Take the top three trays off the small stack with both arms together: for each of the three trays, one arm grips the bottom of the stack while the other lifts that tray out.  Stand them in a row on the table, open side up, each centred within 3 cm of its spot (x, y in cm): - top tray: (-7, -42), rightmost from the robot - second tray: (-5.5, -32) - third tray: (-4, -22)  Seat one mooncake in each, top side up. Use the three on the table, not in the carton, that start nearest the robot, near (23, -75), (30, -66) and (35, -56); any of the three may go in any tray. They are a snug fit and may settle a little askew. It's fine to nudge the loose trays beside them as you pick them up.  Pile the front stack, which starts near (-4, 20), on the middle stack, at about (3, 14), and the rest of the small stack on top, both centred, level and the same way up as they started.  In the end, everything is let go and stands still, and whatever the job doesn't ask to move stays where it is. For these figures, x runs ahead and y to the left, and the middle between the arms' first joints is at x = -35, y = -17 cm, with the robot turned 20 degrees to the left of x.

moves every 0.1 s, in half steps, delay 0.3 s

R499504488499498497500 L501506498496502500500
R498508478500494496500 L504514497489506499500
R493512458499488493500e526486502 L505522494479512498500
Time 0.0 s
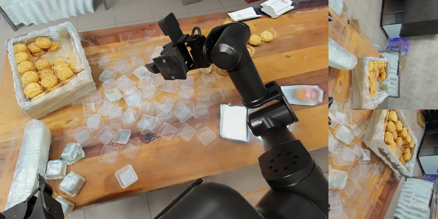C560 R487646388431558543554503584105e579645324 L401645279448525582584501554105e464678186

R492520442498484490500e535480502 L506528492471516499500
R494524438499482488495 L505530491469516499495e393458455
R494526434499482488495 L501534489466516500495
R493526431500480487494 L500540482461518497494e353408432
R493526431500480487500e528472508 L499542477456520497500e355394440
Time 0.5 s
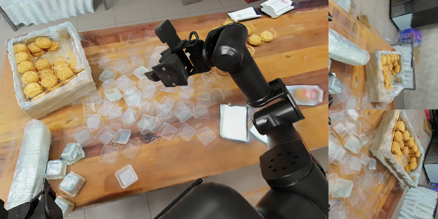C560 R486649379430562537547501588105e583642325 L403650278456538581589507545105e453674184

R492526430499480488500e528466510 L497542476454520496500e367386457
R495526436500482487500 L496542478454520496500e389390475
R492526433500480487495 L495540484461518497500
R491522432500480487495e505474512 L502536492464516499500
R492522430498480487494e506468514 L505534491464516499495e442416512
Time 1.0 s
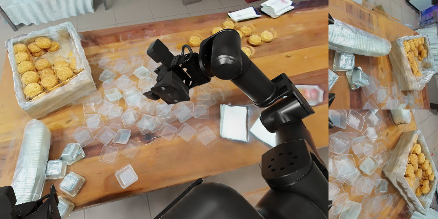C560 R484655362432569524531498595098e588639325 L405659275469561572595517526098e427656174

R495522436500482487500 L505536491465518498495e447412515
R491522435500480487500 L505536491465518498495
R490522429499480488500e489482512 L505534491466518500500
R490522429498480490500e490476515 L506534489466518500500
R494524434500480487500 L502534488464516499500
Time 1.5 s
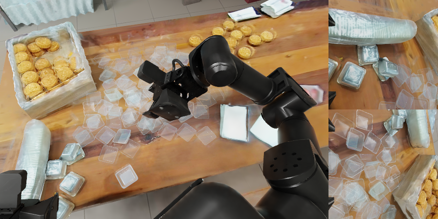C560 R483661346437577513515496599092e587635328 L407668273480582553598520505094e411635177

R492522433500480487494 L502536488464516499500
R489520431499480488494e470486514 L499534488466518500500
R489522431498480490493e474478516 L502534488466518500494
R493522435499480488500 L502534488465516502494
R493522435499480488500 L502534488466516500494
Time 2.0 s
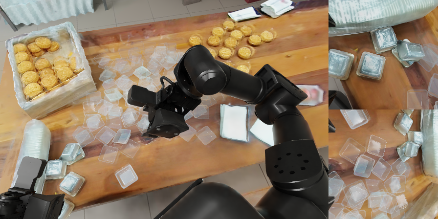C560 R480667328444583502497496600089e581633330 L409677270489595529597516483093e405617188

R491518439500482491500 L500530487469516499500
R495514459499488493500e479476514 L497522489478510502500
R495512466499490493500e485466515 L500518491483508502500
R500510475501492494500 L500518491485508499500e509464534
R498510474501492494500 L501516494487508500500e509460534
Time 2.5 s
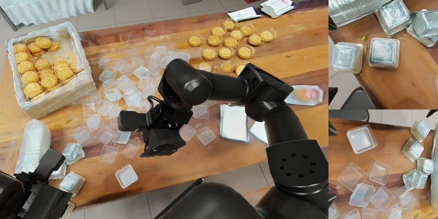C560 R478672312452588492481498598084e573632333 L411685268493600503593508465086e405605203

R496508478500494496500 L495512493487504502500
R496506482e494470511 L498510495488504501500
R498504490501498498500e502462513 L499506497494502499500
R504504493502496496495 L498506499496502500500e509470518
R502504488499494497495 L499508497493502501500e511462522
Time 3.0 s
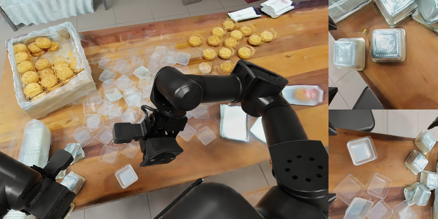C560 R477674306457590489475500597084e569628334 L411688266493599491591503459086e407598210

R499504484 L493506496492504503500
R498506486499496497500e494474508 L496506495493502501500
R501504489e495472509 L498504499
Le504486505
Le504486502
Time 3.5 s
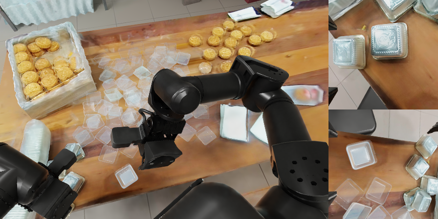C560 R477675303458590488473500596079e568623336 L411690266493599485590500456086e409594215

L496498500
hold
hold
hold
hold
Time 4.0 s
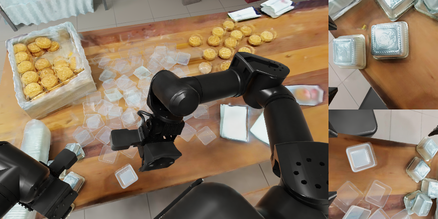C560 R477675302459591488472500596079e568620337 L411690266492598484590500456086e409592216

L495510497
L489518494
L485534490
L484540487e500504500
L487536486e501500503
L489528492
L495526497
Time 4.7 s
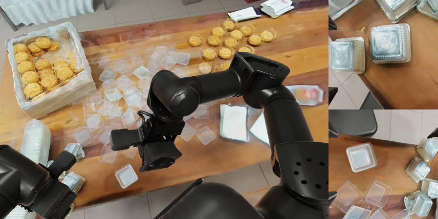C560 R477675302459591488472500596079e568620337 L409695265492599485590500456086e409594216

L501524498
L500520500
L500514500
L500514500
L500514500
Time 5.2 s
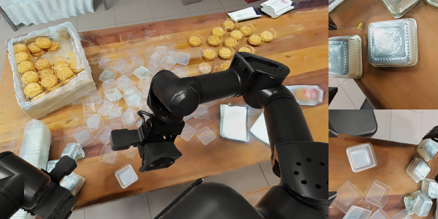C560 R477675302459591488472500596079e568620337 L408701264493599484590500456086e409596217

L498516499
L498512499e503496506
L501508498500502500494e502494505
L498500499500502500494
L498500499500500500488
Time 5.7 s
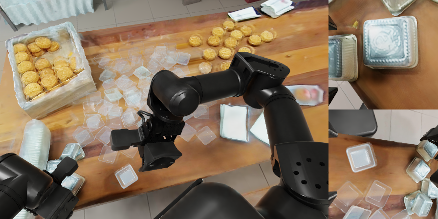C560 R477675302459591488472500596079e568620337 L408705264493599485590500456086e409597218

L501500498500500500488
L501500498500500500488
L501500498500500500488
L503500499500500500488
L503500499500500500488
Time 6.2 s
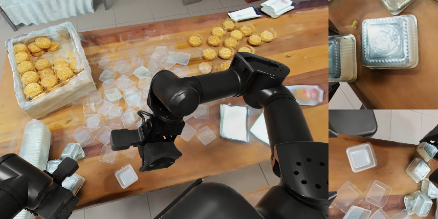C560 R477675302459591488472500596079e568620337 L407705264492599485589500455071e410597219

L501500498500500500494
L501500498500500500494
L501500498500500500494
L501502498500500500504
hold
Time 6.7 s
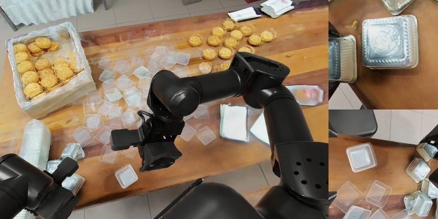C560 R477675302459591488472500596079e568620337 L407705264492599485590500456066e410596218

hold
L503490499
L503480499
L502458501
L502440501
L505448516500486500500
L509464530500474500500
L508484540502468501500
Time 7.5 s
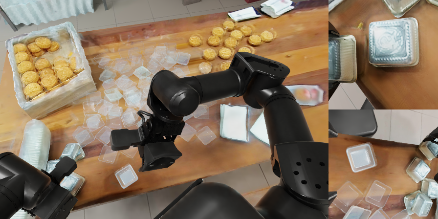C560 R477675302459591488472500596079e568620337 L408700263492598485590500456066e410594218

L507496542502464501500
L508502540501462498500e525502547
L508500540501464498500e527496548
L498498538500464504500
L501500537499462502500
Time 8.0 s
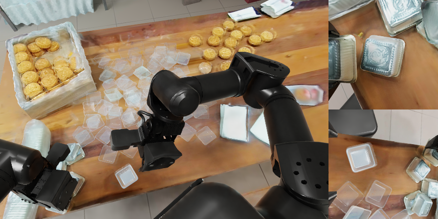C560 R477675302459591488472500596079e568620337 L411694271497599483598500480066e413594224

L504502536500464500500
L501502532499468502500
L500502522499478502500
L501504516500482500500
L500506513500484500500
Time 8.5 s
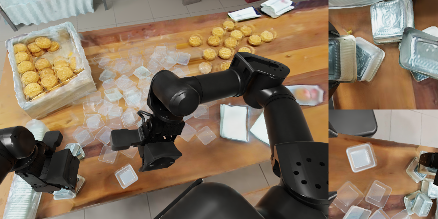C560 R477675302459591488472500596079e568620337 L413694281502599483599500511066e419595234

L500508513499486502500
L502508514499488502500
L500510509500492500500
L498514504
L498514499
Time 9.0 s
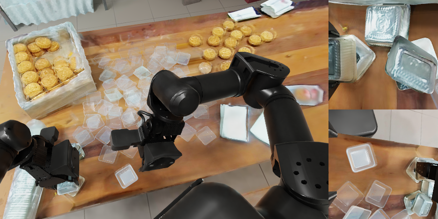C560 R477675302459591488472500596079e568620337 L414695285505598483596500526066e422598238

L500508500500500500518
L502502501500500500518
L502500501500500500513
hold
hold
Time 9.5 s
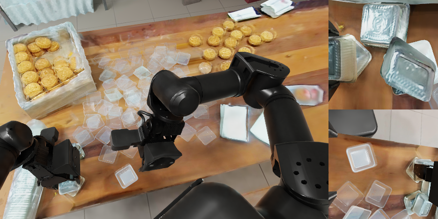C560 R477675302459591488472500596079e568620337 L414697286505598483596500529074e423600239

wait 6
L500490500
L500480500
L503456499504500502500
Re502480505 L505440496505500503500
Re502474505 L520456492519496508500
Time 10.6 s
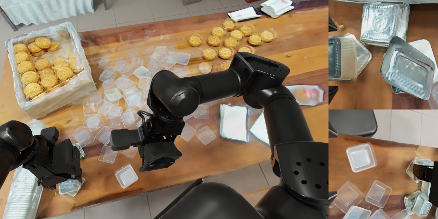C560 R477675302459591488472500596079e568620337 L414696286505598483596500529083e422598238

L535480489529494513500
L551496475529496513500
L560500477530498511500
L556500480532498512500e462512405
Re501484503 L555500481534498513500e467528413
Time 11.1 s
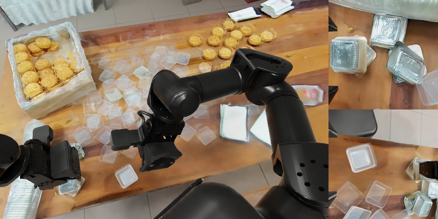C560 R477675302459591487472501596079e568617337 L417687285497600499594503534083e414588223

Re501482503 L558502483532496512500
L557504482532496512500
L554504483532496512500
L554506479530496511500
L554506479530496511500
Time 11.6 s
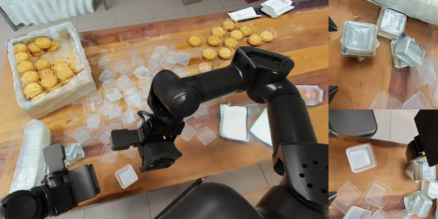C560 R477675302459591487472501596079e568615338 L428687282481594528591506540083e406591202

L554508479530496511500
L556510480530496511500e499578493
Re499486502 L558514481530494511500e503588506
Re499484502 L564518486530494511500
L568520491530496511500
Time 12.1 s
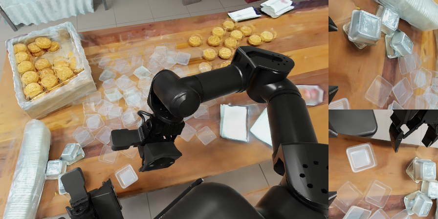C560 R477675302459591488472500596079e568615338 L439687279466577554588506546083e404603196

R493504496502496501500 L566526499527496509500
R487510491500490500500 L565530505524494510500
R475520478500480500500 L563528513522494509500e575678413
R469526477501476498500 L548526512517490507500e580650420
R477522479499482497500 L528520510510492503500
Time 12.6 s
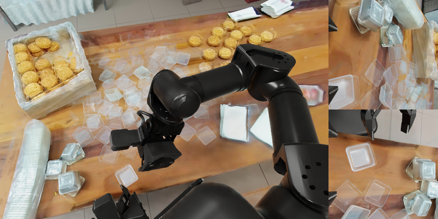C560 R476676302459590487470500595079e568613338 L454690278456555571586503551083e409627202

R482518484501486498500 L525512513508496502500
R482516486500486500500 L523510512509498505500e541546487
R483514484498486499500 L523512508507498504500e542544481
R486512488500490500500e479492500 L517512507505496503500
R487510491500492500500e482490500 L514508507
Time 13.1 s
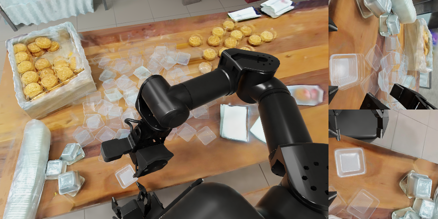C560 R471680298462591481454500589079e560615338 L465694282451542576584500554083e423654191

R491508495501494498500 L509506505504500502500e528524481
R491506495501494498500 L508504506e531526471
R490506493500494500500 L508510502501498503500
R489506494500494500500 L508506506504498502500
R492506494 L509506505504498502500e531522480
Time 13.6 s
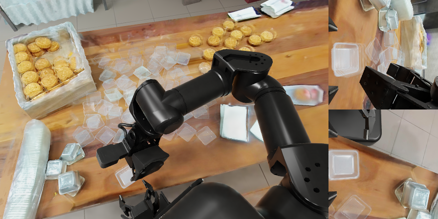C560 R468683295464591478447500585079e556614338 L470696283449538577584500555083e431662188

R495504497 L504504502e525516479
L498504499
L495500502
hold
hold
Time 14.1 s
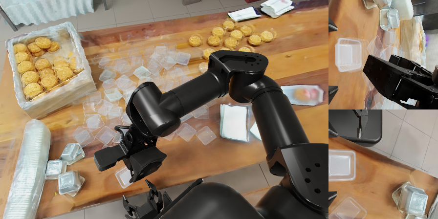C560 R466684294465591476444500583079e554615337 L472697284448536578583499556083e437666184

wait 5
R496506498 L495504504
R494512495 L492508507
R489524490500498500500 L483512516e516510483
R485530490 L479512523e521512482
R489528490 L478512516
R495524493 L483506516
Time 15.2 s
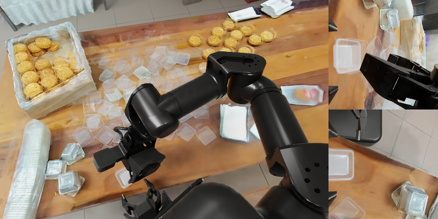C560 R465686294465591477444500583079e553616337 L471698286448535578583499556083e437666184

R498520495 L490502515
R499518497 L492498516e520510492
R499516497 L492500516e524512488
R501512498 L494502508
R501512498 L493500510
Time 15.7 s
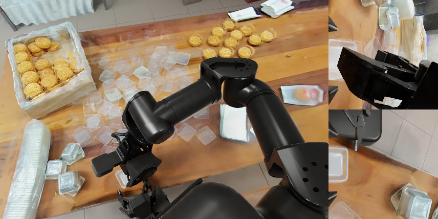C560 R463692292465591476444500583079e550619336 L466700290448536578583500556083e439667182

R500512500 L494500511
R501510498 L495500509e514508496
R503506499 L499498506500500500467e514508494
L502500501500498500467
L502498501500500500477
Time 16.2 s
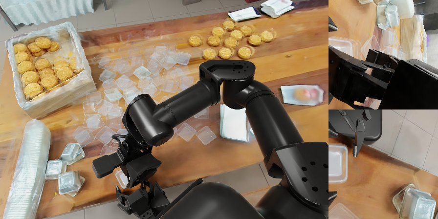C560 R462695292465591477444500583079e550620336 L464700292448536578583500556083e441669181

L503500499500500500485
L500500500500500500485
L500498500501500498485
hold
hold
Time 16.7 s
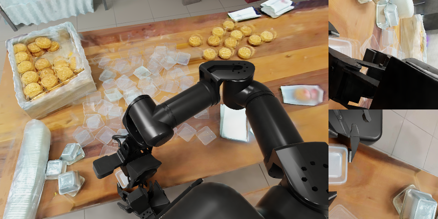C560 R462695292465591476444500583079e550620336 L464700293448536577583500556066e443669180

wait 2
R500500500500500500494
R500500500500500500494
R500500500500500500488
R500500500500500500488
R500500500500500500488
R500500500500500500488
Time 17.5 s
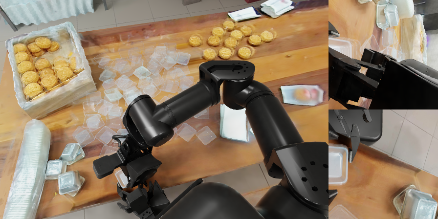C560 R463695292465591476444500583073e550620336 L464700293448536577583499556066e443669180

R500500500500500500488
R500500500500500500494
R500500500500500500494
R500500500500500500494
R500500500500500500504
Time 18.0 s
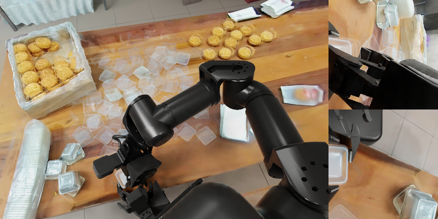C560 R463695292465591476444500583063e550620336 L464700293448536577583499556066e443669180

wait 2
R500488500
R500478500
R500460500
R499446502
R520452508501502503500
R542466515501506503500
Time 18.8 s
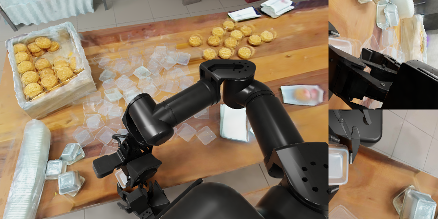C560 R463693291466591476444501583063e551619336 L464700293448536577583499556066e443669180

R560488518502508501500
R564498516502508501500
R568504513500508500500
R568504513500508500500
R568504513500508500500
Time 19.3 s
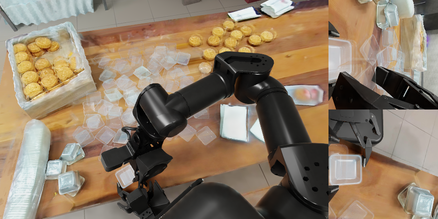C560 R472686294464591478447500585063e560616338 L464700293448536577583499556066e443669180

R568504513500508500500
R567506515500508500500e584500483
R570506514500508500500e584498478
R569506511500508500500
R569506511500508500500
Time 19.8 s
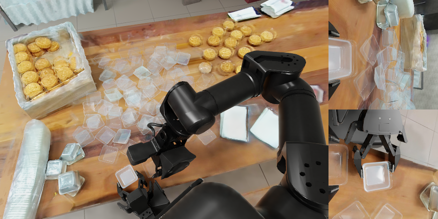C560 R489687298463591481454500589063e579614336 L464700293448536577583499556066e443669180

R569506511500506500500
R570508512498508499500
R570508512498508499500
R572508513500508500500
R571508510500508500500
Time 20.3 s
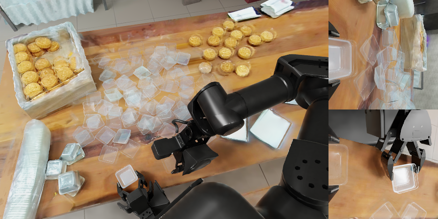C560 R506688302461591483460500592063e600611329 L464700293448536577583499556066e443669180

R572508509499508497500
R571508510499510497500
R570508512498510499500
R571508510498508499500
R573508511499510497500
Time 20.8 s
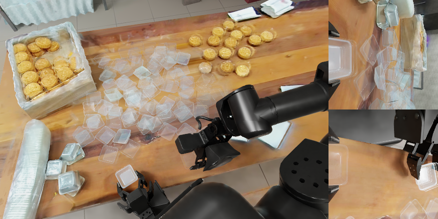C560 R523690306460591486466499594063e618602316 L464700293448536577583499556066e443669180

R571508510498510499500
R570508512498508499500e521446448
R547508509499506497500e508462472
R541514508499506497500
R537514508
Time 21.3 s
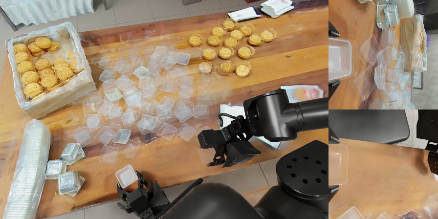C560 R539691310458590489473500596063e629592301 L464700293448536577583499556066e443669180

R543518509499506497500
R525512504
R511516501
R504520502
R502522501
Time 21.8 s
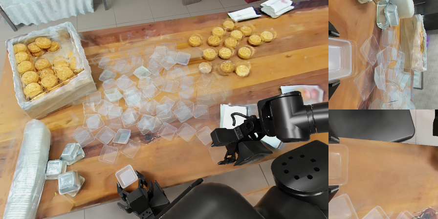C560 R549694312459591490477500597063e630586295 L464700293448536577583499556066e443669180

R500518500
R498516499
R498512499
R498512499
R499514502
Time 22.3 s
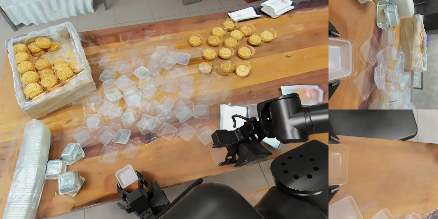C560 R551699312459591490477500597063e630587297 L464700293448536577583499556066e443669180

R499512502
R498506499502500501516
R498502499502500501516
R498500499500500500512
hold
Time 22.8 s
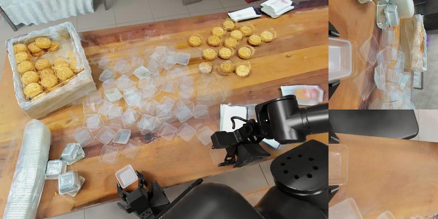C560 R551701312459591490477500597064e629589299 L464700293448536577583499556066e443669180

hold
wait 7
R498488499
R498478499
R485462499
R471454499500498500500
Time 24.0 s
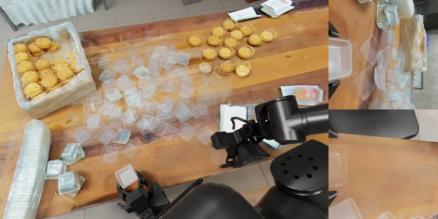C560 R550701312459591490477500597078e629589299 L464700293448536577583499556066e443669180

R446464494501494503500
R433482494504492502500
R421488490502490501500
R421488490501490503500
R422488493503490504500
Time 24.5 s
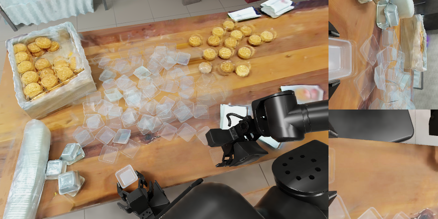C560 R544694310460591489476501597078e628589300 L464700293448536577583499556066e443669180

R423490491502492501500
R423488491502492501500
R422488493501492503500
R423490496501492503500
R423490496502492501500
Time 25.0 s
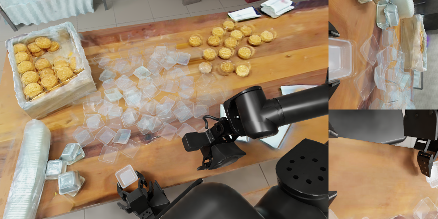C560 R525692307461591486469501595078e619601315 L464700293448536577583499556066e443669180

R424490494502492501500
R424490494501492503500
R424492494501492503500
R424492494502494501500e420542528
R425490492502494501500e418542523
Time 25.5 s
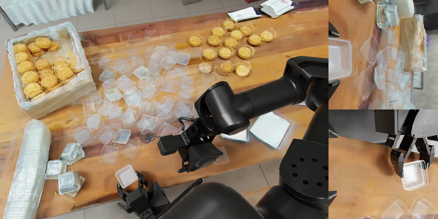C560 R507690304462591483462501593078e601611328 L464700293448536577583499556066e443669180

R423492487499494502500
R426494486499492502500
R426492486502492501500
R428494482502492501500
R427494480500492500500
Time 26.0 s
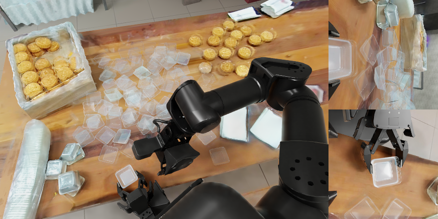C560 R489688301462591481456501590078e581620335 L464700293448536577583499556066e443669180

R430496479500492500500
R432496475500492500500
R461500484
R470512489500496500500e466488500
R467524490501496498500e465490498
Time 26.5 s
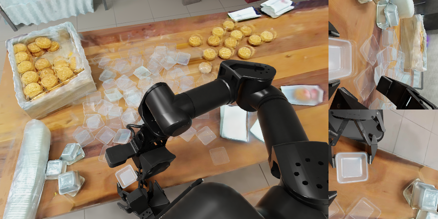C560 R471686296463591478449500586078e561623336 L464700293448536577583499556066e443669180

R470524489501494498500
R485526494
R496530500
R500530500
R501524498
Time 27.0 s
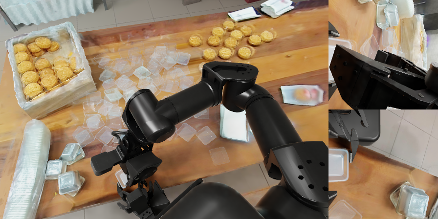C560 R463689292464591477445500584078e551623335 L464700293448536577583499556066e443669180

R500518500
R500516500
R502518501
R503520499
R503520499
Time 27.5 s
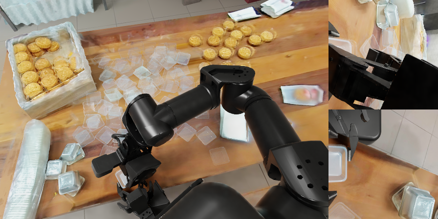C560 R462694292464591477445500584078e551625334 L464700293448536577583499556066e443669180

R502512501
R502506501
R500504500
R500504500
R500504500
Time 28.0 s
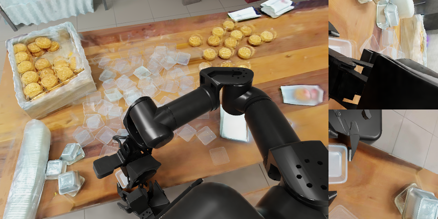C560 R462697292465591477445500584078e551626334 L464700293448536577583499556066e443669180

R501504503
R501504503
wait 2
R502502501500502500494
R500502500500500500494
R500500500500500500488
R499500502500500500488
R501500503500500500488
R501500503500500500488
R499500502500500500488
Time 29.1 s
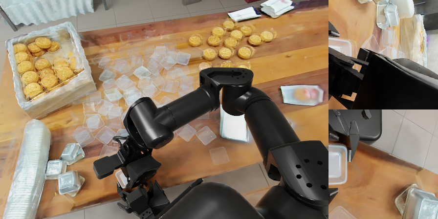C560 R462697292465591477445500584068e551626334 L464700293448536577583499556066e443669180

R499500502500500500494
R501500503500502500494
R501500503502502501494
R502500501502500501504
hold
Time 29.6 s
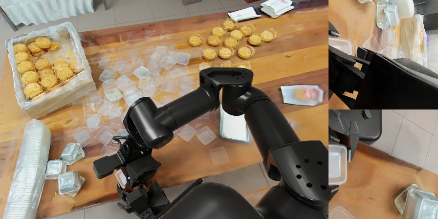C560 R462697292465591476445500584063e551626334 L464700293448536577583499556066e443669180

hold
hold
R502488501
R499476502
R496456503
R495444504
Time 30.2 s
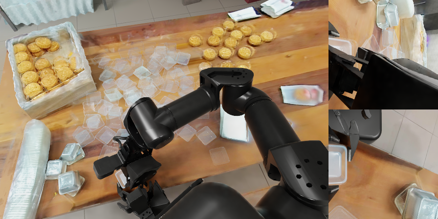C560 R462697292464591477445500584063e551626334 L464700293448536577583499556066e443669180

R514446507501504503500
R534454513501508503500
R554478517500510500500
R563498517500510500500
R572510518500510500500e579488505
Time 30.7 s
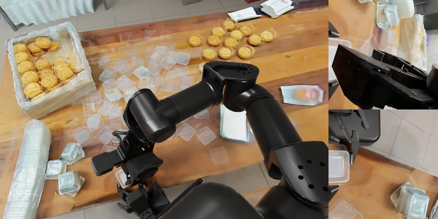C560 R465687292464591477447500585063e553622335 L464700293448536577583499556066e443669180

R573510516500510500500e583486501
R575510517500512500500
R573510516500512500500
R573508516500512500500
R572508513500510500500
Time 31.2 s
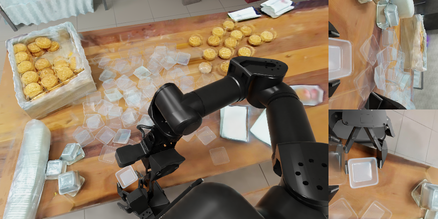C560 R481687297462591481455500589063e571620336 L464700293448536577583499556066e443669180

R571510515500512500500
R574510514500512500500
R574512514498510499500
R575512512498510499500
R575512512499512497500
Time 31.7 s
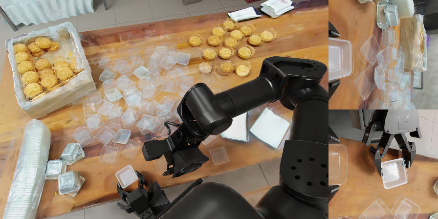C560 R499689301460590485464499593063e592615332 L464700293448536577583499556066e443669180

R578512511499512497500
R568514513500510500500
R559518508498510499500
R547518505499508497500
R527510501
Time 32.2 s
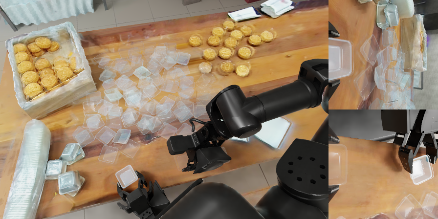C560 R517691305459590489473499596063e611607322 L464700293448536577583499556066e443669180

R513516498
R505522498
R507524499
R504520497
R503518499
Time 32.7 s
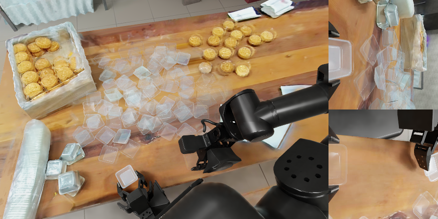C560 R524695307459591491477499597063e618602316 L464700293448536577583499556066e443669180

R502514501
R500514500
R498514499
R500514500
R500508500499502502516
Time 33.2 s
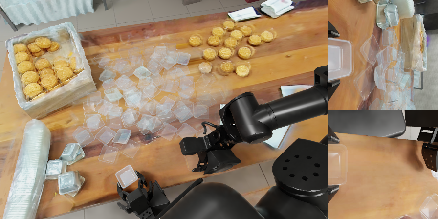C560 R525699306459591491477499597063e617604317 L464700293448536577583499556066e443669180

R500504500500502500516
R499502502500500500512
hold
hold
hold
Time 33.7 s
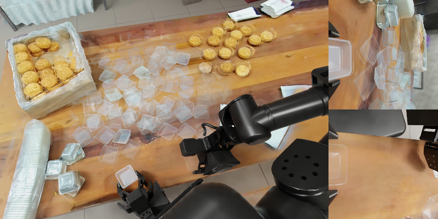C560 R525701306459591491477500597076e617604317 L464700293448536577583499556066e443669180

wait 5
R500488500
R500478500
R487460500
R471450499500496500500
R445460498504490502500
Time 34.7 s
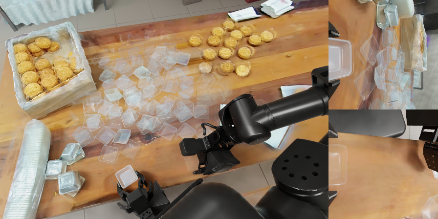C560 R525700306459590490477500597078e616605318 L464700293448536577583499556066e443669180

R429474497504488502500
R422482493502488501500
R424484498502488501500
R423484496501486503500
R425484497501488503500
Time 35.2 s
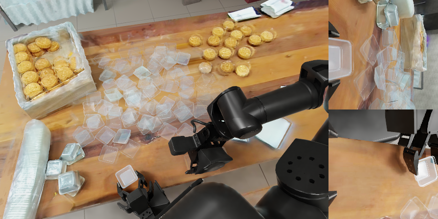C560 R515693304460591487472501596078e609608323 L464700293448536577583499556066e443669180

R427484493502488501500
R427486493502488501500
R426486490502490501500
R427486489502490501500
R428488487501488503500e420524510
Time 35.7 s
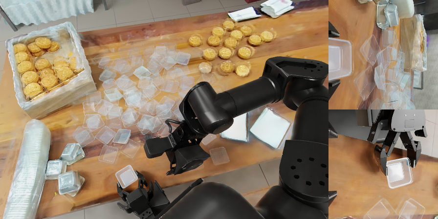C560 R497690302462591483461501592078e590616333 L464700293448536577583499556066e443669180

R429488485500488500500e421520508
R430492479500490500500
R429492476502490501500
R433496476500490500500
R437498474500490500500
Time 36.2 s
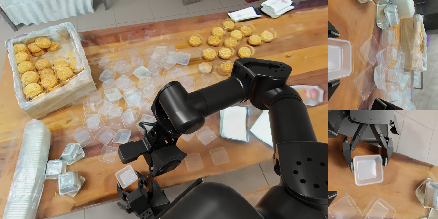C560 R481688299463591480453501588078e572621336 L464700293448536577583499556066e443669180

R463500485
R478518491
R480534494501498498500e477500497
R485534490e479498498
R495530497
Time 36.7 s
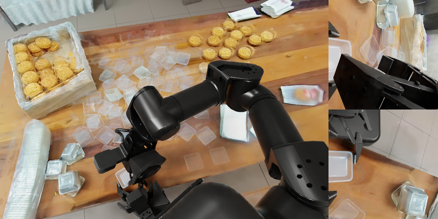C560 R465686293464590477446499584078e554623335 L464700293448536577583499556066e443669180

R500528500
R503526499
R504522497
R503516499
R503514499
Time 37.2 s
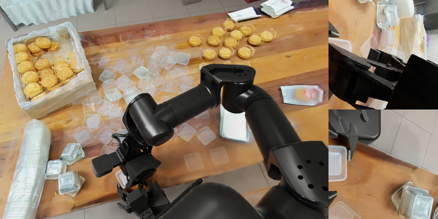C560 R462694292464590477445499584078e551624335 L464700293448536577583499556066e443669180

R503516499
R503516499
R503516499
R503510499
R503506499
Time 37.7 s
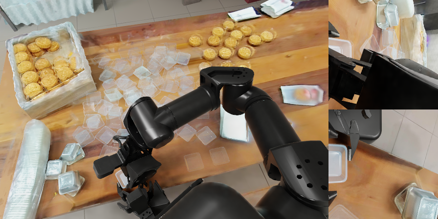C560 R462697292464591477445500584078e551625334 L464700293448536577583499556066e443669180

hold
hold
R501502498500500500494
R501502498500500500494
R501500498500500500488
R500500500500500500488
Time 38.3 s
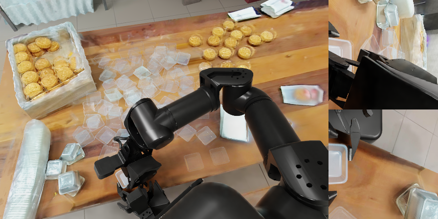C560 R462699292464591477445500584077e551626334 L464700293448536577583499556066e443669180

R500500500500500500488
R500500500500500500488
R502500501500500500488
R502500501500500500494
R502500501500500500494
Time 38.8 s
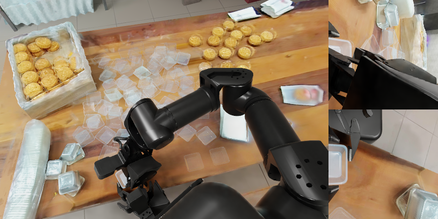C560 R462699292464591477445500584063e551626334 L464700293448536577583499556066e443669180

R502500501500500500494
R502500501500500500504
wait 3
R500490500
R500480500
R497464501
R496452503
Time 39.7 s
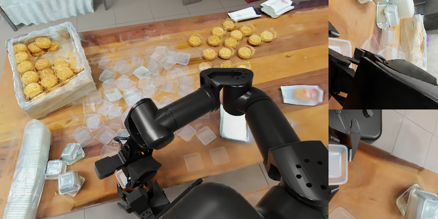C560 R463699292464590477445500584063e551626334 L464700293448536577583499556066e443669180

R499444506
R503440508
R523460517502508501500
R543480525502514501500
R560500527500518500500
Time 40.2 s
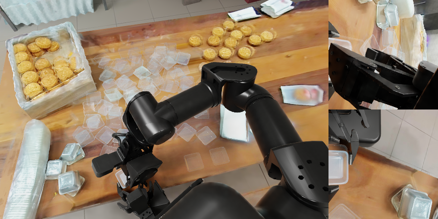C560 R464690291465591476445501584063e552623335 L464700293448536577583499556066e443669180

R561506525500518500500
R562510519500516500500
R561510516500516500500
R565512514500516500500
R564514511500516500500
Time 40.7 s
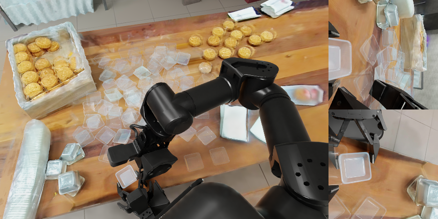C560 R476687297462591482456500590063e565621336 L464700293448536577583499556066e443669180

R566514508500516500500
R565514505500516500500
R541508504500510500500
R533514502498508499500
R530520502499510502500
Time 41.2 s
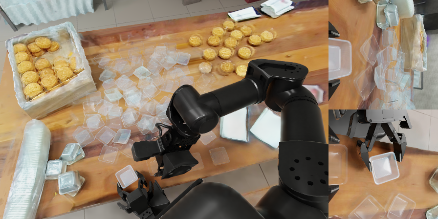C560 R492690300460591487469500595063e583620334 L464700293448536577583499556066e443669180

R535524502500510500500
R523516499
R510516498
R503520499
R504522497
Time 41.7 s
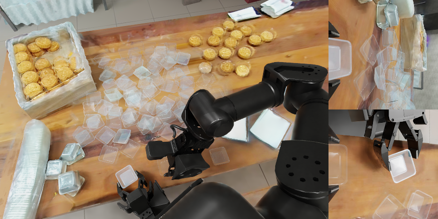C560 R500694301458590490477500597063e593619331 L464700293448536577583499556066e443669180

R503518499
R500516500
R500510500
R499512497
R498514499
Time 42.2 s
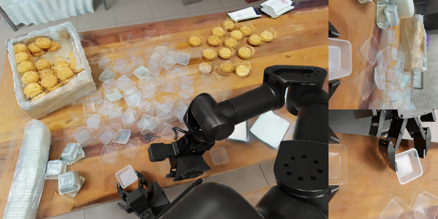C560 R501698301458590491477500597063e595620330 L464700293448536577583499556066e443669180

R499512497
R500506500500500500516
R498502499500500500516
R498502499500500500512
hold
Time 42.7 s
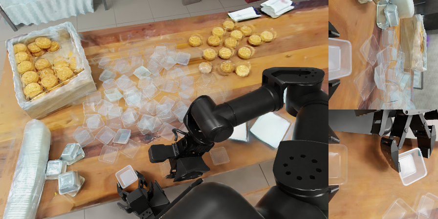C560 R501701301459591491477500597064e594621330 L464700293448536577583499556066e443669180

hold
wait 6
R500488500 L500488500
R500476500 L500476500
R499450502 L484456501
R499432506 L467446498e483488480
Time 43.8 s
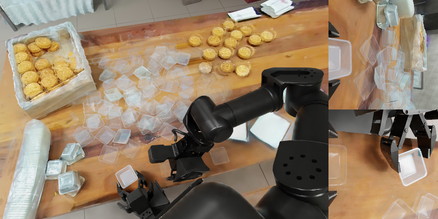C560 R501701301459591490477500597078e594621330 L464700293448536577583499556066e442669180

R504426518502504501500 L452442497502502501490e479482471
R512430529504508502500 L447448493
R525450547504516505500 L440454493
R536466557504520505500 L439456495502504501490
R545484560502522501500 L433468494
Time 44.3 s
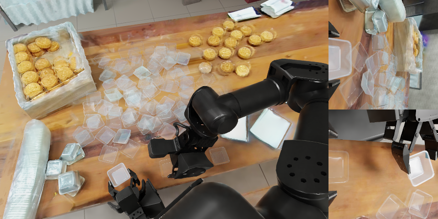C560 R502688301459591490479501598078e597615330 L457690292448536577583500556066e438666177

R546492558502524501500 L429476494e473466465
R548498559501526503500 L427486493e480468465
R549500557501524503500 L428494491
R552502556502524501500 L426496490500502500490
R552502556502526501500 L426498490
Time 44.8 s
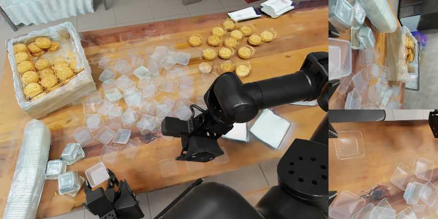C560 R511682315456590500498499600078e610606323 L441682290450536579584500554066e429657170

R551502558500526500500 L421496490
R551502558499526502500 L425498492
R548500559501526503500 L433504494
R553502557502526501500 L445510494501500503490
R552502556502526501500 L471518496
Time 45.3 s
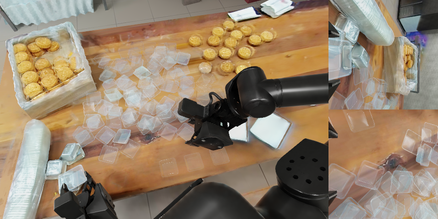C560 R523682330455589511519498598078e620597313 L423681288451536579585499553066e423648163

R549502557499526502500e512470477 L488522498
R549500557499526502500e508472481 L500514500
R552500559502526501500 L503506499
R551500558502528501500 L503502499501502498519
R551502558501528503500 L502502501500502500519
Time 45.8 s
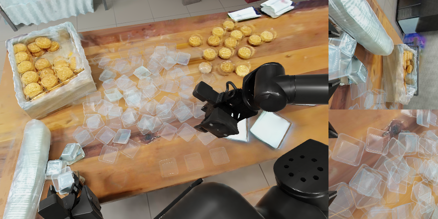C560 R534682344456587522541498591078e625592306 L414684287451535580585500553066e422645160

R551500558501526503500 L500502500498500499515e506506497
R551500558501526503500 L500502500498500499505e506508497
R548498559501526503500
R550498560502526501500
R550498560502526501500 L508500493
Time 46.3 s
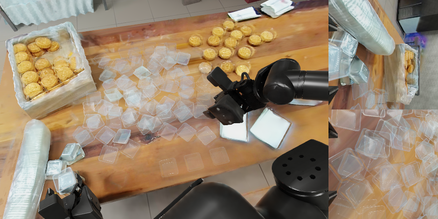C560 R546682359461586532561498580078e627589303 L414685287451536579585500553083e422645160

R550498560501526503500 L515500485
R550498560501526503500 L521496468
R549498562502524501500 L529496454
R545500560504524502500 L534492448
R545500560503524504500 L537490447
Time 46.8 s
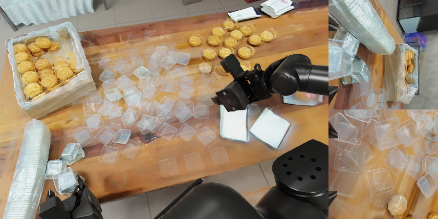C560 R558682374468585541577499564078e627589303 L415684285451536580585500552083e423644158

R544504557501522503500 L536484449
R546504558501522503500 L536484449
R546506558501520503500 L528488463
R546506558502520501500 L519494476
R544510557500518500500 L508498489
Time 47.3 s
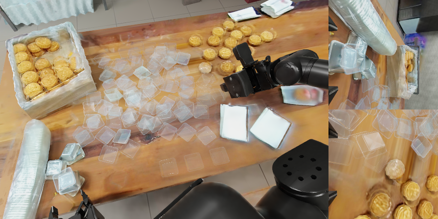C560 R570683388475584548588499547078e626591305 L422681272451535580585500553083e423636150

R544512557500516500500 L503500495
R543512556499516502500
R537512549499514502500
R524508535500508500500
R519506528502506501500
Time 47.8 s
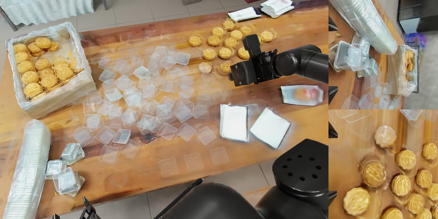C560 R582685403483584552595499532078e623595309 L426680268451536580585500552083e422632147

R517506527501506503500
R519506524500506500500
R515506519500506500500
R510502516
R505500512
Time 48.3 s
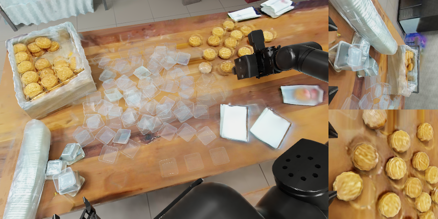C560 R588688411487584553597500525078e620599313 L426680268451536580585500552083e422632147

R506500510499502502500
R506502510499504502500
R505502512
R505500512
R503500508
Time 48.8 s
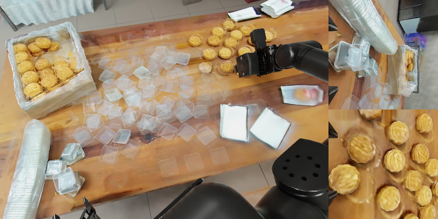C560 R591689414489584553598500522078e619600315 L426680268451536580585500552083e422632147

R500498504
R496498500
R496498500
R496498500
R496498500
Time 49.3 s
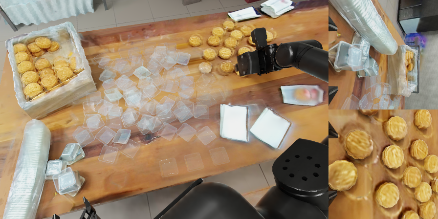C560 R592689416489584553598500520078e618602316 L426680268451536580585500552083e422632147

R496498500
R496498500
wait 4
R502502505500496500500
R506506510500492500500
R515514524501482498500
R519522533501474498500
R521530534501476498500
R521530529501480498500
R516526522501486498500
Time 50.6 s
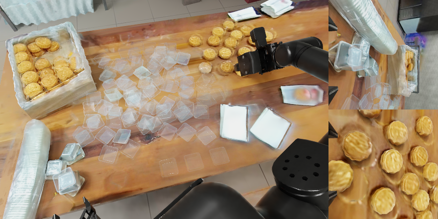C560 R592691419482584552595501532078e616604318 L426680268451536580585500552083e422632147

R514526512499494497500
R509524505
R506522501
R505520498
R505516498
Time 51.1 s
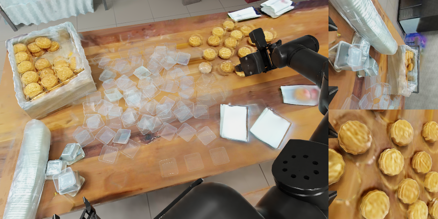C560 R595697424475584549590500544078e609610323 L426680268451536580585500552083e422632147

R504516500
R504516500
R503518499
R504510500500500500494
R504506500500500500494
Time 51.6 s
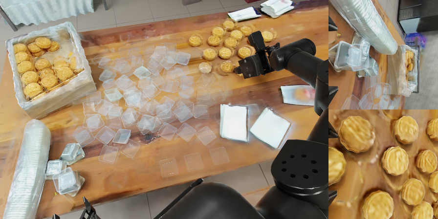C560 R595701425476584549590500544078e608613324 L426680268451536580585500552083e422632147

R504502500501500498488
R503502499500500500488
R503502499500500500488
R504500500501500498488
R504502500501500498488
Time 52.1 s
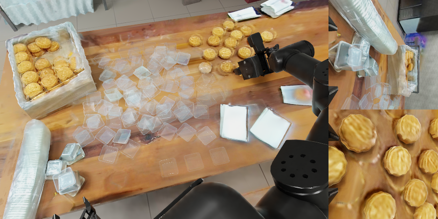C560 R595703424475584549589500545068e607614324 L426680268451536580585500552083e422632147

R504502500500500500488
R505502498500500500488
R505502498501500498488
R504502500499500497494
R504502500498500499494
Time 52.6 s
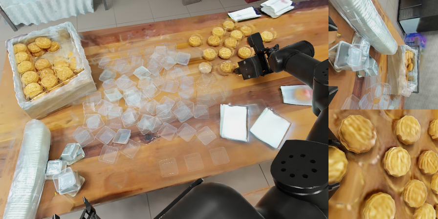C560 R595703425475584549589501545055e607614324 L426680268451536580585500552083e422632147

R504502500500502500494
R504502500501502498504
hold
hold
R503500499
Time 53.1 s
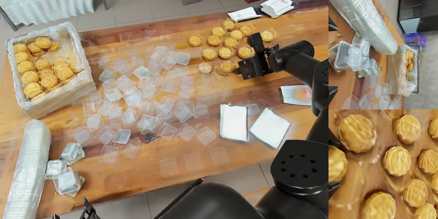C560 R595703425475584549590501544055e607614324 L426680268451536580585500552083e422632147

R503500499
R503500499
R504500500
R504500500
R504500500
R504500500
R504500500
R503502499
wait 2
R503488499
R503478499
R499452502
R495430504
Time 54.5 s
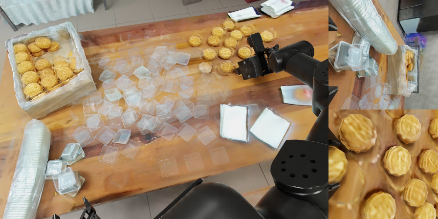C560 R595703424476584549590500544055e607613324 L426680268451536580585500552083e422632147

R490422493504494502500
R486428479504488502500
R480452456501482503500
R476470442501476503500
R475488431500474500500
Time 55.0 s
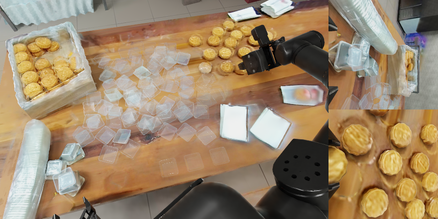C560 R596691422475584548589499547055e613606321 L426680268451536580585500552083e422632147

R480500426500474500500
R477502427500472500500
R480504426500472500500
R477502427500472500500
R480502426498474499500
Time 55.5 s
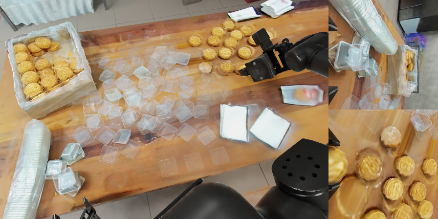C560 R590685407465584542577500564055e622597311 L426680268451536580585500552083e422632147

R478500425497474501500
R478500425499472502500
R480500426500472500500
R480502426500472500500
R477500427499472502500
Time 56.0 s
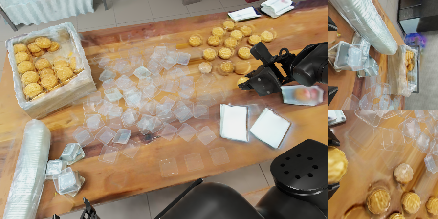C560 R585686389456584532559500581055e627590304 L426680268451536580585500552083e422632147

R478500425499472502500
R479500428500472500500e502472483
R477500427500472500500e498472486
R478500425498472499500
R478500425499472502500
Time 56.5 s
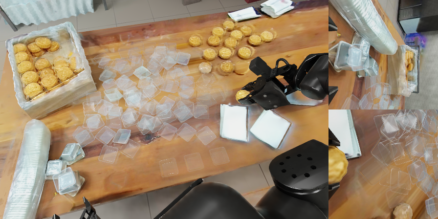C560 R580686371449584521537499593055e629584297 L426680268451536580585500552083e422632147

R480500426499474502500
R480500426497474501500
R477498427499474502500
R477498427499472502500
R479500428500474500500
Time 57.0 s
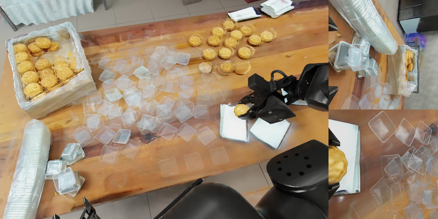C560 R576686353446584508513500599055e629579294 L426680268451536580585500552083e422632147

R480500435500478500500
R484498453499484502500
R487498464499488502500
R490498468500488500500
R490498468499490502500
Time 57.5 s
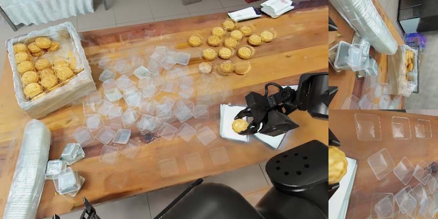C560 R571686336446584496491500600055e629576291 L426680268451536580585500552083e422632147

R491498475499492502500
R492498480500492500500
R493498487
R493496487501496503500
R493496487501496503500
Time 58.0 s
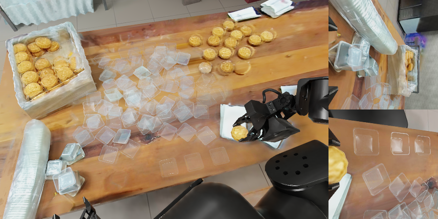C560 R569687329447584490483500598055e629575290 L426680268451536580585500552083e422632147

R492498485500494500500
R492498485
R493498492
R496498498
hold
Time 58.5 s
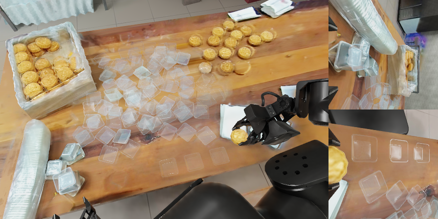C560 R568687326447584488479500598055e629574290 L426680268451536580585500552083e422632147

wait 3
R491500495
R483502489
R467508476
R455510465
R445512458
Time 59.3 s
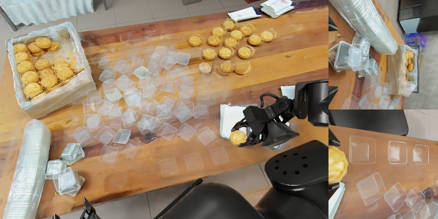C560 R567687324447584488478500598055e629574290 L426680268451536580585500552083e422632147

R444512457
R463508472
R470512475
R473520479
R469518473
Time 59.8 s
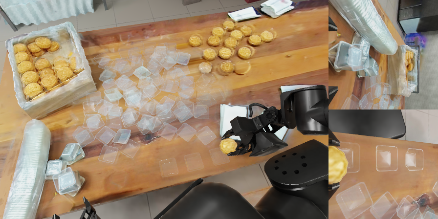C560 R557689317447584489478500598055e628575292 L426680268451536580585500552083e422632147

R482512484
R493516492
R497520496
R499522497
R501518498
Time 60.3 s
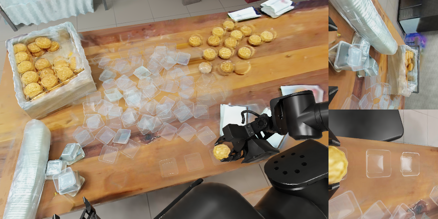C560 R551693313447584489478499598055e628579296 L426680268451536580585500552083e422632147

R501518498
R501512498
R501512498
R501514498
R499512497
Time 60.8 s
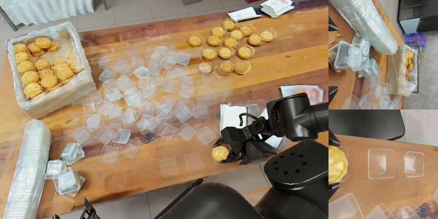C560 R551697313447584488478500598055e627582298 L426680268451536580585500552083e422632147

R499506497499498502520
R500502500499498502520
R501502498498500499515
hold
hold
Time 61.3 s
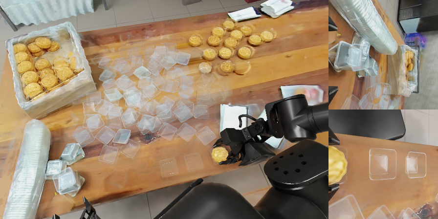C560 R551699313447584488478499597065e627583300 L426680268451536580585500552083e422632147

hold
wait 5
R500490500
R500478500
R500454504
R502438505
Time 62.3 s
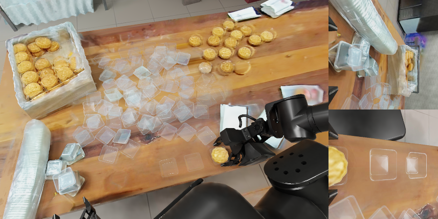C560 R551699312447584487477500597074e627582299 L426680268451536580585500552083e422632147

R504434522504508502500
R507440538502514501500
R511458556503524499500
R516474569504530500500
R519488576503532499500
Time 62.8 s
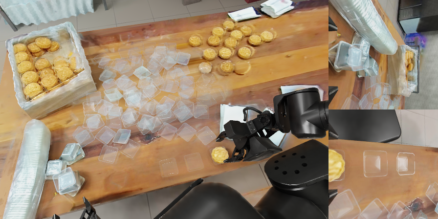C560 R552687314446584488481502598074e628575292 L426680268451536580585500552083e422632147

R522496579504534497500
R518498577503534499500
R516498576502534501500
R518498577503536499500
R518498577503536499500
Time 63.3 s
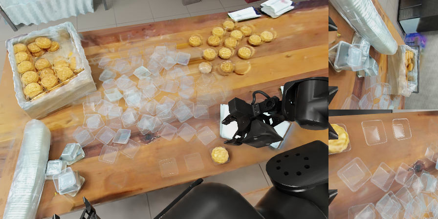C560 R555682328446584502505501600074e629573288 L426680268451536580585500552083e422632147

R516498576503536499500
R518498577501536498500
R517498575501536498500
R518498577503536499500
R517498575502536501500
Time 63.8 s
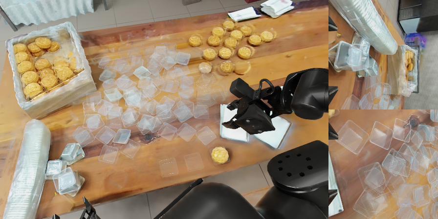C560 R559683348450584520540501592074e629577291 L426680268451536580585500552083e422632147

R519496576503536499500
R518496577503536499500
R518496577502536501500
R519498576500536500500
R519498576501536498500
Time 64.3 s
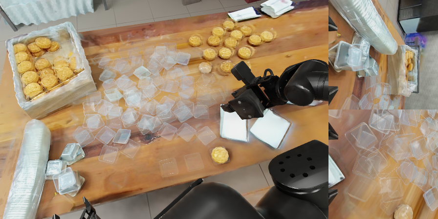C560 R564683366460585535568501574074e629581296 L426680268451536580585500552083e422632147

R518496577503534499500
R518496577503534499500
R519498576503534499500
R517498575502532501500
R519502576500530500500
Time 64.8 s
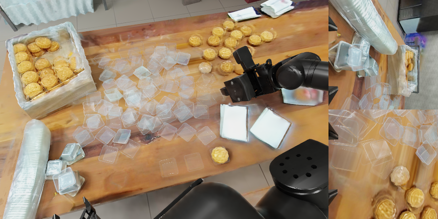C560 R568683384474585546587501549074e626588303 L426680268451536580585500552083e422632147

R519502576501528498500
R517506575503526499500
R520508574502526501500
R521512572500524500500
R517512566500520500500
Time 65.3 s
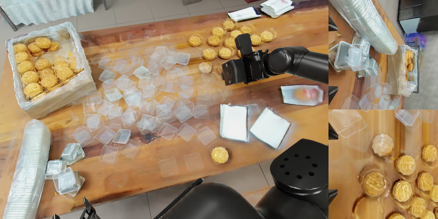C560 R573684401488585551597500524074e621596312 L426680268451536580585500552083e422632147

R513508545502512501500
R513506536503510499500
R514506534501510498500
R508506531500508500500
R508504527502506501500
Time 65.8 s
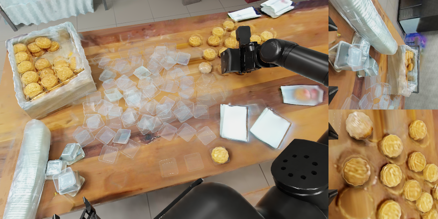C560 R576687415496585552600500508074e614604319 L426680268451536580585500552083e422632147

R508502523503506499500
R508502515
R506500514500504500500
R508502515500506500500
R506500519
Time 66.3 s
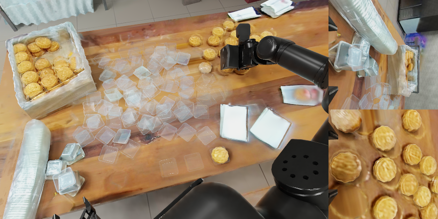C560 R577689421498585553600500503074e610607323 L426680268451536580585500552083e422632147

R507502517
R505500512
R504498505
R504498502
R504498502
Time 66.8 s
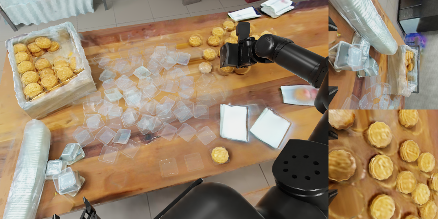C560 R578690424500585553600500500074e608609324 L426680268451536580585500552083e422632147

R504498502
R504498502
R504498502
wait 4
R503506508
R502512514
R498528521
R496536525
R498534521
R500532509
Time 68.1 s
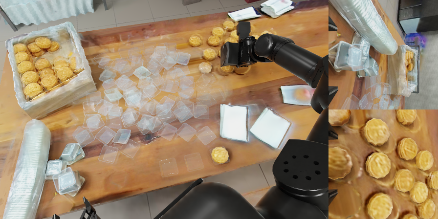C560 R579691427500585553600500500074e606611325 L426680268451536580585500552083e422632147

R499528502
R498526499
R499524497
R499520497
R501518498
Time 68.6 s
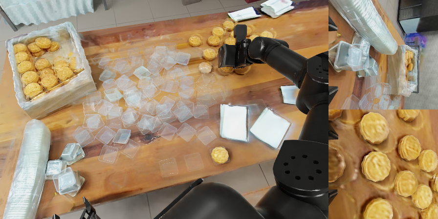C560 R579698431500585553600501500074e600615328 L426680268451536580585500552083e422632147

R501518498
R499520497
R499516497
R499510497498502499494
R501506498500502500494
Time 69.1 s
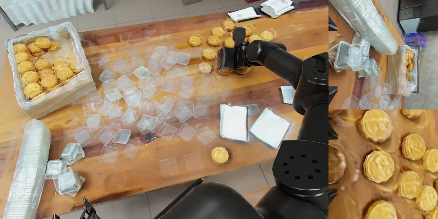C560 R579701431500585553600501500074e599617329 L426680268451536580585500552083e422632147

R498504499500500500488
R497504496498500499488
R499502497498500499488
R498502499500500500488
R498504499500500500488
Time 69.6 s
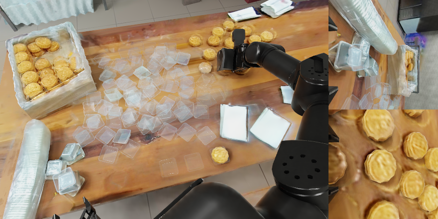C560 R579703431500585553600500499064e598618329 L426680268451536580585500552083e422632147

R499504497500500500488
R499504497500500500494
R497504496498500499494
R497504496498500499494
R499504497498500499504
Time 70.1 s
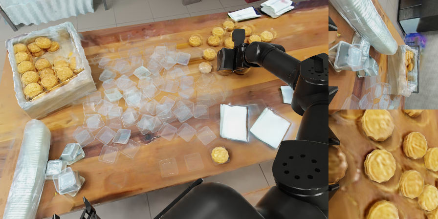C560 R579703431500584553600500499058e598618329 L426680268451536580585500552083e422632147

R499504497
R499504497
R499504497
R497504496
R499504497
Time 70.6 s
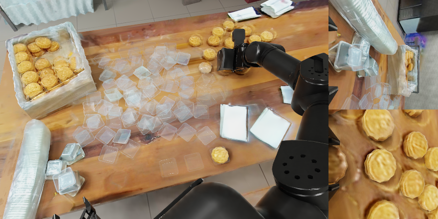C560 R579703431501585553600500499058e598618329 L426680268451536580585500552083e422632147

R498504499
R496504498
R499502497
R497502496
R497502496
R496504498
R498504499
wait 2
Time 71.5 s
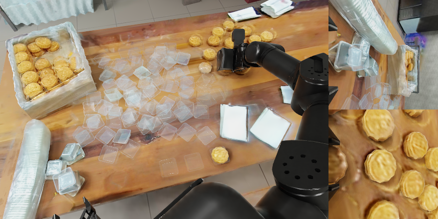C560 R579703431501585553600500499058e598618329 L426680268451536580585500552083e422632147

R499502497
R499492497
R499480497
R498456499
R499434502
R496422503504498502500
R496422500
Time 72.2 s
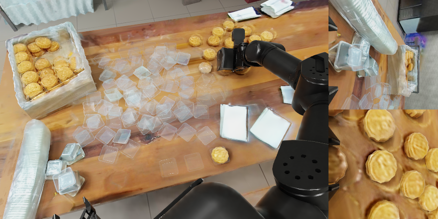C560 R579701430501585552600499499058e599617329 L426680268451536580585500552083e422632147

R491432479502488501500
R484442462501480503500
R479466446502474501500
R476482438500470500500
R476498429498466499500
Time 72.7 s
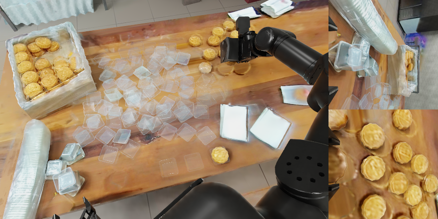C560 R578685427498585553600499505058e606609325 L426680268451536580585500552083e422632147

R481502429500466500500
R481502429501468498500
R481502429499468497500
R478502430498466499500
R480500431500466500500
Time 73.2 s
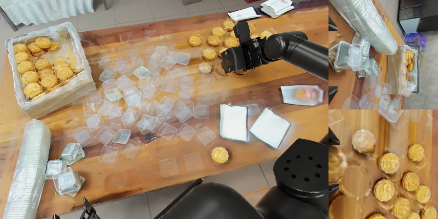C560 R571681411483584551595500532058e617600317 L426680268451536580585500552083e422632147

R481500429500466500500
R479502428500466500500
R479502428500466500500
R479502428498466499500
R481502429498468499500e509466478
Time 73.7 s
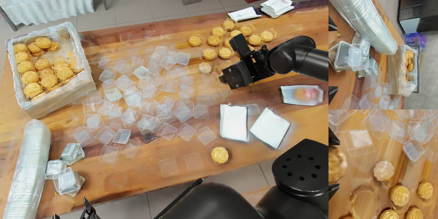C560 R566681394468585543580500559058e623593309 L426680268451536580585500552083e422632147

R478500430500468500500e507468479
R480500431500466500500
R478500430500466500500
R479502428500468500500
R477500427500468500500
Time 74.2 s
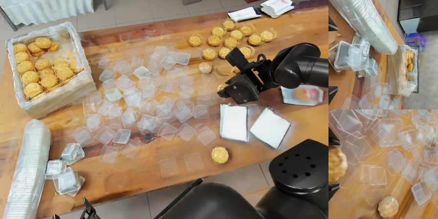C560 R560681377457585531559500581058e626587303 L426680268451536580585500552083e422632147

R479502428498468499500
R479502428498468499500
R479502428499470502500
R479502428499470502500
R479506428498472499500
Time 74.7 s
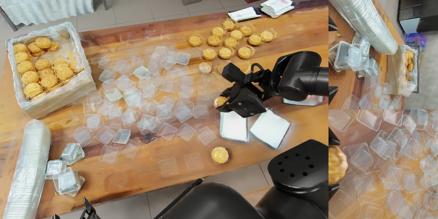C560 R555681360450585518532500595058e627582299 L426680268451536580585500552083e422632147

R476506429500472500500
R477508427499474502500
R478510425497474501500
R479510428497476501500
R479508437499478502500
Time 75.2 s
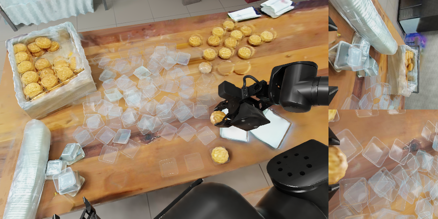C560 R549682343447585505507499600058e628580297 L426680268451536580585500552083e422632147

R486508454498486499500
R488506462498488499500
R489504465500488500500
R487504468499490502500
R490504472499492502500
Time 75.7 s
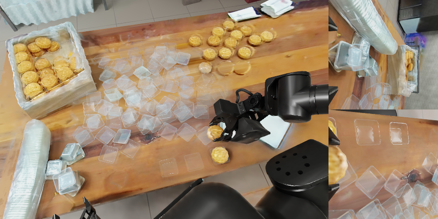C560 R546685329448585495489500599058e627579297 L426680268451536580585500552083e422632147

R492502477499492502500
R491500482499494502500
R493502483499496502500
R493502483500494500500
R491502482500494500500
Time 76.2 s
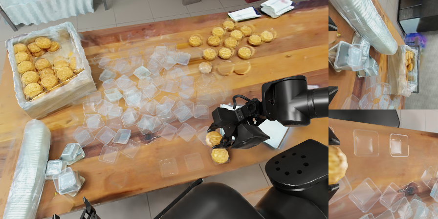C560 R544686323448585491482500598058e627579298 L426680268451536580585500552084e422632147

R492502485
R494500490
R498500495
R497500496
hold
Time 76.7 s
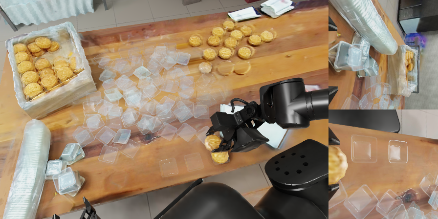C560 R543686320449585489478500598058e627580298 L426680268451536580585500552084e422632147

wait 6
R492502494
R484504487
R467506473
R454510467
R445510458
R445510458
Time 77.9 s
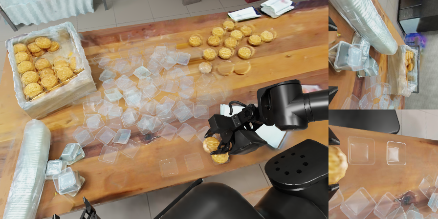C560 R540687318449585489479500598058e626581300 L426680268451536580585500552084e422632147

R467504473
R472510481
R472518485
R469516477
R482508486
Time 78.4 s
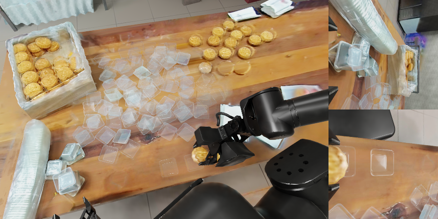C560 R530690309449585489478500598058e624589307 L426680268451536580585500552084e422632147

R494512495
R497518501
R500520500
R500518500
R500518500
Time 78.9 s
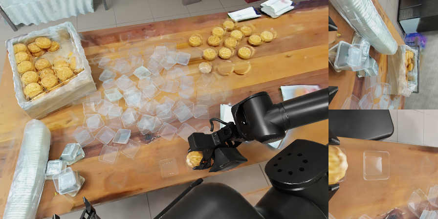C560 R526694306448585489478499598058e622595311 L426680268451536580585500552084e422632147

R499512502
R501510503
R501512503
R502512501
R500506500500498500517
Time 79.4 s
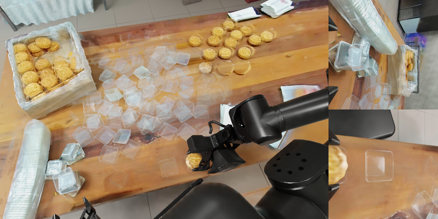C560 R525698306448585489478500598058e621597313 L426680268451536580585500552084e422632147

R501502503500498500517
R501502503500500500512
hold
hold
hold
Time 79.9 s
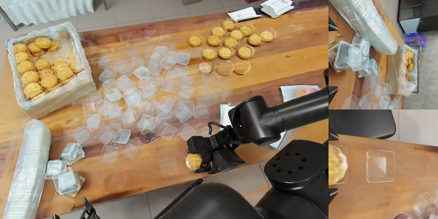C560 R525699306449585488477500597073e620598313 L426680268451536580585500552084e422632147

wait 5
R500488500
R500478500
R500454500
R499436502
R501430519502504501500
R504434536502510501500
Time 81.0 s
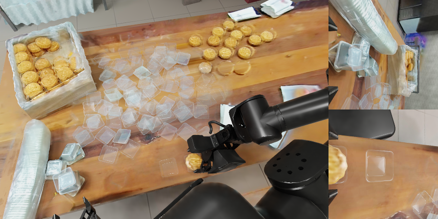C560 R526697306449585488478500597074e621596312 L426680268451536580585500552084e422632147

R509456557503518499500
R512472567503524499500
R517486575501526498500
R516494576501528498500
R516496576503528499500
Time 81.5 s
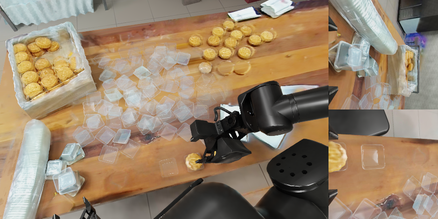C560 R527683313448585492487501599074e624588306 L426680268451536580585500552084e422632147

R516496576503528499500
R517498575501528498500
R517498575501528498500
R516496574501528498500
R516496574500528500500
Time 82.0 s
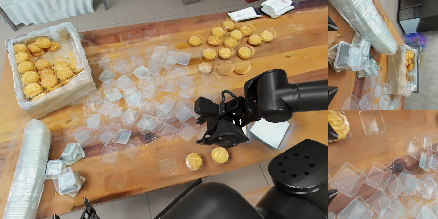C560 R531683331448585505512501599074e625587305 L426680268451536580585500552084e422632147

R513496575500528500500
R516498574501528498500
R514496573501528498500
R514496573500528500500
R514496573500528500500
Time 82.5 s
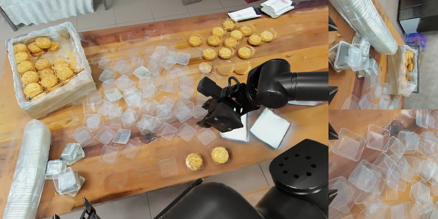C560 R535683349452586517537501593074e624589307 L426680268451536580585500552084e422632147

R516496574501528498500
R514496573500528500500
R512494572500528500500
R514496573501528498500
R512494572500526500500
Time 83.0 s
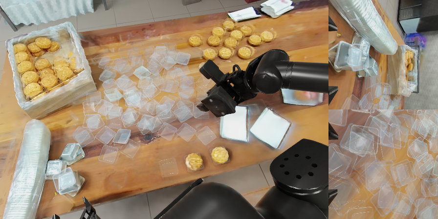C560 R539683366460587529559501581074e622593311 L426680268451536580585500552084e422632147

R512496572500526500500
R514496573502528501500
R512496572500526500500
R515498571500524500500
R512498572502524501500
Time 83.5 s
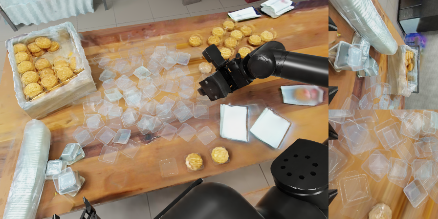C560 R543683384469587538577500563074e618599316 L426680268451536580585500552084e422632147

R513502570500524500500
R511506569499522502500
R510506571501520503500
R514508568500520500500
R511510560500516500500
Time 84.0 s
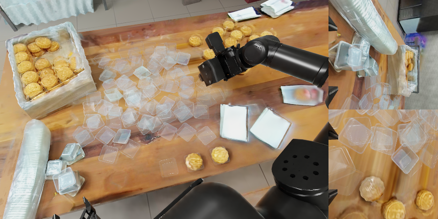C560 R548684402479588543589499545074e611605322 L426680268451536580585500552084e422632147

R505506543501510503500
R505504534501508503500
R504504531499508502500
R503502529499508502500
R500500525
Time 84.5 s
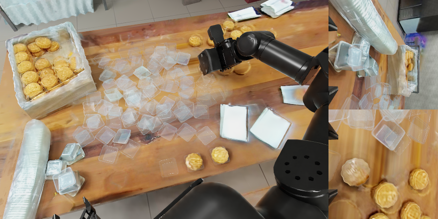C560 R551688416485587546595499533074e603611327 L426680268451536580585500552084e422632147

R500500521502504501500
R500500513
R499500511499504502500
R500500513
R499500515499502502500
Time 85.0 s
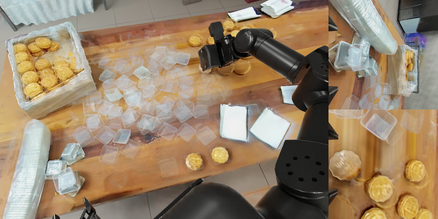C560 R552689421487587547596499528074e598614330 L426680268451536580585500552084e422632147

R500500513502502501500e487514502
R499500506e495512502
hold
hold
hold
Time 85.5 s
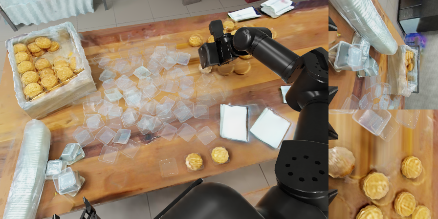C560 R552689425488587548597499526074e595615331 L426680268451536580585500552084e422632147

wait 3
R497506505
R494512511
R490526519
R489536521
R489532517
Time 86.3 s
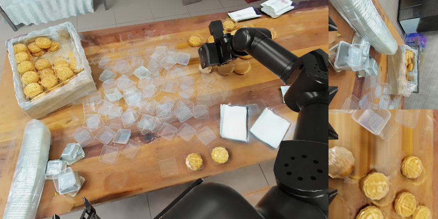C560 R552690425488587547597500525074e595616331 L426680268451536580585500552084e422632147

R494526511
R499522506
R501522503
R500520500
R500516500
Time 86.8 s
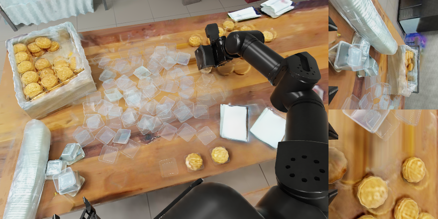C560 R550697429488587547597500525074e587620333 L426680268451536580585500552084e422632147

R502516501
R502516501
R500518500
R500512500
R501506498498500499494
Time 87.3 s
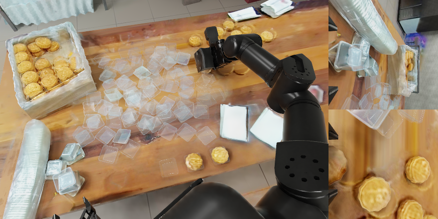C560 R550701429488587547597500525074e585621333 L426680268451536580585500552084e422632147

R502502501500500500494
R500500500500500500488
R500500500500500500488
R500500500500500500488
R500500500500500500488
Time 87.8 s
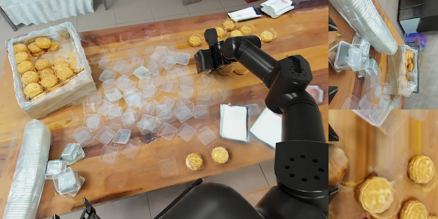C560 R550703429488587547597500525068e584622333 L426680268451536580585500552084e422632147

R500500500500500500488
R500500500500500500488
R500500500500500500494
R500500500500500500494
R500500500500500500494
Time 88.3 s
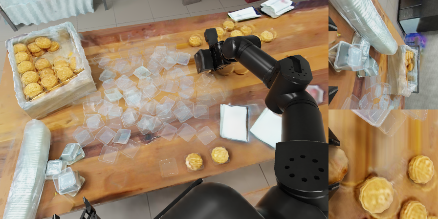C560 R550703429488587547597500525056e584622333 L426680268451536580585500552084e422632147

R500500500500500500504
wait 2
R500490500
R500478500
R499452502
R500430504
R496418503
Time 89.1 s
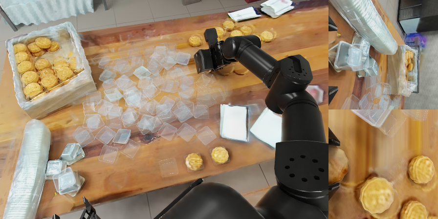C560 R550703429488588547597500525056e584622333 L426680268451536580585500552084e422632147

R496420498502496501500
R489432478502488501500
R485442460504482502500
R482466443502476501500
R485488434500474500500
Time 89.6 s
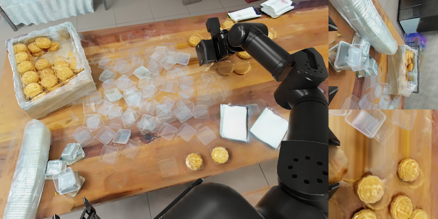C560 R550688427488588546596499527056e590616333 L426680268451536580585500552084e422632147

R481498429500472500500
R483500430500470500500
R484500428500470500500
R485500429501472498500
R484500428501470498500
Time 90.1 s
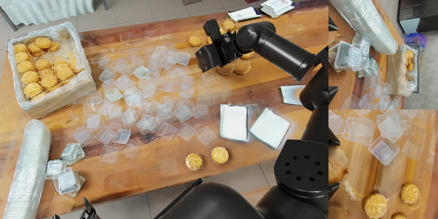C560 R545681412477587543588501547056e603610327 L426680268451536580585500552084e422632147

R483502430501470498500
R483500430501470498500
R482500427500470500500
R482500427500472500500
R484500428501472498500
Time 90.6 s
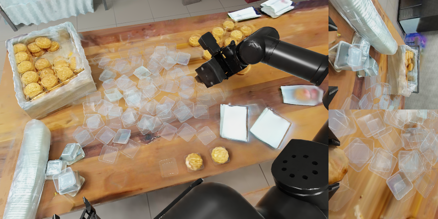C560 R540681395467587535573500568056e612604322 L426680268451536580585500552084e422632147

R481500429500470500500
R481498429500470500500
R483500430500472500500
R482500427500470500500
R484500428500470500500
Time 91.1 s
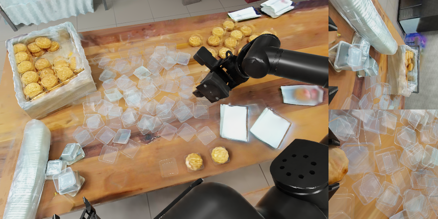C560 R535681377459587526553500585056e617599317 L426680268451536580585500552084e422632147

R482498427500472500500
R481500429500472500500
R481500429500472500500
R482502427500474500500
R482502427500474500500
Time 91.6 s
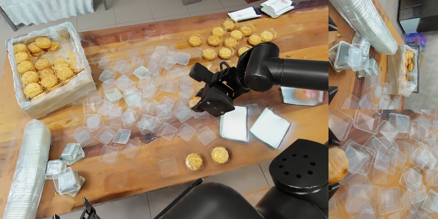C560 R530682359454587514530500595056e619596314 L426680268451536580585500552084e422632147

R482504427500474500500e498486499
R482506427500474500500e497488501
R482508427500476500500
R482508427500478500500
R479508428500478500500
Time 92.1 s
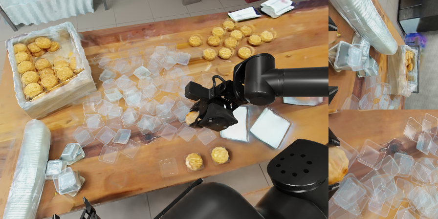C560 R525682341451587504508500600056e620594313 L426680268451536580585500552084e422632147

R480508435500480500500
R487506455500486500500
R489506465500488500500
R490506468500488500500
R490504468500490500500
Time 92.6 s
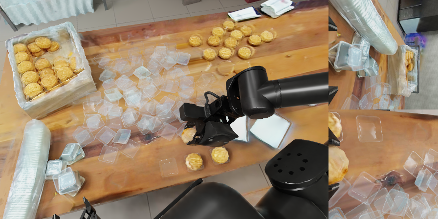C560 R521685325452588495490500599056e619595314 L426680268451536580585500552084e422632147

R494502472500492500500
R493502478500494500500
R494502486
R496502486499496502500
R496500486499494502500
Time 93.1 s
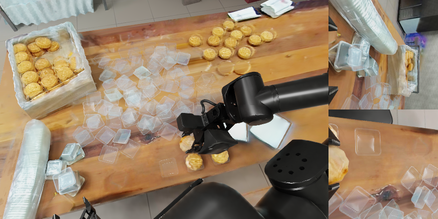C560 R519686318453588491482500598056e618597316 L426680268451536580585500552084e422632147

R496502482500494500500
R495502484
R497500489
R497498496
hold
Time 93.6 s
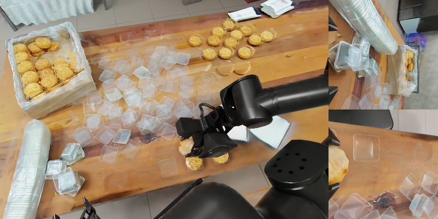C560 R519687315453588490479500598056e618598316 L426680268451536580585500552084e422632147

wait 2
R492500494
R483504489
R467508473
R454510467
R445508458
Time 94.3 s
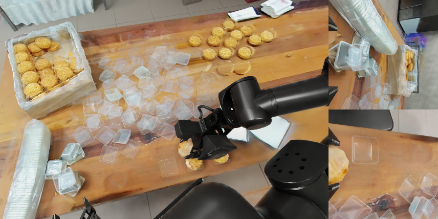C560 R518687313453588490479500598056e616600318 L426680268451536580585500552084e422632147

R444508460
R465504477
R473510483
R473518486
R471520478
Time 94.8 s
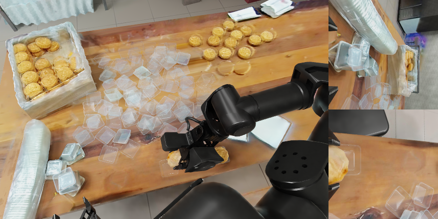C560 R507690305453588489478501598056e607613324 L426680268451536580585500552084e422632147

R485514485
R497518494
R500522500
R501522498
R501518498
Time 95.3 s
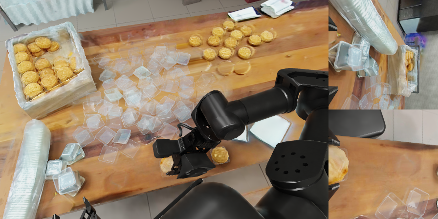C560 R502693301452587490478500598056e602620326 L426680268451536580585500552084e422632147

R501516498
R501516498
R499516497
R501514498
R501508498500498500519
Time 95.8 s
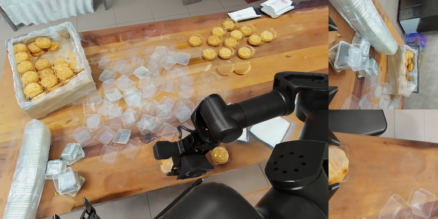C560 R502697302453588490478500598056e601622326 L426680268451536580585500552084e422632147

R501504498500498500519
R500500500500500500514
R499500497
R498500499
R500500500
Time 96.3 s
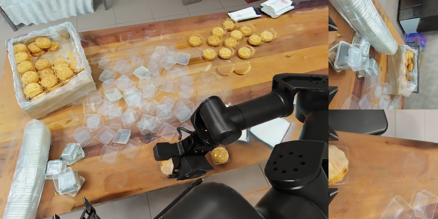C560 R502699301453588490478499597072e601623326 L426680268451536580585500552084e422632147

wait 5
R500490500
R500480500
R503458504
R503442506
R508434511
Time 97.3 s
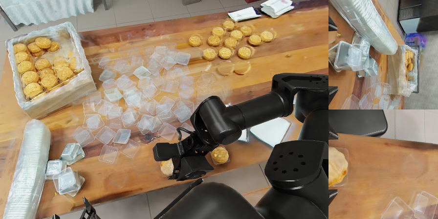C560 R502698301453588489478500597074e601622326 L426680268451536580585500552084e422632147

R514434512
R514452512
R509466509
R505484503
R501494503
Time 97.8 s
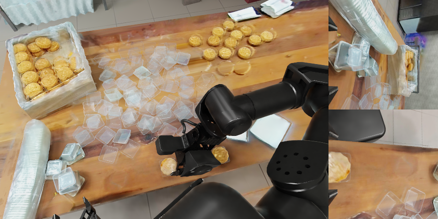C560 R505685301453588489478500598074e604615326 L426680268451536580585500552084e422632147

hold
hold
hold
hold
hold
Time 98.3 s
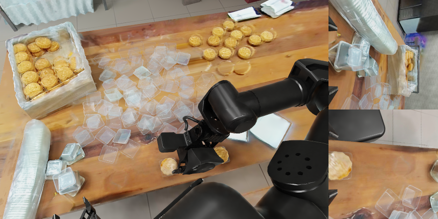C560 R505682302453587489478500597074e606613325 L426680268451536580585500552084e422632147

hold
hold
hold
hold
hold
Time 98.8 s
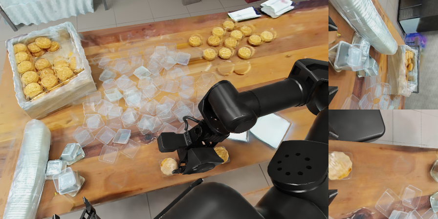C560 R505682302453587489478500598074e606613325 L426680268451536580585500552084e422632147

hold
hold
hold
hold
hold
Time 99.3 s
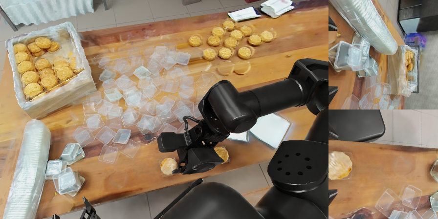C560 R505682302453588489478500598074e606613325 L426680268451536580585500552084e422632147

done
